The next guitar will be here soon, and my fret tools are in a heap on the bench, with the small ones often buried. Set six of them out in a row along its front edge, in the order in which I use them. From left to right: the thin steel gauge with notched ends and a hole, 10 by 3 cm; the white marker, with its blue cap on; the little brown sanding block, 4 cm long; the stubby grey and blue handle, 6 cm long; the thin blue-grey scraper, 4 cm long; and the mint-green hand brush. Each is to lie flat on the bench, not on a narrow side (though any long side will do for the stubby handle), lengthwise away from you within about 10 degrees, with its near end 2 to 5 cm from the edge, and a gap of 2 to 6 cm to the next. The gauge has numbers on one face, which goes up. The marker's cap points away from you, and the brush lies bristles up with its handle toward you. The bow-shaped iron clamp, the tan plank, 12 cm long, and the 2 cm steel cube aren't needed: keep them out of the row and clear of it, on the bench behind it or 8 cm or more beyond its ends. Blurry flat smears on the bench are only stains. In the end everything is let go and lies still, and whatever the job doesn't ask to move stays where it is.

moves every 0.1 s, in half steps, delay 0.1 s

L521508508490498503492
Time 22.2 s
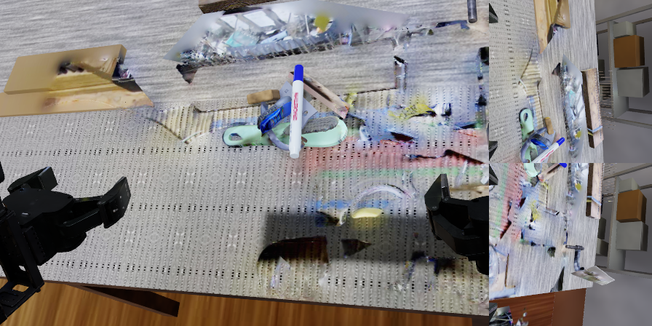C559 R518639308502560580600499499108e519630191 L405640325522560577596499473107e373632216

L542516517480496506492
L579512537472494504479
L586528549459488512483e509502696
L613538557443486515472e372422772
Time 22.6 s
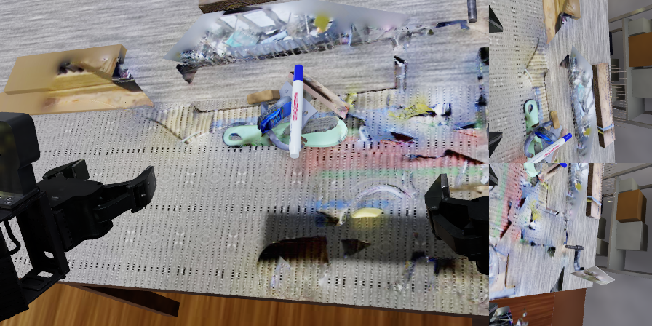C559 R518639308502560580600498499108e519630191 L413645328515569571598499480087e374633234

L652540559427492514480e323340850
L627578552406484530471e359282879
L576628546388470550480e457276841
L533648559387460562473e544294779
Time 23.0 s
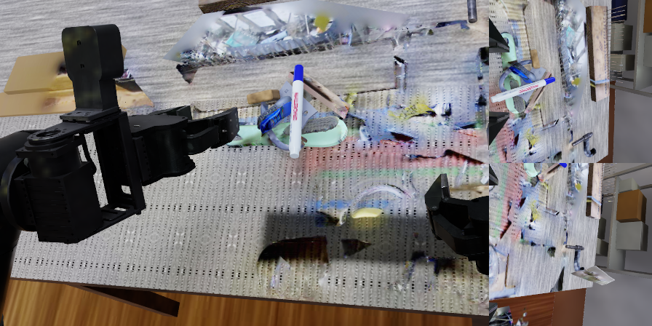C559 R518639308502560580600498499108e519630191 L452641333534580550593480469053e370622268

L515634583399456565482e615322717
L508584592430462554481e631360648
L523540576457474534489e628396592
L514510549483488515494e574444542
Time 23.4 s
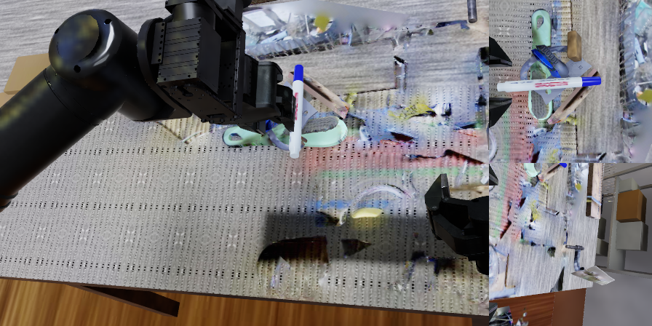C559 R518639308502560580600498499108e519630191 L459659343503600505600498493028e382601297

L500500520499496506500
L496500504
hold
hold
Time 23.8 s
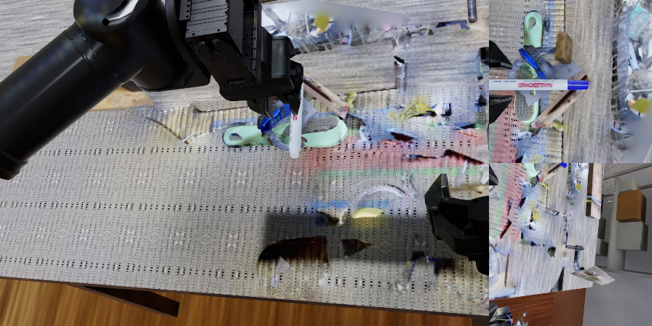C559 R518639308502560580600498499108e519630191 L459659346500600504600500495027e389596300

L501522490
L502544480
L500558480
L499558492e502496502
L498544498e503486508
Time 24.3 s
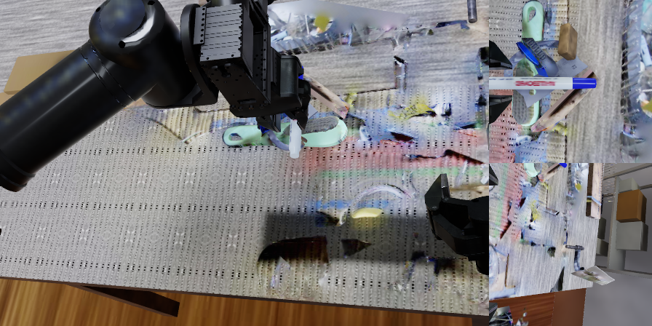C559 R518639308502560580600498499108e519630191 L460669343502600503600499495027e389598300

L492526505
L498512502
L500504500
L500502500500502500479
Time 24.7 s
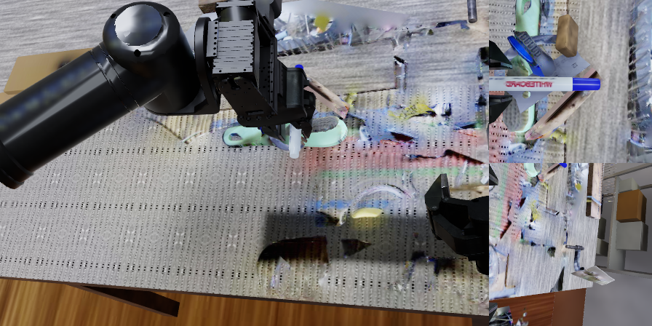C559 R518639308502560580600498499108e519630191 L459673344500600504600500495027e390597300

L500502500500502500479
L498500502502500500487
L498500502502500500492
L500500498500500500492
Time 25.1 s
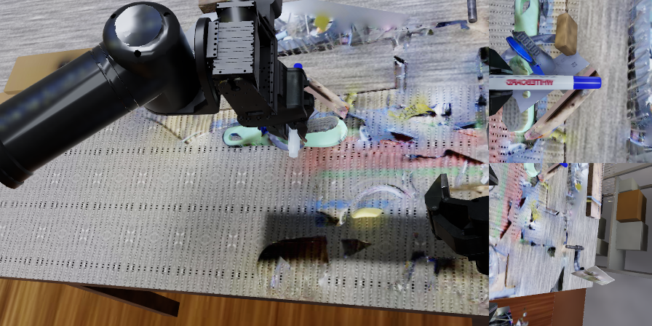C559 R518639308502560580600498499108e519630191 L459673344500600505600500495015e390597300

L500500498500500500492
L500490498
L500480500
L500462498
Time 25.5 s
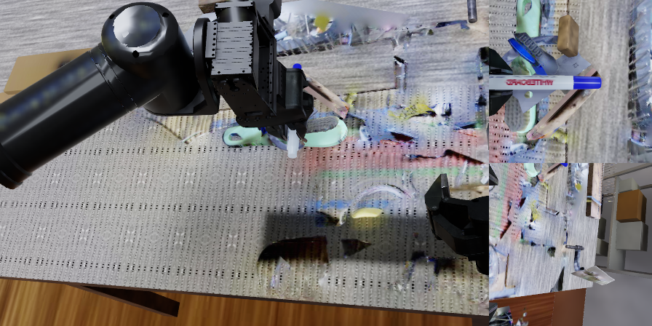C559 R518639308502560580600498499108e519630191 L459671343500600504600500494015e388596301

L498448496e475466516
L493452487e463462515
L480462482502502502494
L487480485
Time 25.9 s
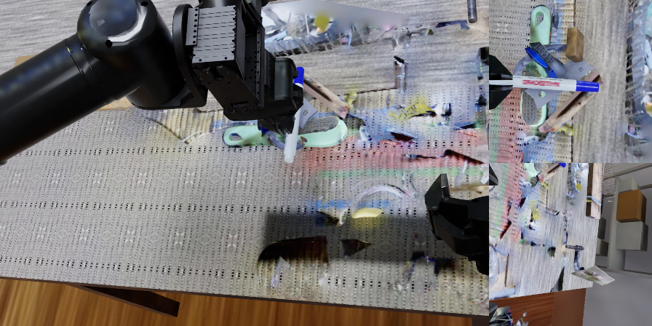C559 R518639308502560580600498499108e519630191 L457662340500600504600500495003e384592302

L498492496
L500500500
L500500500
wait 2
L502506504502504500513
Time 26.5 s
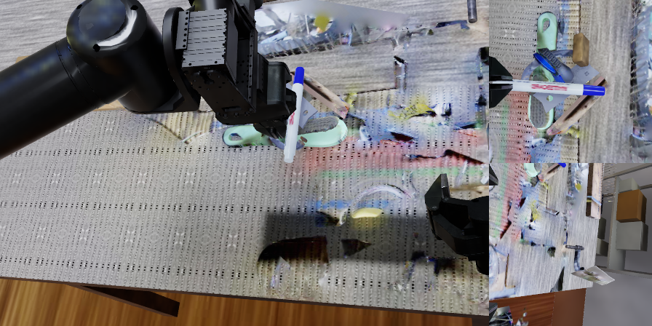C559 R518639308502560580600498499108e519630191 L457662339500600504600500494002e382592302

L502512506502508500513
L503514508502510500521
L503512510504510500514e509476511
L503524508504506500508e511478509
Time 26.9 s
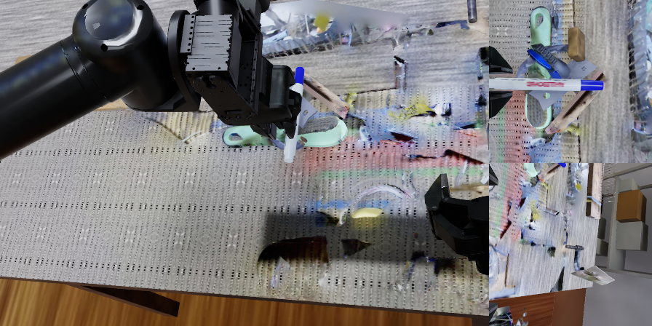C559 R518639308502560580600498499108e519630191 L458665340502600505599499488025e384591303

L497534508
L496536504
L498532500
L500526500
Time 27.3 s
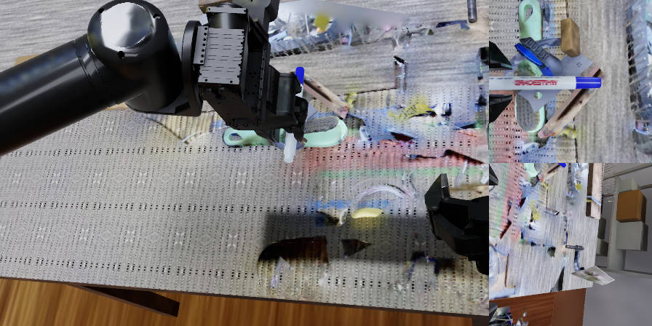C559 R518639308502560580600498499108e519630191 L458671342501600507599499487026e386590303

L500522500
L500512500
L498504498
L500500498500500502480
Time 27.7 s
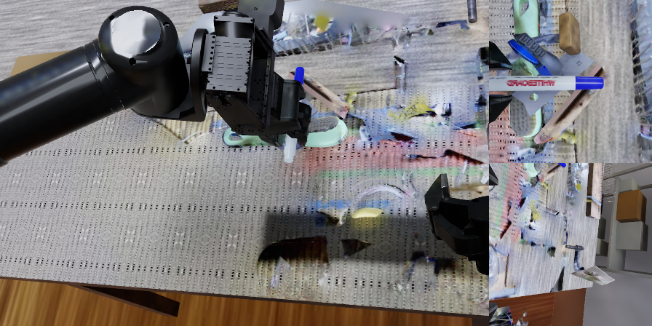C559 R518639308502560580600498499108e519630191 L458674342501600507599500487026e387591303

L500500500500500502480
L502500500500500500488
L500500500500500500492
L500500500500500500492
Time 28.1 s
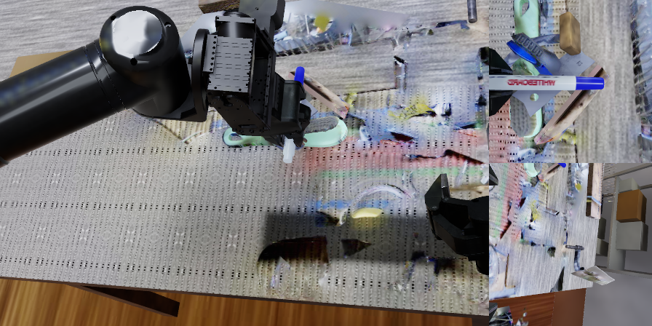C559 R518639308502560580600498499108e519630191 L458674342500600507599500487015e387591303

L500500500500500500492
L500488500
L500478500
L498458498
L496446496
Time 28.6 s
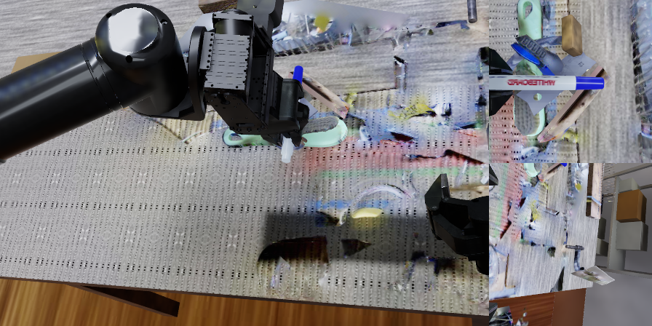C559 R518639308502560580600498499108e519630191 L457670341500600506599501487015e385590303

L493450487
L488458479e464470505
L493476485e478476506
L496490500
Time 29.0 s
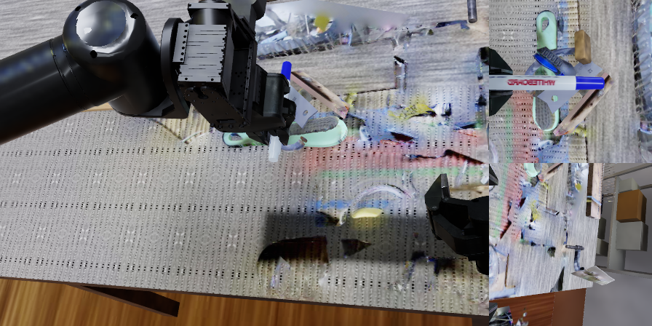C559 R518639308502560580600499499108e519630191 L455662338501600506599500487015e379586304

hold
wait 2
L479500484
L457500465502500500490
L427506438504500500490
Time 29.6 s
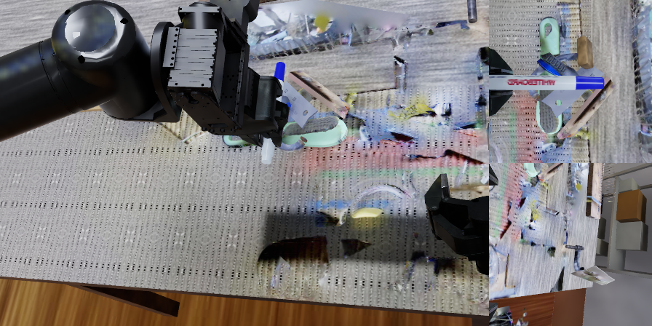C559 R518639308502560580600498499108e519630191 L451662335500600508599500487015e372585302

L409506415506502498490
L400510404506504498490e379492446
L401512402504504498490e388488437
L423542424502502500490
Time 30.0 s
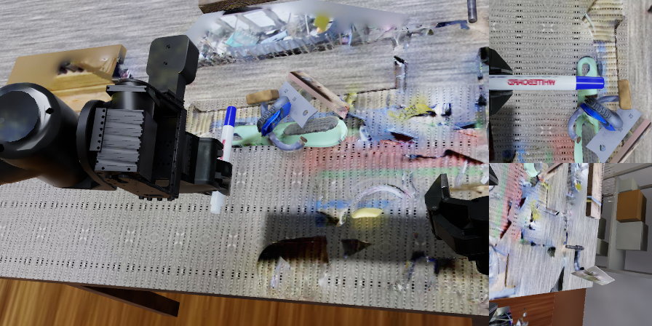C559 R518639308502560580600498499108e519630191 L431663318502599513599500486015e353586293

L449570446
L473576468
L491570485
L500548496
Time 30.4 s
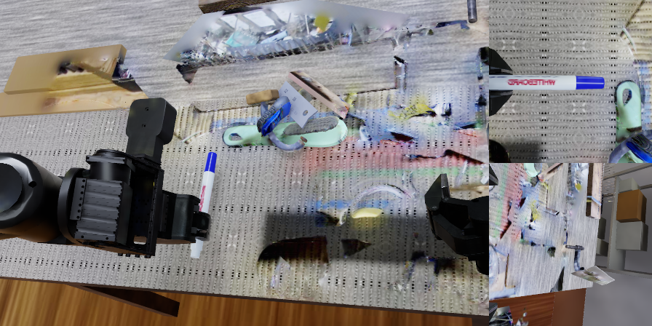C559 R518639308502560580600498499108e519630191 L424677312502599514599500486015e345588287

L498532494
L498514500502500500514
L500506498500500500514
L502502498500500500511
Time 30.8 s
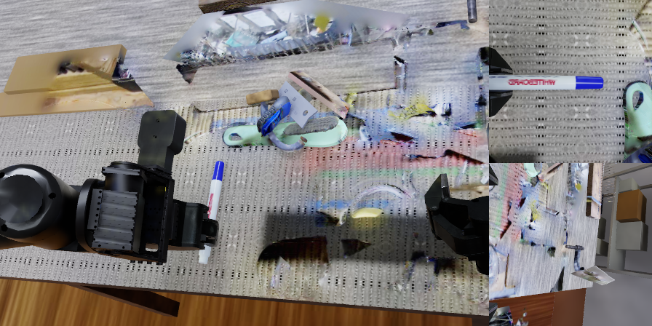C559 R518639308502560580600498499108e519630191 L424681312502599514599500486025e347591287

hold
hold
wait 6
L500476500
L500454498
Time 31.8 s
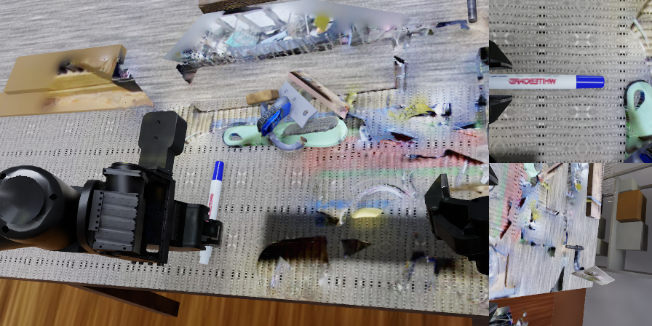C559 R518639308502560580600498499108e519630191 L424680311501599513599500486027e346589287

L507420513502504500500
L512396523502510500500
L537416563506528498500
L556450596506542496500
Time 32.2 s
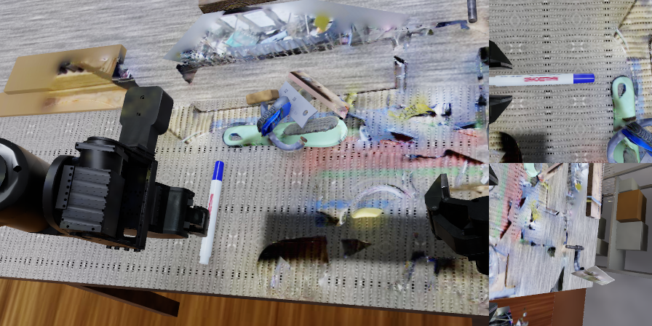C559 R518639308502560580600498499108e519630191 L427664315503599513597500475027e349584291

L564478613506546498500
L562492619508548499500
L560498613506548499506e607488549
L555498608504544500506e610488541
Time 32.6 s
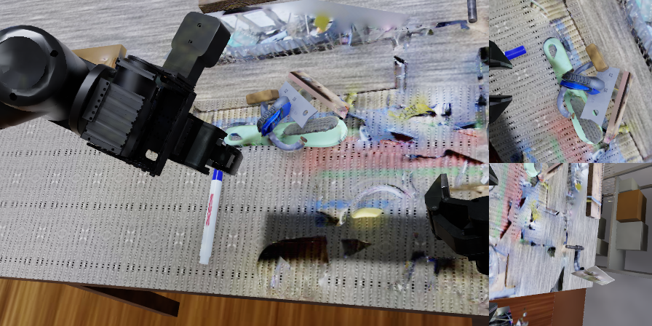C559 R518639308502560580600498499108e519630191 L441662337510599514580500440029e366579302

L547494582502532498500
L533492561502522498500
L515494533502510500500
L503496512
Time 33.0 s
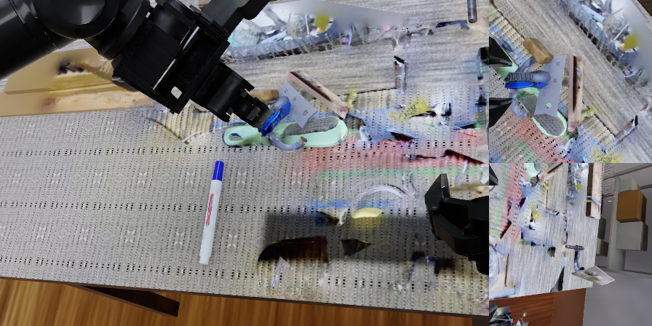C559 R518639308502560580600498499108e519630191 L449662349514598513568500427033e380577307

hold
hold
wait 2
L501522506
L505546508
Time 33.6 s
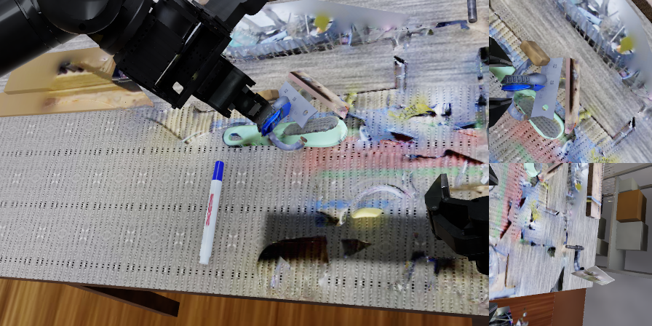C559 R518639308502560580600498499108e519630191 L449663350514598513568501427033e382577307

L504558504
L506556501
L504542502
L502530500
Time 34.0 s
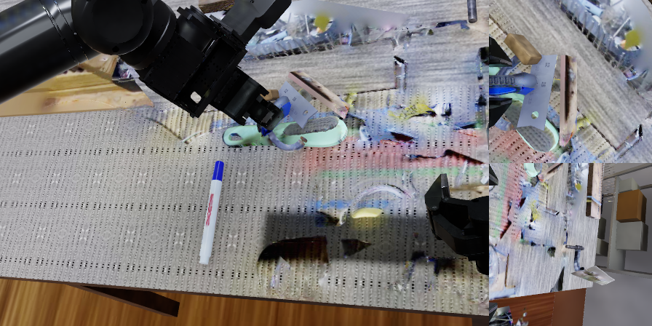C559 R518639308502560580600498499108e519630191 L450673351514598513568500427033e386580307

L500516502
L500506500
L502502500500500498476
L502502498500500498476
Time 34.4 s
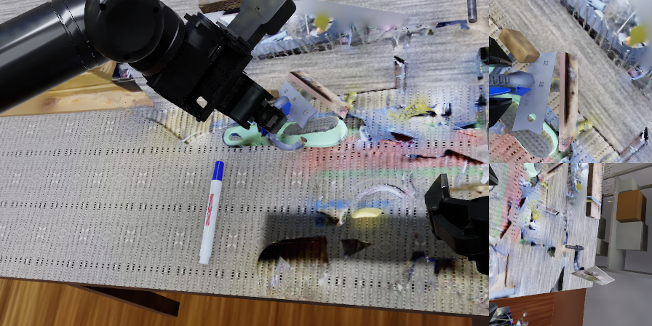C559 R518639308502560580600498499108e519630191 L450675352514598513568500427027e387582306

L500502498500500500482
L500502498500500500482
L500502498498500500482
L500492498
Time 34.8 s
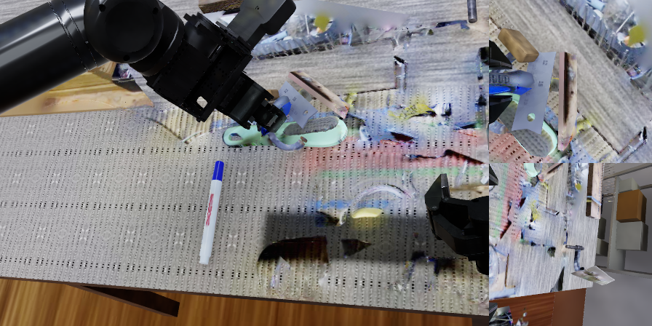C559 R518639308502560580600498499108e519630191 L450675352514598513568500427027e386581306

L500480498
L498460498
L498444498
L493450489e468496497
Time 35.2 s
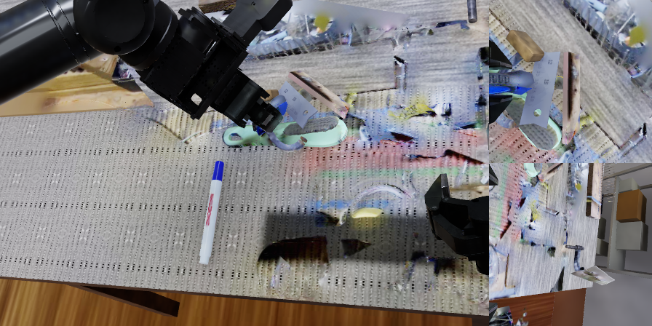C559 R518639308502560580600498499108e519630191 L449669350513598512568500427027e384580306

L490460479e461504493
L496480482
L502492496
hold
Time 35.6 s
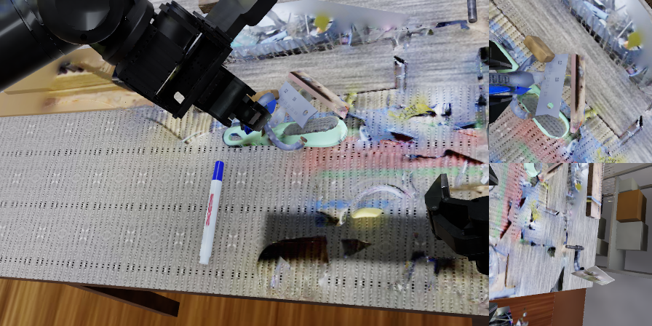C559 R518639308502560580600498499108e519630191 L448664347514598512568500427027e379580306

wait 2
L506498473500488500490
L511498445500474502490
L518504402498460500490
L521504374496448500490
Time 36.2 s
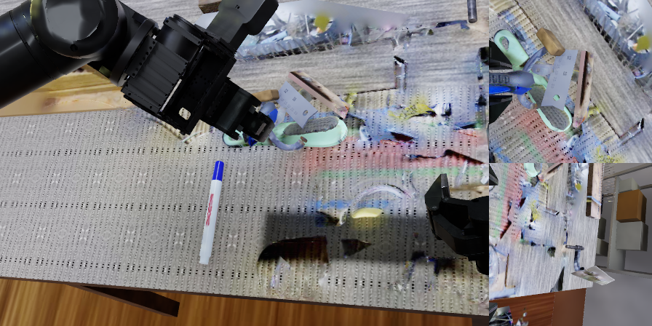C559 R518639308502560580600498499108e519630191 L450663338510598516581501442027e375586303

L524508353492446501490
L528508351492444499490
L523532374494454499490
L519556398494466499490
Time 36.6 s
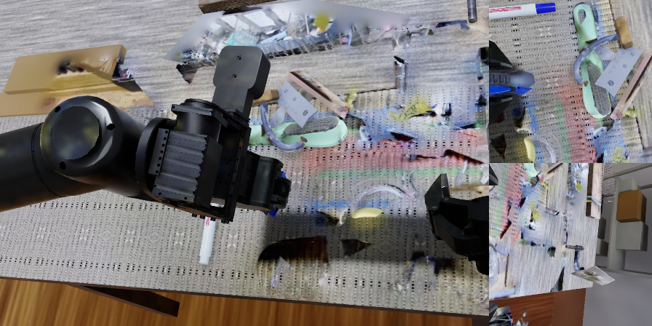C559 R518639308502560580600498499108e519630191 L454666312503599516598501479027e369599295

L509568441494484499490
L504568474e510508497
L496548498e509490511
L496528502
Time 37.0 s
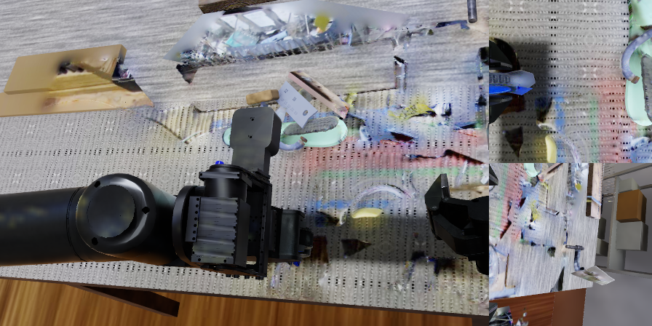C559 R518639308502560580600498499108e519630191 L455678304503599514599499486027e370605291

L498514502500500502514
L500506502500500502514
L500500502500500500511
hold
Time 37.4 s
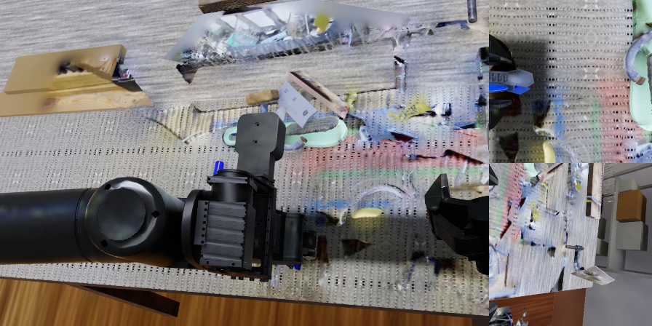C559 R518639308502560580600498499108e519630191 L456680305502599514599500486039e371605292

hold
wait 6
L500476498
L500450498
L499420530504490500500
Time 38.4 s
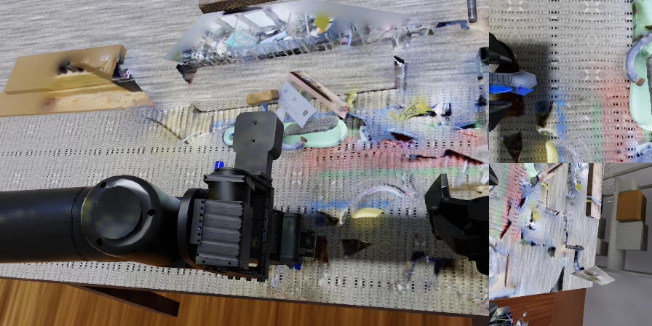C559 R518639308502560580600498499108e519630191 L455675304502599513599500485040e370602293

L495404557506480499500e493448531
L488438599508466497491e499450530
L481478630510456499491
L475500637506452503488
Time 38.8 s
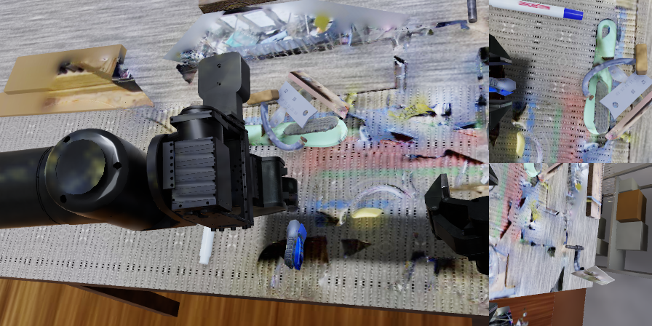C559 R518639308502560580600498499108e519630191 L452663322499599517600500508033e370596297

L481500630506454501492
L485500604506462501493
L486502577504472502500e526476518
L495502539502486500500e513478515
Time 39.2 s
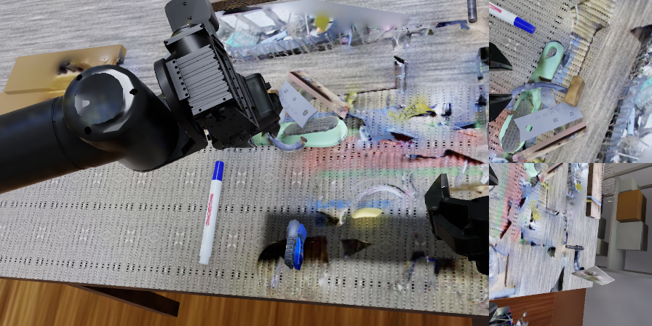C559 R518639308502560580600498499108e519630191 L450664343493598519594500535023e374594300

L493498517
hold
hold
hold
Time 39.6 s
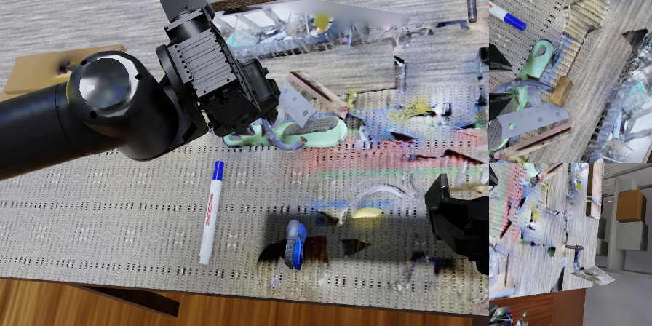C559 R518639308502560580600498499108e519630191 L449664345493598520593500536023e376592301

L497524506
L495548512
L491562511
L493562509
L495546506e516502503
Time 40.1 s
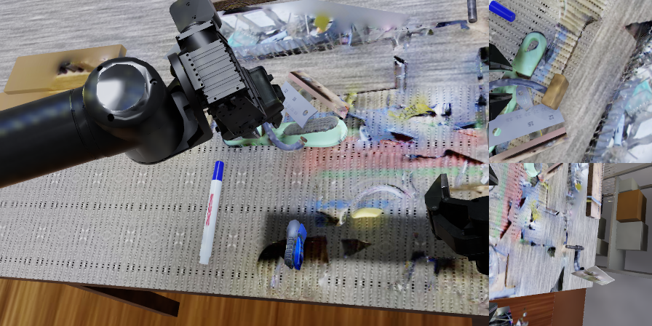C559 R518639308502560580600498499108e519630191 L448674348493598520593499536023e378594300

L494532502e512496505
L494518504
L496510498
L502502498498502500478
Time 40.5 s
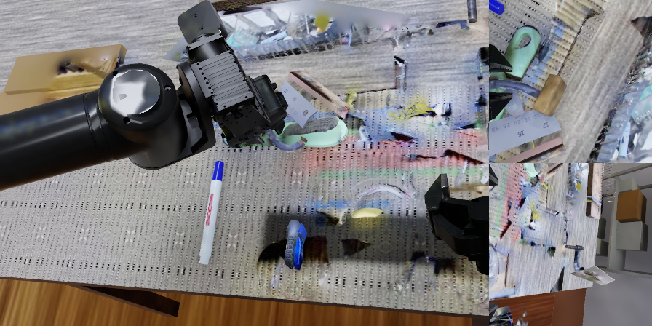C559 R518639308502560580600498499108e519630191 L447678348493598520593500537022e379594301

L502502498498502500478
L500500500500500502488
L500500500500500502490
L500500500500500500490
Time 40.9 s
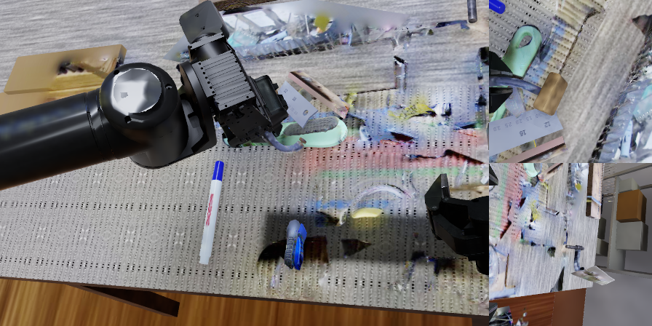C559 R518639308502560580600498499108e519630191 L448678348492598519593500536011e379594301

L500500500500500500490
L497492492
L497484484
L498470476
L499458470
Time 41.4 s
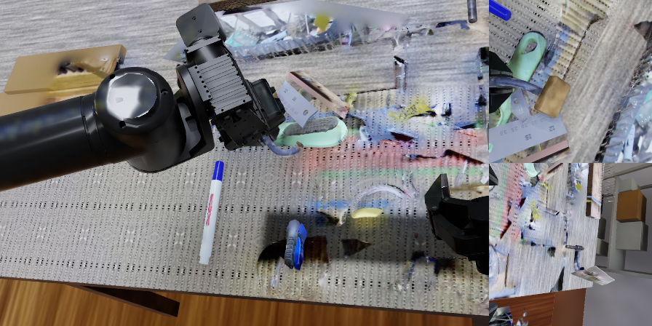C559 R518639308502560580600498499108e519630191 L447676345491598519593501536011e377593301

L496450476
L491448485e473464508
L496466496e485470509
L500484504
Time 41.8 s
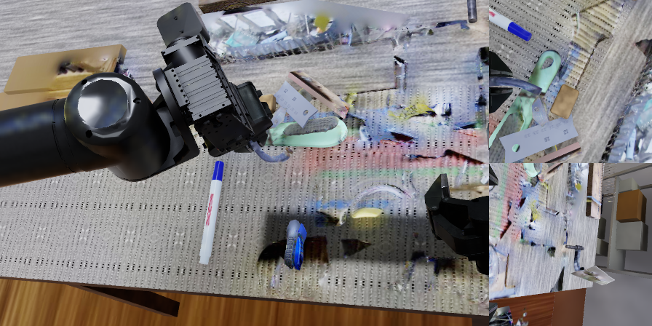C559 R518639308502560580600498499108e519630191 L445667341492598519593500536011e372590301

hold
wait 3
L484498519
L467498535502502500490
L437498562502502500490
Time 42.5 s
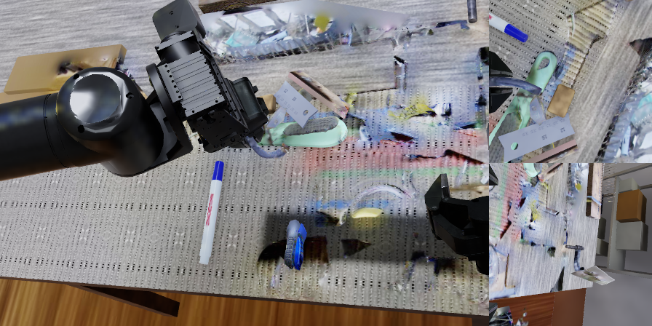C559 R518639308502560580600498499108e519630191 L442667344492598520594500535011e370587301

L422498577500504500490
L407496592500504502490
L407496592500504500490
L418518577502502500490
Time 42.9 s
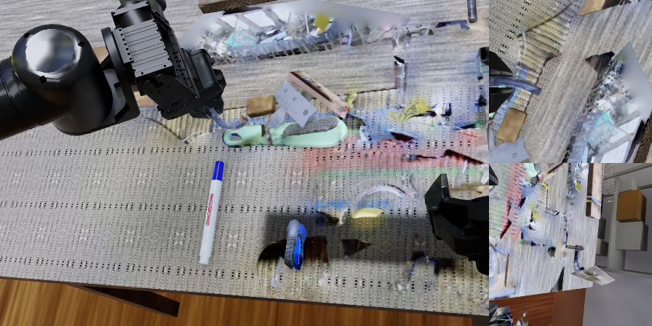C559 R518639308502560580600498499108e519630191 L426667360494598519595500530010e366584301

L433540562502502502490
L464552529
L487552509
L500542496
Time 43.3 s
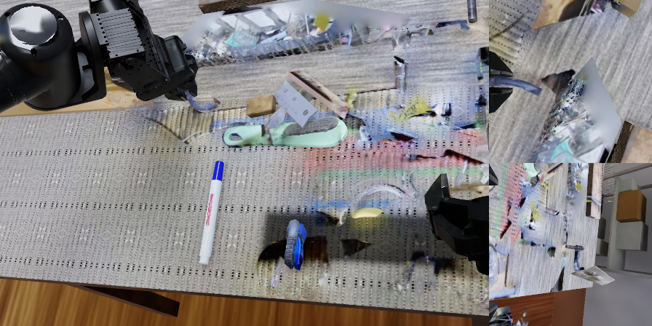C559 R518639308502560580600498499108e519630191 L418676369494598521596499529010e367584302

L498528496
L498514498498500500514
L500506498498500500514
L500502498500498500511
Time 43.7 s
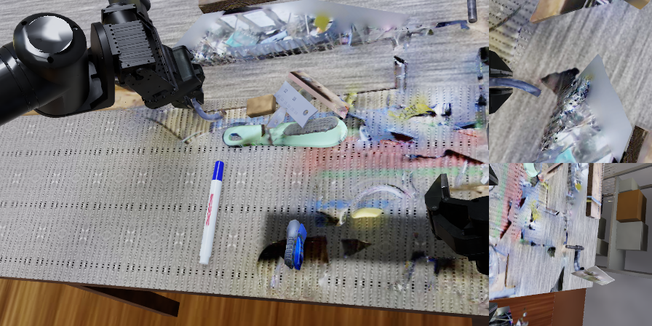C559 R518639308502560580600498499108e519630191 L417679368494598520596500529020e369586302

hold
L500504496
L498504496
L498504498
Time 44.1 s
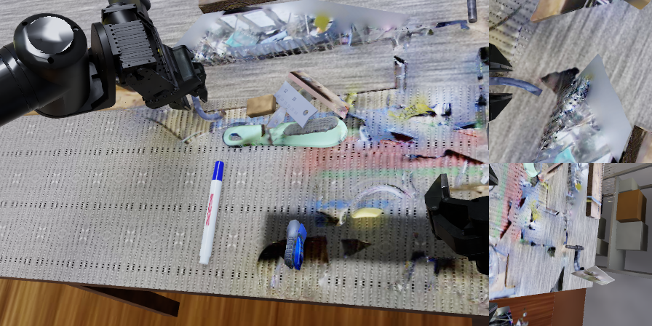C559 R518639308502560580600498499108e519630191 L417679368494598520596500529023e369586301

hold
hold
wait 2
L502476500
L502452500
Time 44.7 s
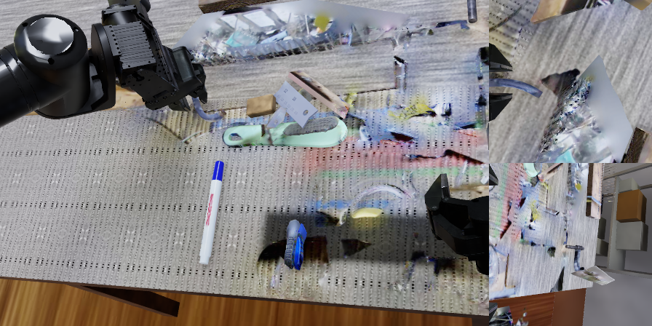C559 R518639308502560580600498499108e519630191 L417678367493598520596501530023e368584302

L510430503502522498500
L518422500502544498500
L522442500504556500500
L524466500504560500500
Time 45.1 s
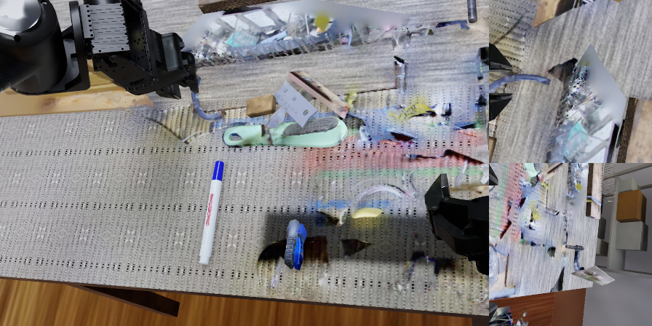C559 R518639308502560580600498499108e519630191 L421665367500598522600499502023e366578303

L522484494502562500505e515484509
L522486498504562498505e517488509
L528492496502560496505
L528494496502562498500
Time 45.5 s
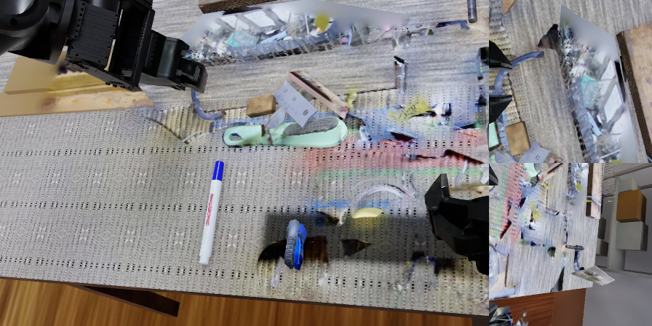C559 R518639308502560580600498499108e519630191 L426664365512597520590498456028e368574305

L524494496502562500500
L523496492502562500500
L527498490502564498500
L525500490500564498500
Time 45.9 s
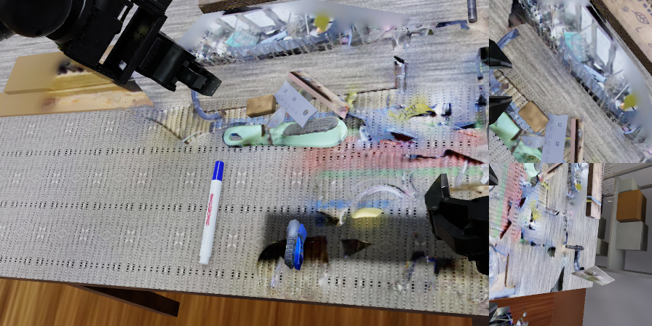C559 R518639308502560580600498499108e519630191 L431664364522597513560497420029e373569306

L523500490500562500505
L523500490502562500505e508496501
L521500490500562498505e506502501
L523504488498558496500
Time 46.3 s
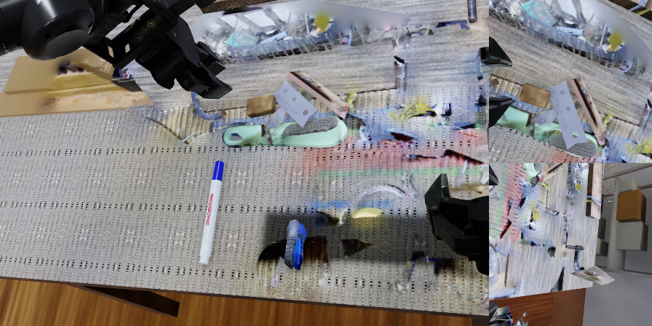C559 R518639308502560580600498499108e519630191 L437663362528596501516497401034e375567307

L513504493500544500500
L508502497500532500500
L504500502500516500500
hold
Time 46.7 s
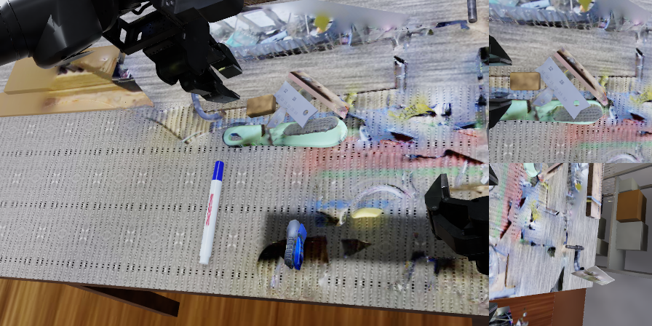C559 R518639308502560580600498499108e519630191 L440664361528596494492496400035e377568308

hold
hold
L506524499
L514550499
L517568493
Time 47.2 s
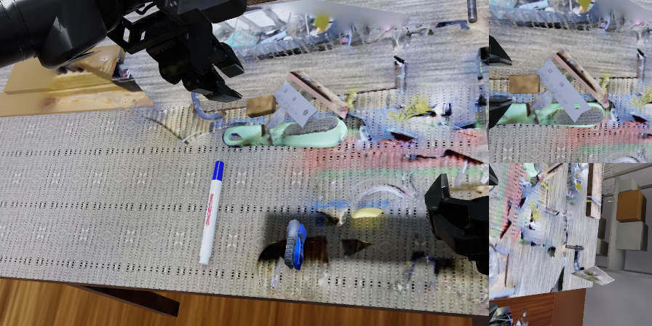C559 R518639308502560580600498499108e519630191 L441668361528596494492497400035e380570308

L515568493
L512550495
L508534495
L502516500
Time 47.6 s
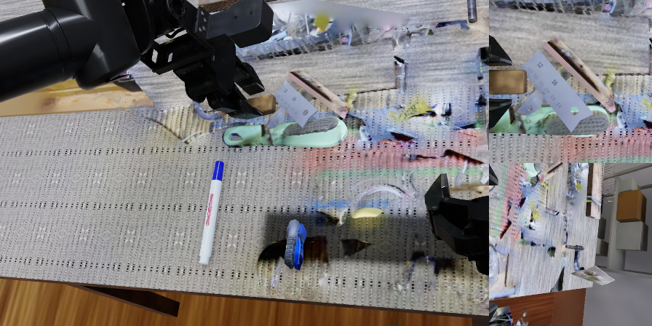C559 R518639308502560580600498499108e519630191 L444679360528596494492496400035e384577307

L500508500
L500502500500500500478
L502502498500500500478
L502500498500500500486
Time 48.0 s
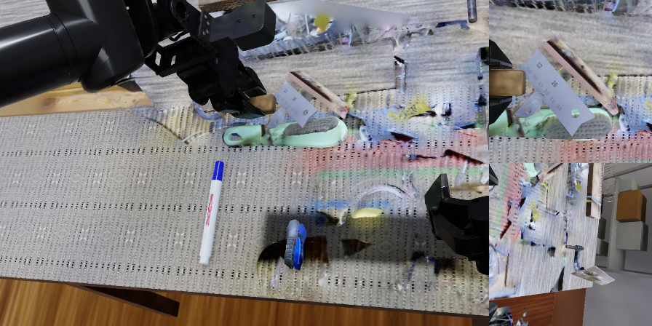C559 R518639308502560580600498499108e519630191 L444679360528596494492496400027e385578307

L502500498500500500488
L502500498500500500488
L502500498500500500488
L502490498
L500478498
L496456498
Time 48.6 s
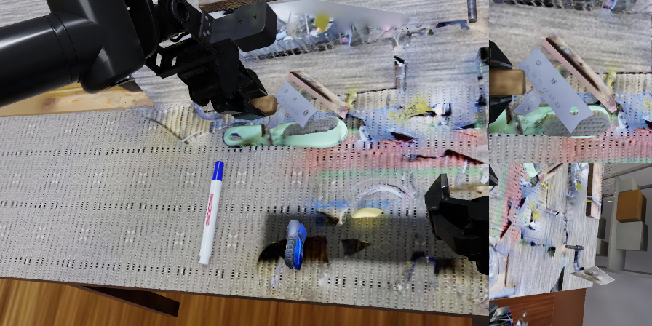C559 R518639308502560580600498499108e519630191 L444678359527596494492496400027e383576307

L494442497
L495444490e460472499
L492452481e457478496
L497472486
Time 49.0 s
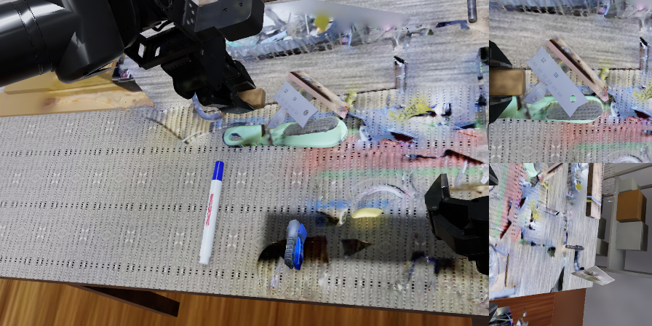C559 R518639308502560580600498499108e519630191 L442668356527596494492496400027e378571307

L500488500
L498496504
L498498504
L498498504
L498498504
L500498504
hold
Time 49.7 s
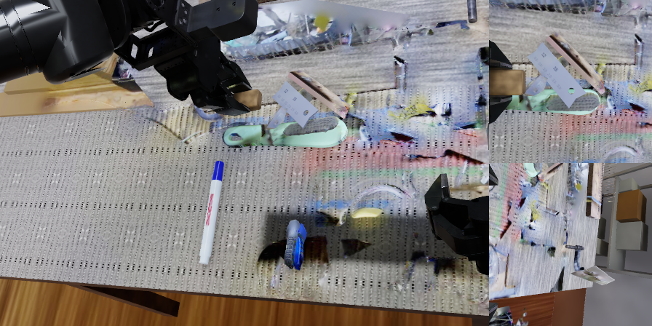C559 R518639308502560580600498499108e519630191 L442667356527596494492496400027e376570307

hold
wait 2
L499500484500488502490
L497500468500474504490
L499498442498458504490
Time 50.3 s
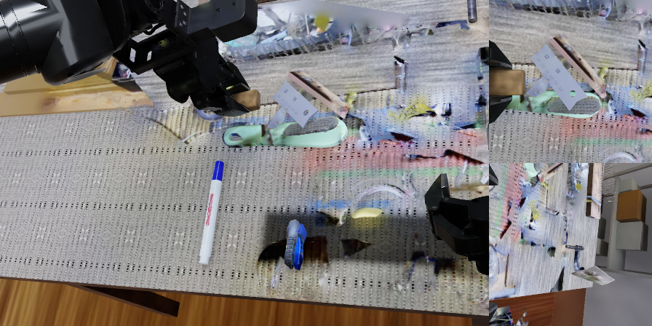C559 R518639308502560580600498499108e519630191 L441667354526597498502497400027e374571306

L500500426498446504490
L503502417498446504490
L505500445498468502490
L503500444496464502490e482554481
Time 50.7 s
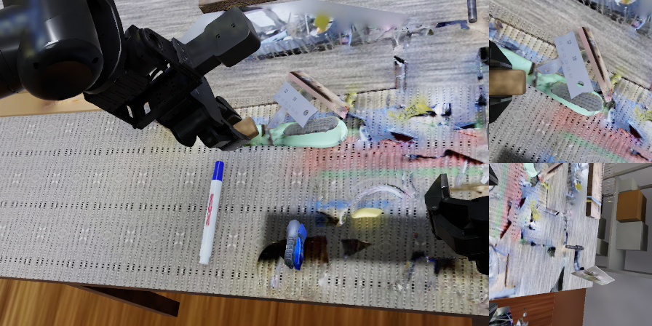C559 R518639308502560580600498499108e519630191 L441667341521597507537498407027e368576304

L496500428496442504490e472566472
L496504410492436505490
L495504436494454504490e472546474
L490506431493450507490e467546469
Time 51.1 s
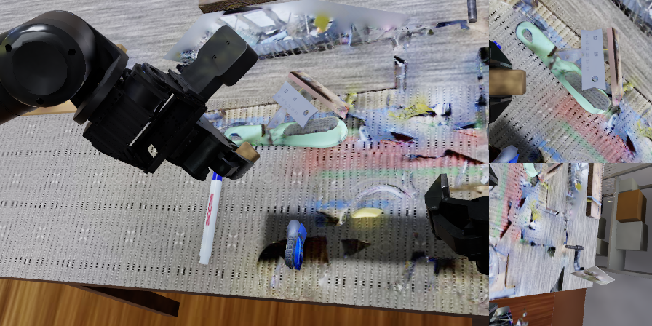C559 R518639308502560580600498499108e519630191 L440666329514598512567500425027e363585299

L495506420492440505490
L494510408492438503490
L496508404492438503490
L496526410490444503490
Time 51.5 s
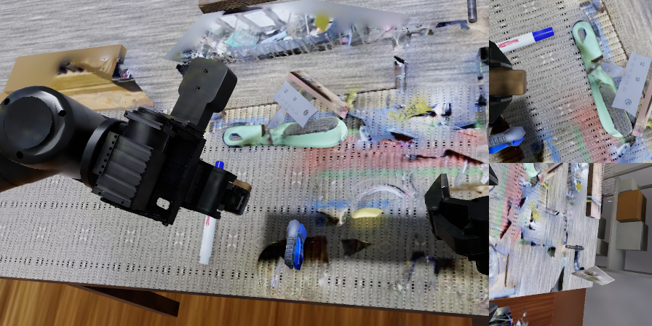C559 R518639308502560580600498499108e519630191 L438667315504599514594501465027e357595292

L499544418490452501490
L498554448494474501490
L500558474496494498490e506510498
L499544492e507496509
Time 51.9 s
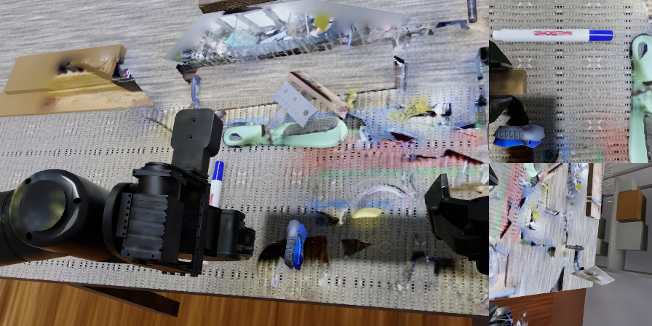C559 R518639308502560580600498499108e519630191 L439676304502599511599499486027e355602286

L496528498
L500514498498500502514
L500506498498500500514
L500502498500500500511
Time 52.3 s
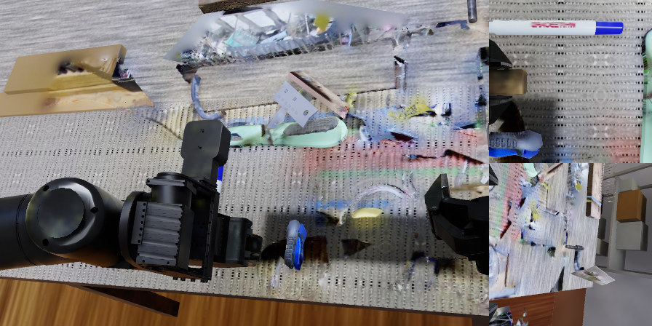C559 R518639308502560580600498499108e519630191 L439680304501599510599500486037e356601287

hold
hold
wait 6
L500476500
L500450500
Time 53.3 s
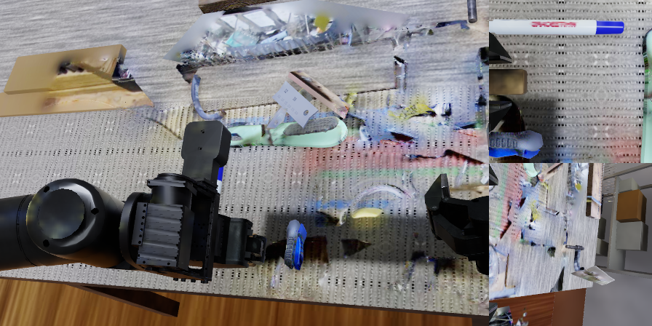C559 R518639308502560580600498499108e519630191 L438679303501600510599501486040e356600288

L508420527500512498500
L514406551498522496500
L523434600500538496500e535428559
L527474630500552496500e570432570
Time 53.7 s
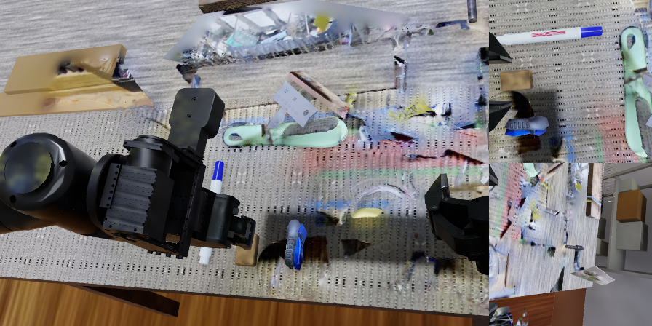C559 R518639308502560580600498499108e519630191 L441665311505600505595497468040e360592294

L522492645498554500493
L522496643496554502493
L524496638496552502493
L523494633496548502500
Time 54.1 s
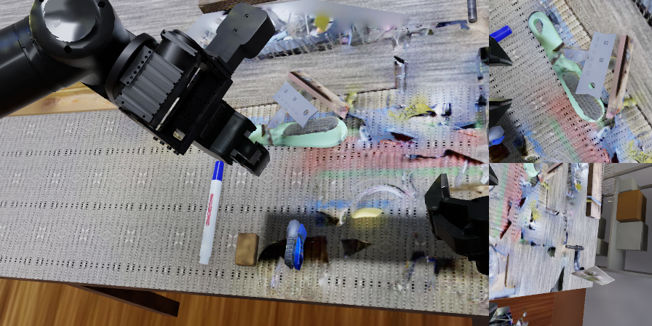C559 R518639308502560580600498499108e519630191 L447665338507600500572495431033e381582305

L521492605494540502500e642436514
L514490591494538504500e631440503
L502488568497526506500e594456500
L494484549499516506500e560470497
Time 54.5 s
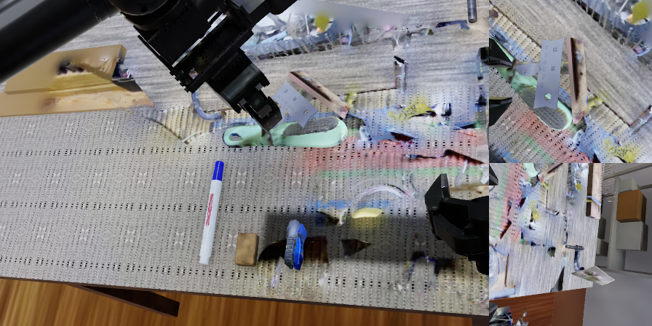C559 R518639308502560580600498499108e519630191 L451666350508600494558491419031e399575308

L494486525502506506500e524486498
L495496508
hold
hold
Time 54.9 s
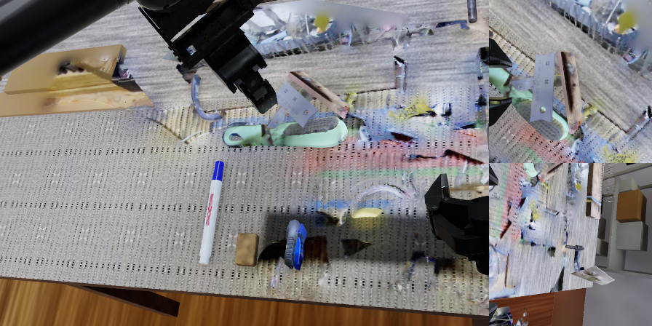C559 R518639308502560580600498499108e519630191 L450664354505600495556493417031e405573307

hold
L502524500
L502550500
L501564494
L499562494
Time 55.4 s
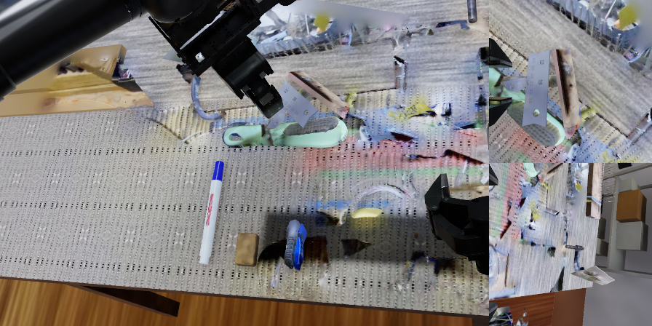C559 R518639308502560580600498499108e519630191 L451672354505600496555493417031e407576306

L500546496
L498532496
L500516500
L500508496
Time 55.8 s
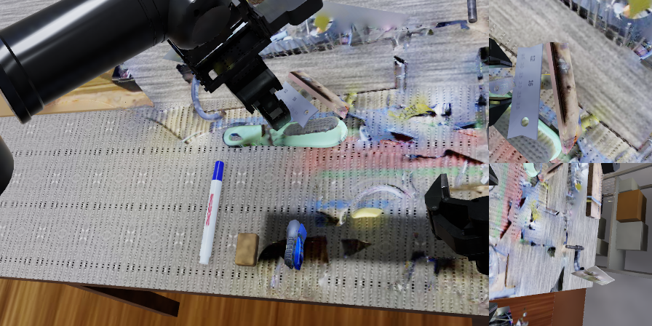C559 R518639308502560580600498499108e519630191 L450679354505600496556494417031e410580304

L502502496498500498478
L502502496498500498478
L500502498500500500486
L500502500500500500489
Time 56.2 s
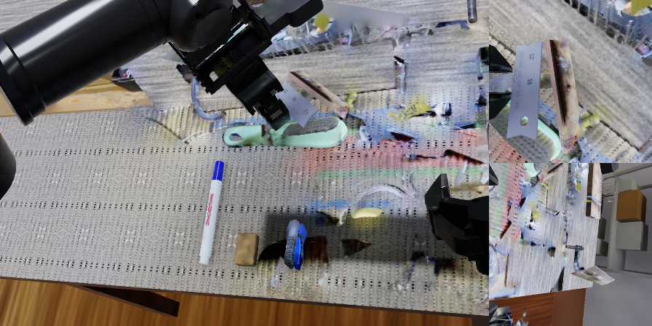C559 R518639308502560580600498499108e519630191 L451679353505600495556493417020e410581304

L500500500500500500489
L500500500500500500489
L500490500
L500478500
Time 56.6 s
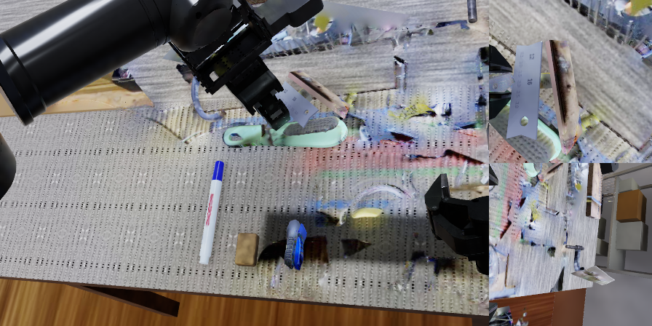C559 R518639308502560580600498499108e519630191 L451679353505600495556493417021e409580305

L498456496
L498442494
L495444488
L492454481
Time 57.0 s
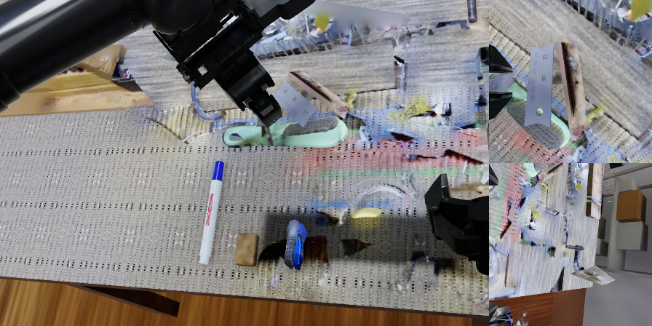C559 R518639308502560580600498499108e519630191 L449670351505600495556493417021e404576307

L495474486
L502488498
L504494500
L502494502
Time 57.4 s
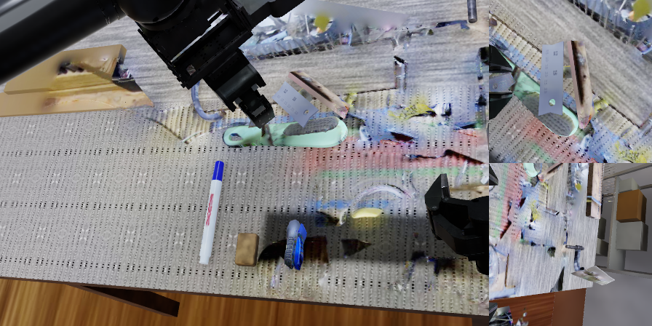C559 R518639308502560580600498499108e519630191 L448667349505600495556493417021e399575308

L502496502
L500496502
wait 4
L510498479500490502490
L520498456499480506490
L534502431495470506490
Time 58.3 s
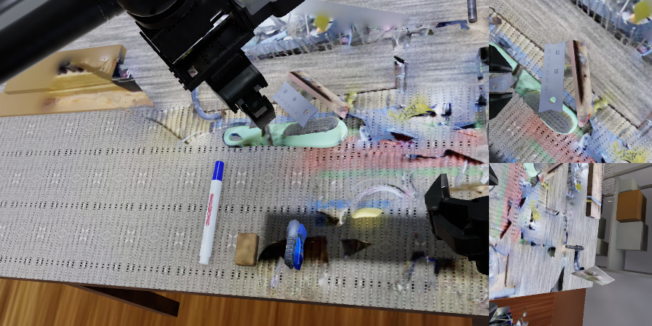C559 R518639308502560580600498499108e519630191 L450666345503600496562495421020e398577307

L543506416493464507490
L544506402491458509490
L543506394489454513490
L538508384487454515490
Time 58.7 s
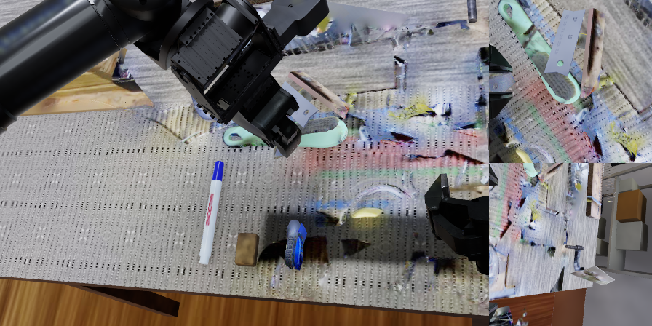C559 R518639308502560580600498499108e519630191 L459665331500600493580496441020e396585305

L537510387487460513490e471518494
L537508396489466509490e484510497
L534504409491466509490
L535526413489468507490
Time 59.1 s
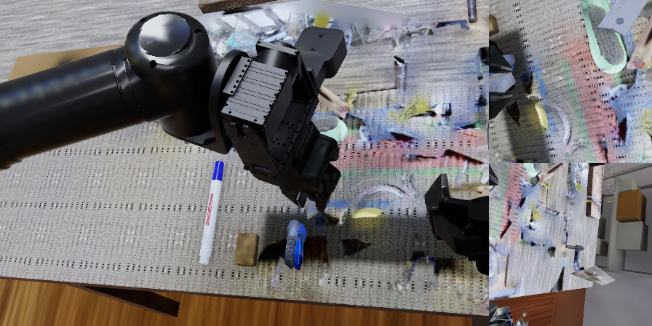C559 R518639308502560580600498499108e519630191 L468666311496599485595499468020e392590303

L533548419490472505490
L518560450494486502490e517526487
L504564478e517516491
L494548501
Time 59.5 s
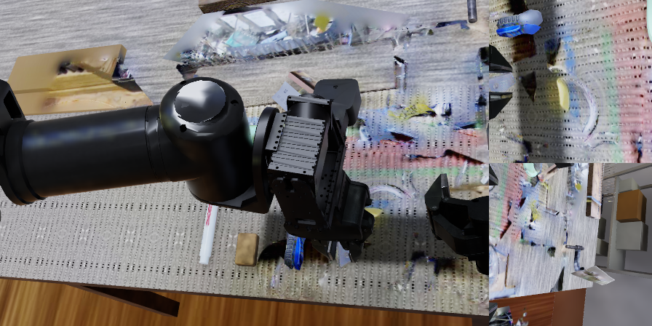C559 R518639308502560580600498499108e519630191 L472677301497598480598499479020e394596301

L496532498
L498516496498500500514
L498508496498500500514
L500504498500500500511
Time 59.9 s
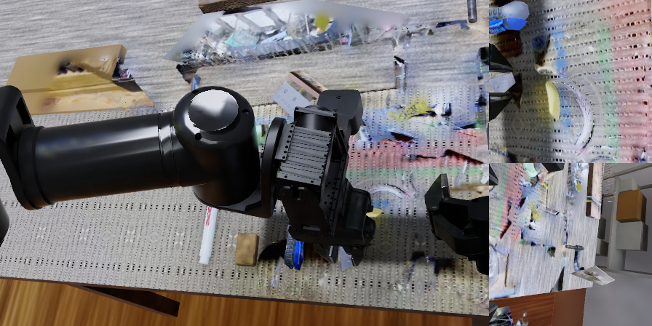C559 R518639308502560580600498499108e519630191 L472680301496598480598499479030e395597300

hold
hold
L500502496
hold
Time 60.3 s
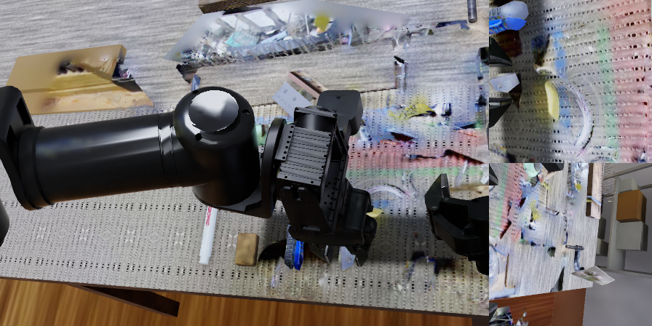C559 R518639308502560580600498499108e519630191 L472681301496598480598500479033e395597300

hold
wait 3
L500474500
L500446500
L495416533502486498500
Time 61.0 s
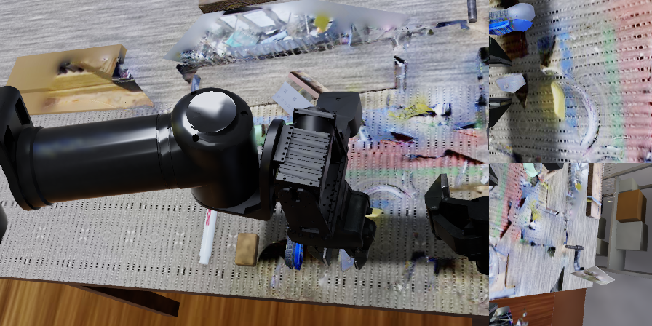C559 R518639308502560580600498499108e519630191 L471676300495598479598500479033e392596301

L487400561503472494500
L475434603509456489500
L467476627513444485500
L457498636513438487505
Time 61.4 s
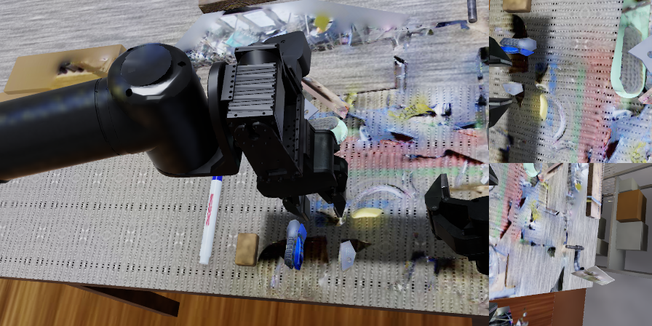C559 R518639308502560580600498499108e519630191 L467664318508599485599493509033e383591302

L457500636513438489505
L461500632513440491506
L459500630513440493500e489522487
L469500603512452495500e499524488
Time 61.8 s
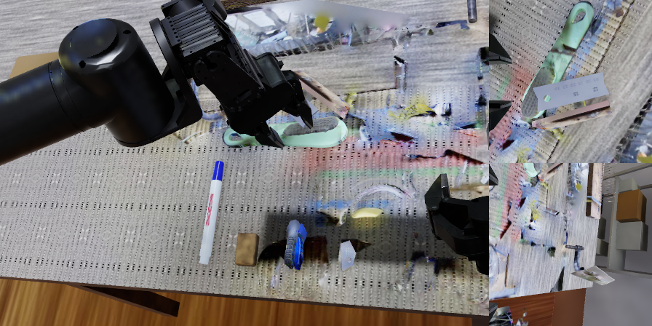C559 R518639308502560580600498499108e519630191 L459664346518598502585483549040e377592301

L476502572507464493500
L491500535504484496500
L495500510
hold
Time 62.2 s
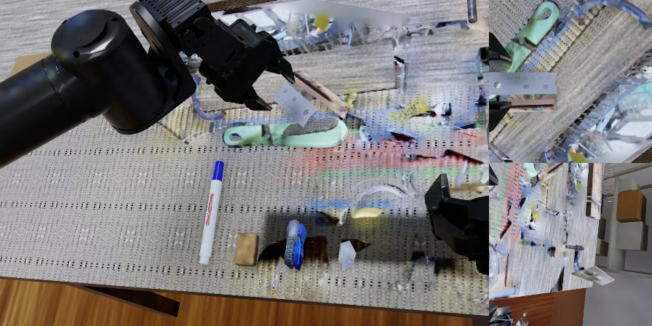C559 R518639308502560580600498499108e519630191 L456664355520598508576480561041e377595300

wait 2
L504522504
L508546505
L508558503
L508556503
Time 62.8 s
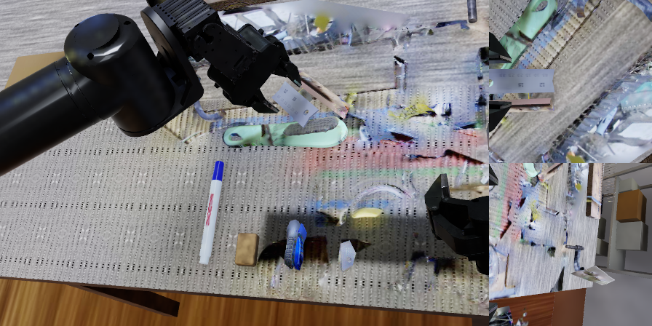C559 R518639308502560580600498499108e519630191 L457671356521598508576479561041e380596300

L504542502
L502530502
L500514502e509512493
L500504500e503510494
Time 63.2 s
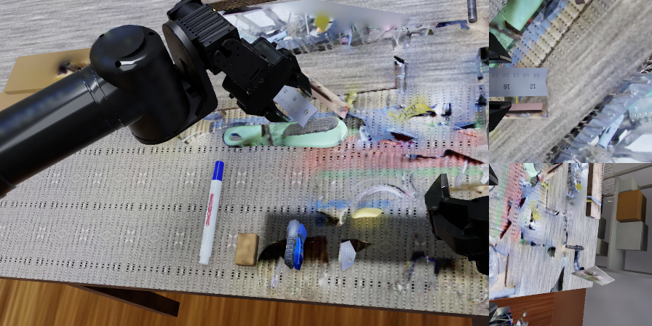C559 R518639308502560580600498499108e519630191 L458677357520598508576480561041e384598299

L500500500500498500477
L500500500500498500477
L500500500500500500485
L500500500500500500488
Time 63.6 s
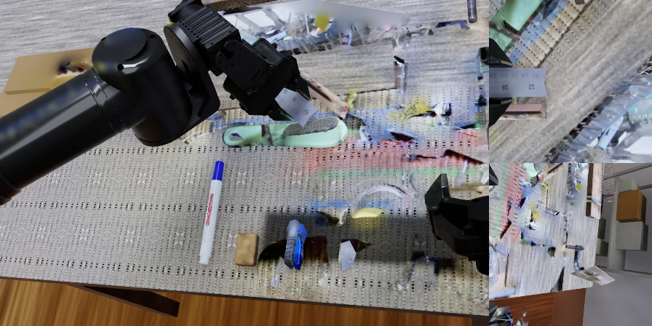C559 R518639308502560580600498499108e519630191 L458677357520598508576479562031e384600298

L500500500500500500488
L498500500500500500488
L498490500
L500478500
L500460498
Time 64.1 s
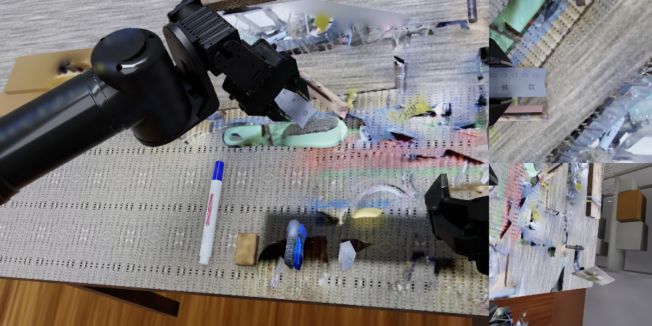C559 R518639308502560580600498499108e519630191 L458676356519598507576480562031e382599298

L498446496
L491452487
L488460479
L493480485
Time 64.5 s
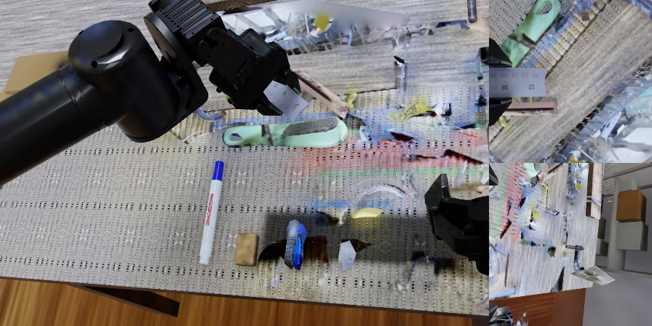C559 R518639308502560580600498499108e519630191 L456667353520598508576480562031e378597299

L500494496
hold
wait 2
L476500482502510506490
L453500464505522512490
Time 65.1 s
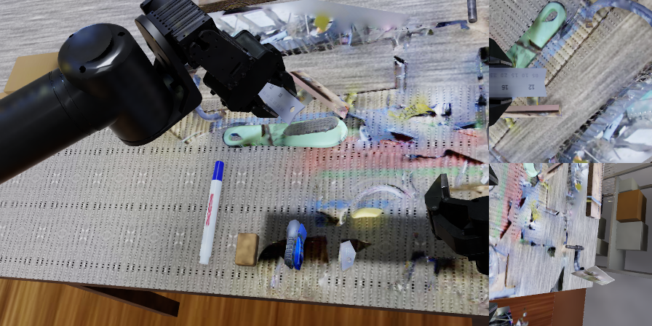C559 R518639308502560580600498499108e519630191 L455666351519598508578480559031e373596298

L423500438507536515490
L403498422510548519490
L392500415514552521490
L394498411516552519490
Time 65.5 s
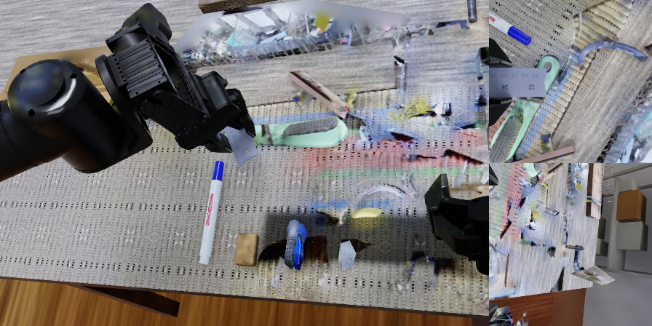C559 R518639308502560580600499499108e519630191 L436666337508599512595489531031e356592292

L392498409515552517490
L392498411517552515490
L409522421517544513490
L426546432513536509490
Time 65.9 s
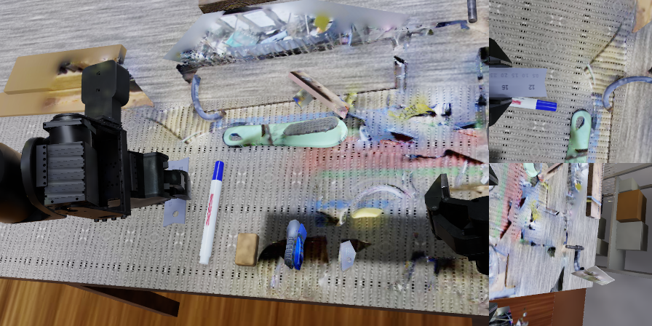C559 R518639308502560580600498499108e519630191 L414667321503597524600498494031e338586281

L460562453504518504490
L486566481
L499550494
L498534494
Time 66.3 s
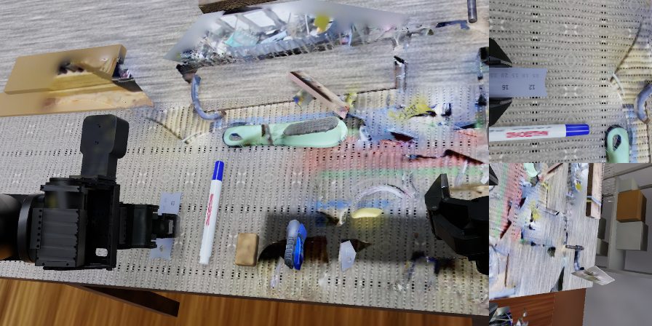C559 R518639308502560580600498499108e519630191 L409679316504596526599500486031e334586276

L500516498498500500514
L500506498498500500514
L500500500500500500511
hold
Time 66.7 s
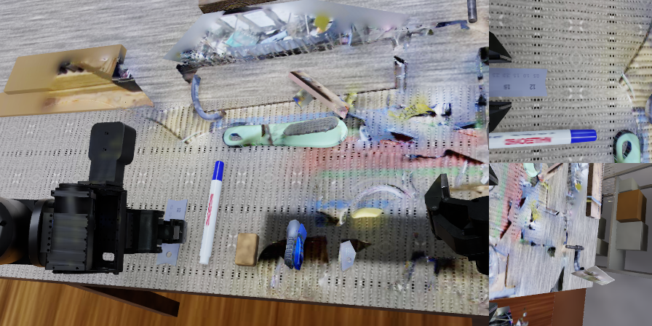C559 R518639308502560580600498499108e519630191 L409681316503597525599500486043e335588276

hold
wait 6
L500474500
L500448500
L522428520500522500500
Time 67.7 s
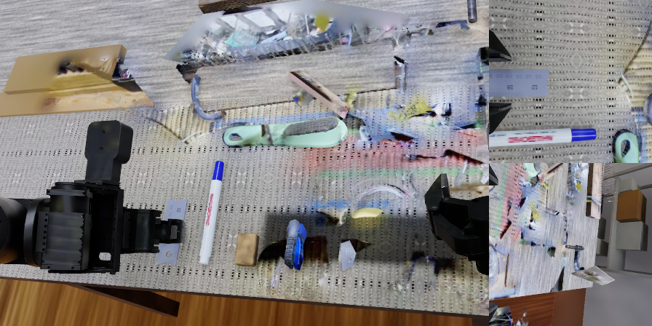C559 R518639308502560580600498499108e519630191 L409676315503597525599500486044e335586278

L543422535498544500500
L557448555502556500500
L562480563502564500500
L561498559498566502500
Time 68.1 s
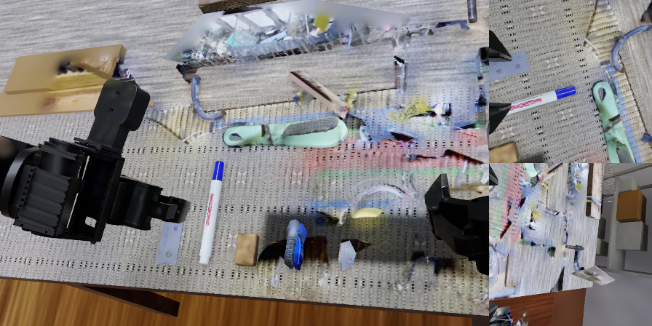C559 R518639308502560580600498499108e519630191 L420667322513597520585499447044e342582286

L559498561498564502500e582502563
L559500559500564504500e585502557
L563498555500562502500
L564498551498564502505
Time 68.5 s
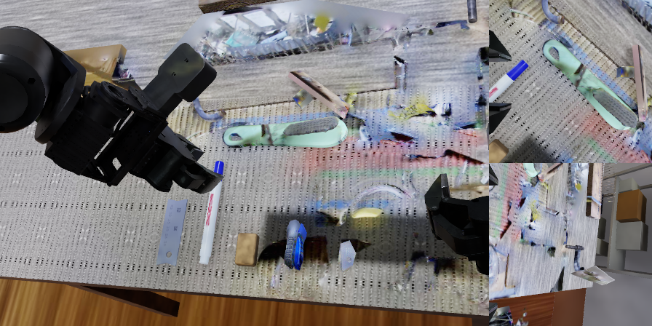C559 R518639308502560580600498499108e519630191 L432667334520597511550500413044e358580299

L561498551498566504505
L558502549501566506500
L557502551501566506500
L539504539501550506500
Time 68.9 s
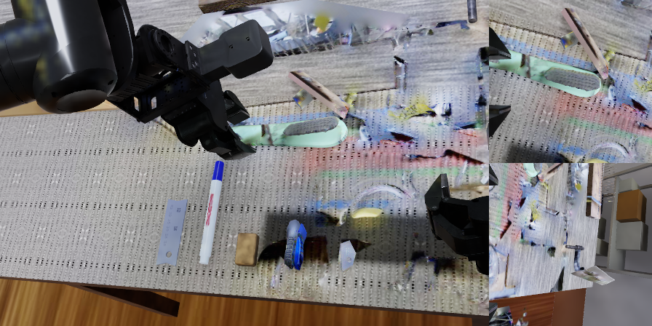C559 R518639308502560580600498499108e519630191 L446667344521598500503499400049e373574306

L523504532502534506500
L509504517500516504500
L501502508e504508500
Le496510498
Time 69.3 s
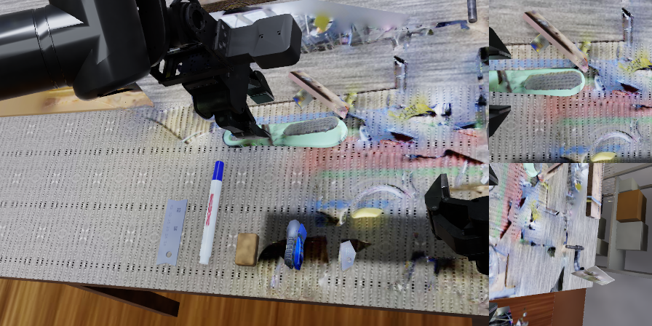C559 R518639308502560580600498499108e519630191 L449667348518598498487500401049e381571308

hold
hold
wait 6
L504524498
L510546497
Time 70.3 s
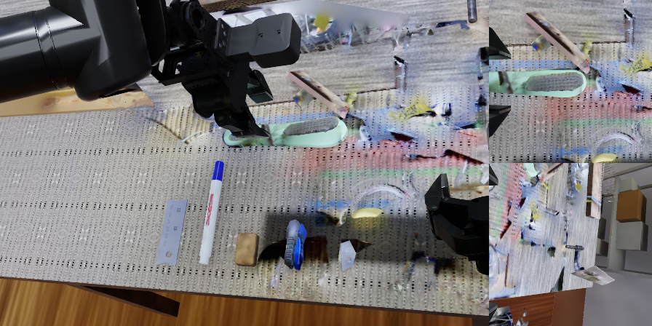C559 R518639308502560580600498499108e519630191 L449669348518598498488500401049e382573308

L511558493
L510556495
L506544498
L504530498
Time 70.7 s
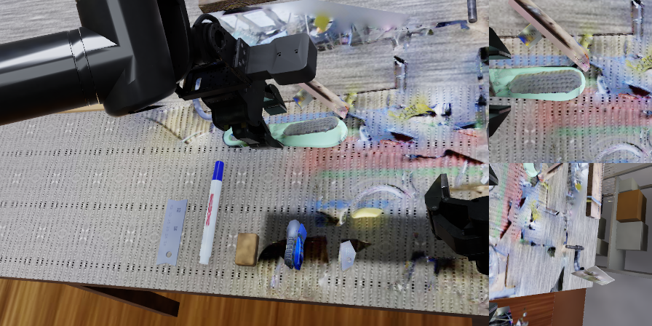C559 R518639308502560580600498499108e519630191 L452680347518598497488499401049e385579307

L502514500
L502506500e496510496
L500502500502500498475e494508497
L502500496500500498475
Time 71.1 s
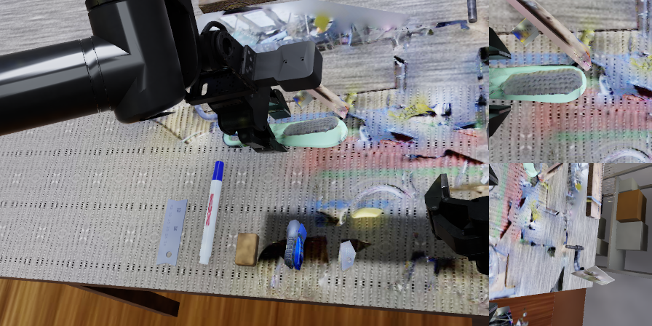C559 R518639308502560580600498499108e519630191 L452681348519598498488500401041e386581306

L500500498500500500483
L502500500500502500487
L500498500500500500487
L500498500500500500487
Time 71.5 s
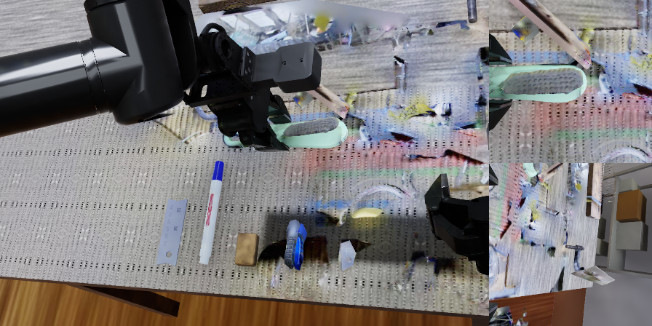C559 R518639308502560580600498499108e519630191 L452681347519598497488500401038e385581306

L500488498
L498480496
L495464492
L493452489
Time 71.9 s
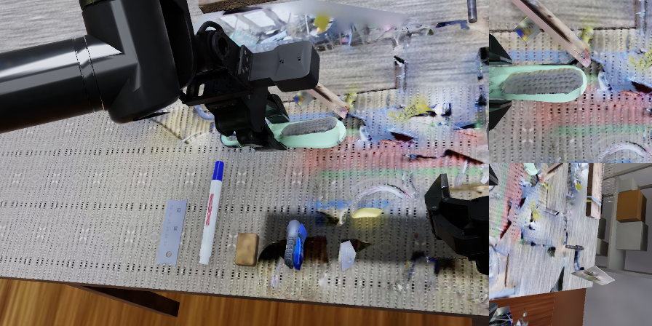C559 R518639308502560580600498499108e519630191 L451678346518598497488499401038e383579307

L493450483
L490458479
L495476486
L500490496
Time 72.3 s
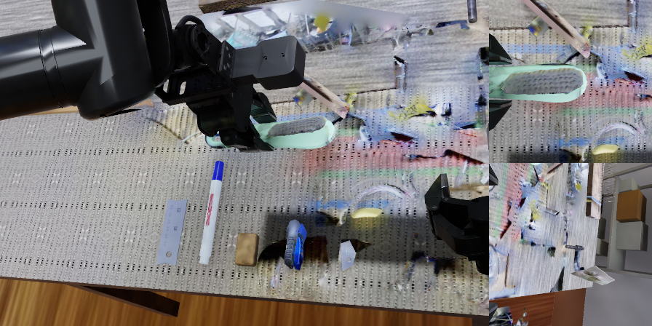C559 R518639308502560580600498499108e519630191 L449670343518598497488500401038e379575307

hold
hold
hold
R502504502496490500500 L513498493500486498490
R506506503492478501500 L527498486502472498490
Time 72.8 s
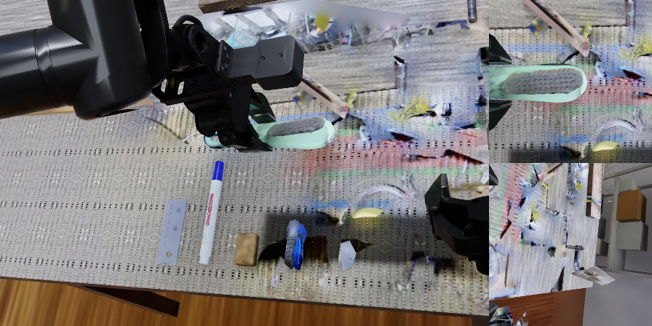C559 R517640308498561579600499503108e523629193 L449670343519598499493500400038e380576307

R519508508486466497500 L549498468500458498490
R523510510482454496500 L563498457498444498490
R531510515481450492500e666418546 L572496452498438498490
R533512515481448488500e668388544 L572498450496436496490
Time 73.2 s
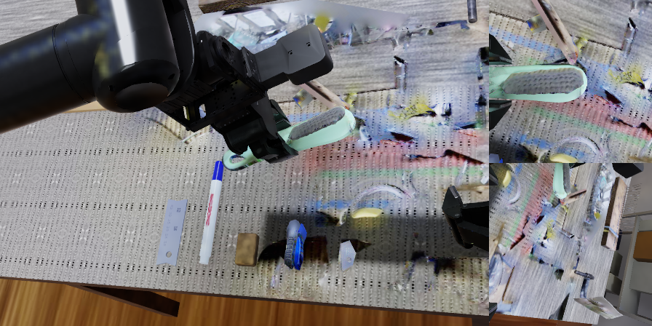C559 R519642309475570567594501535108e544620200 L459669336517598508529503404038e386587304

R533514511481448486500 L576500445494430495490
R525516508481448486500 L577502439494422495490e548586454
R521516506485462487500 L581502433494412497490e538576451
R519512506489474491500 L576504431492404503490e536574447
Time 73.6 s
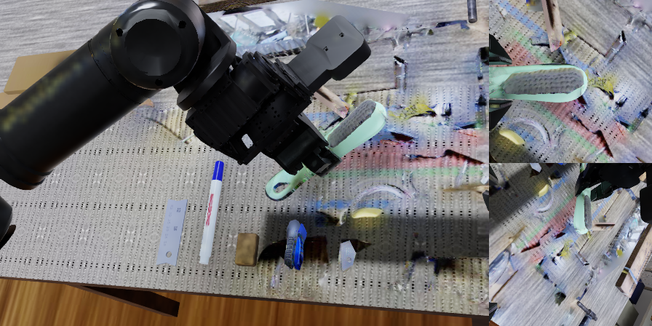C559 R524645311462580546576500565108e567600208 L473668330518597516562501421038e395601297

R506506503494486497500 L572506424488402505490e541574442
R506502503 L570510420488410505490e547568440
L566526428492430501490
L561538441496444498490
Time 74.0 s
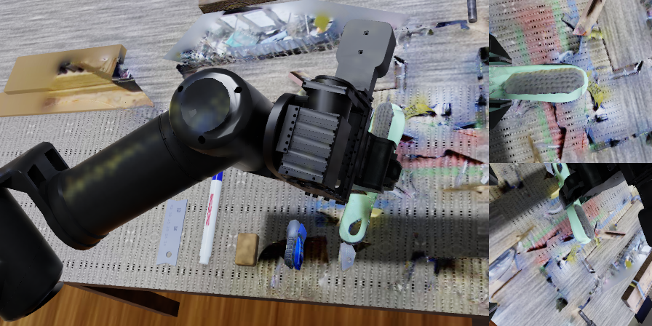C559 R524646311460582541572500569108e571594212 L487669318505598519596500473038e402612289

L531552467498470500490
L509558485
L494546499e499490510
L498530496e499484516
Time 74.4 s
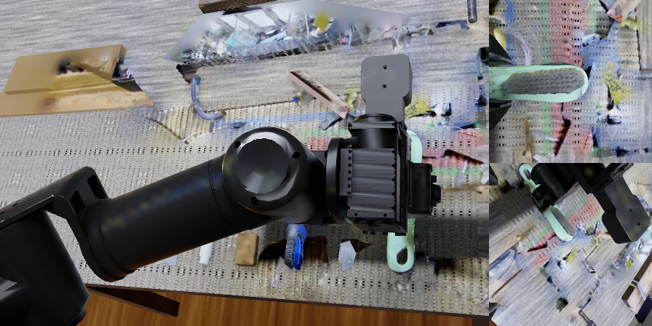C559 R525646311460582541572500569108e571594212 L492679313504598518599499486038e407614285

L497512506502500502522
L498506502500500500522
L500502500500500500517
hold
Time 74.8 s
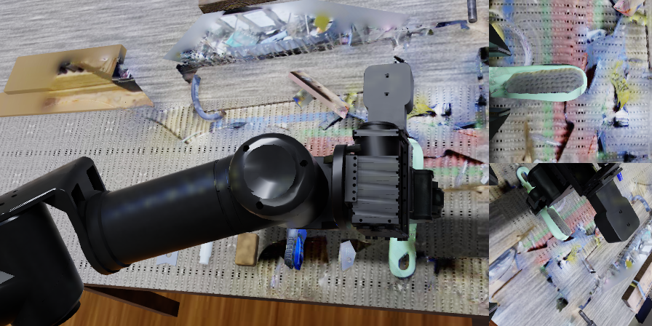C559 R525646311460582541572500569108e571594212 L491680314503598519599499486058e407612287

hold
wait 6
L500472500
L498446500
L469424509506510498500
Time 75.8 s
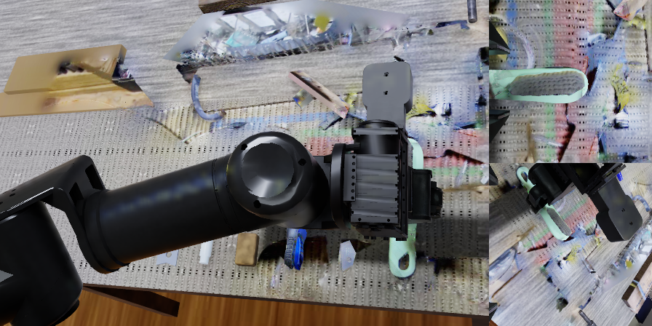C559 R525646311460582541572500569108e571594212 L491676314502598519599501486058e403611289

L435414514510518497500e412464546
L399434521514524495505e375454545
L380456526518532495505
L367472521516532497506
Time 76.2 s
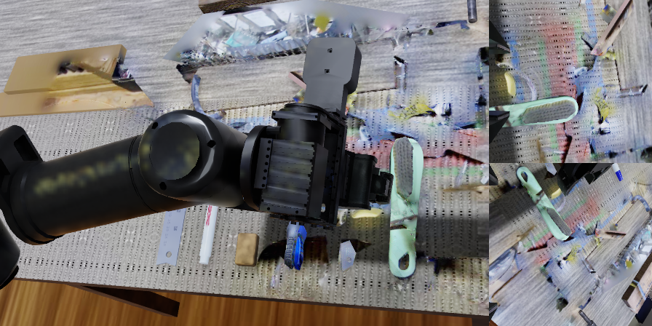C559 R525646311460582541572500569108e571594212 L472663317509596526595500469062e383604294

L371468521516532495500
L371466521515532493506
L367466523515530493500
L367466523515530493506
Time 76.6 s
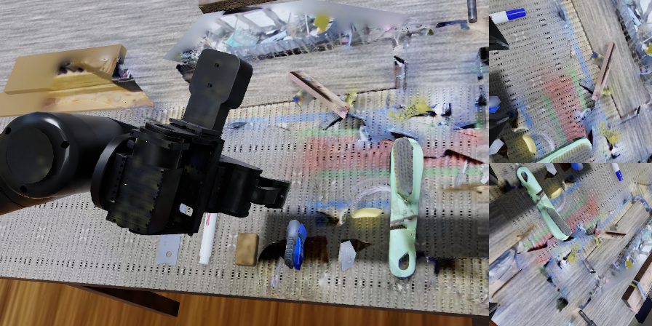C559 R525646311460582541572500569108e571594212 L445657322521592532585499447069e354593289

L367466523515530491500
L367466521513530491505
L367468519511530491500
L369468521511528491505
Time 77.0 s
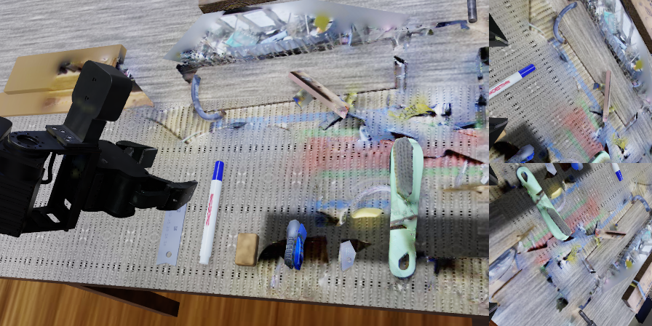C559 R525646311460582541572500569108e571594212 L418651326537587534569499428075e331579273

L371470519511526491500
L399478513507520493500
L422488505504514496500
L462496501502508496500
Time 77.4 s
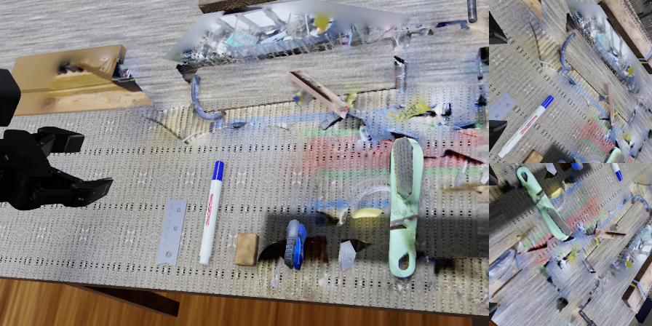C559 R525646311460582541572500569108e571594212 L398645330548582533556500417078e320567257

L484502499
L500502496
L498502496
L498502496
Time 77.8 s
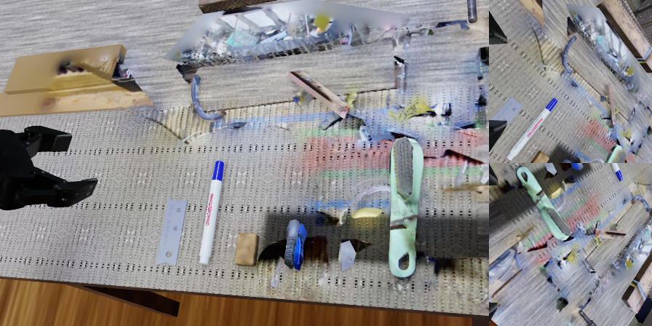C559 R525646311460582541572500569108e571594212 L396645330548581533556500417078e319566255

hold
hold
hold
hold
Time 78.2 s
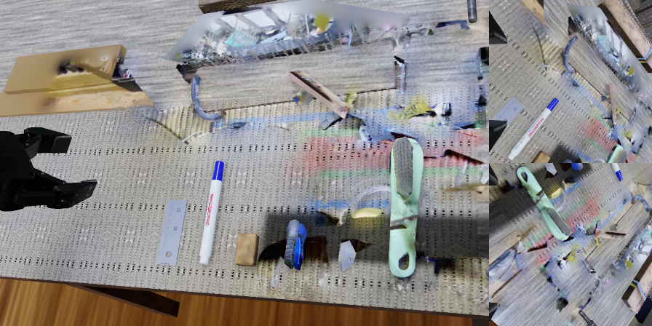C559 R525646311460582541572500569108e571594212 L396646330548581532556500417078e319565254

hold
hold
hold
hold
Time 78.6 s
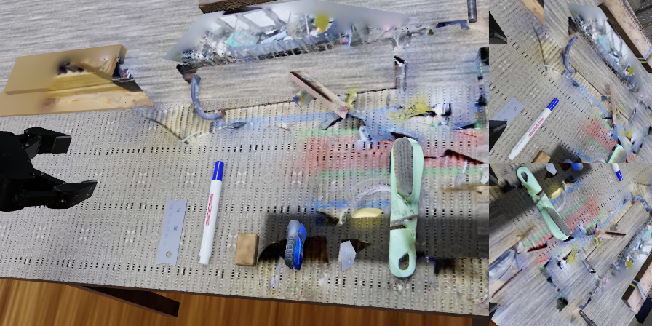C559 R525646311460582541572500569108e571594212 L396646330548581532556500417078e319565254

hold
hold
hold
hold
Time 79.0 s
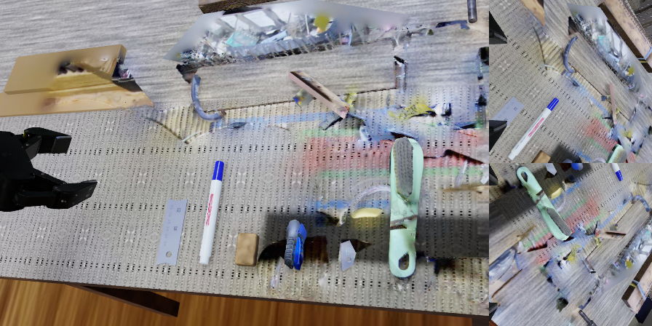C559 R525646311460582541572500569108e571594212 L396646330548581532556500417078e319565254

done
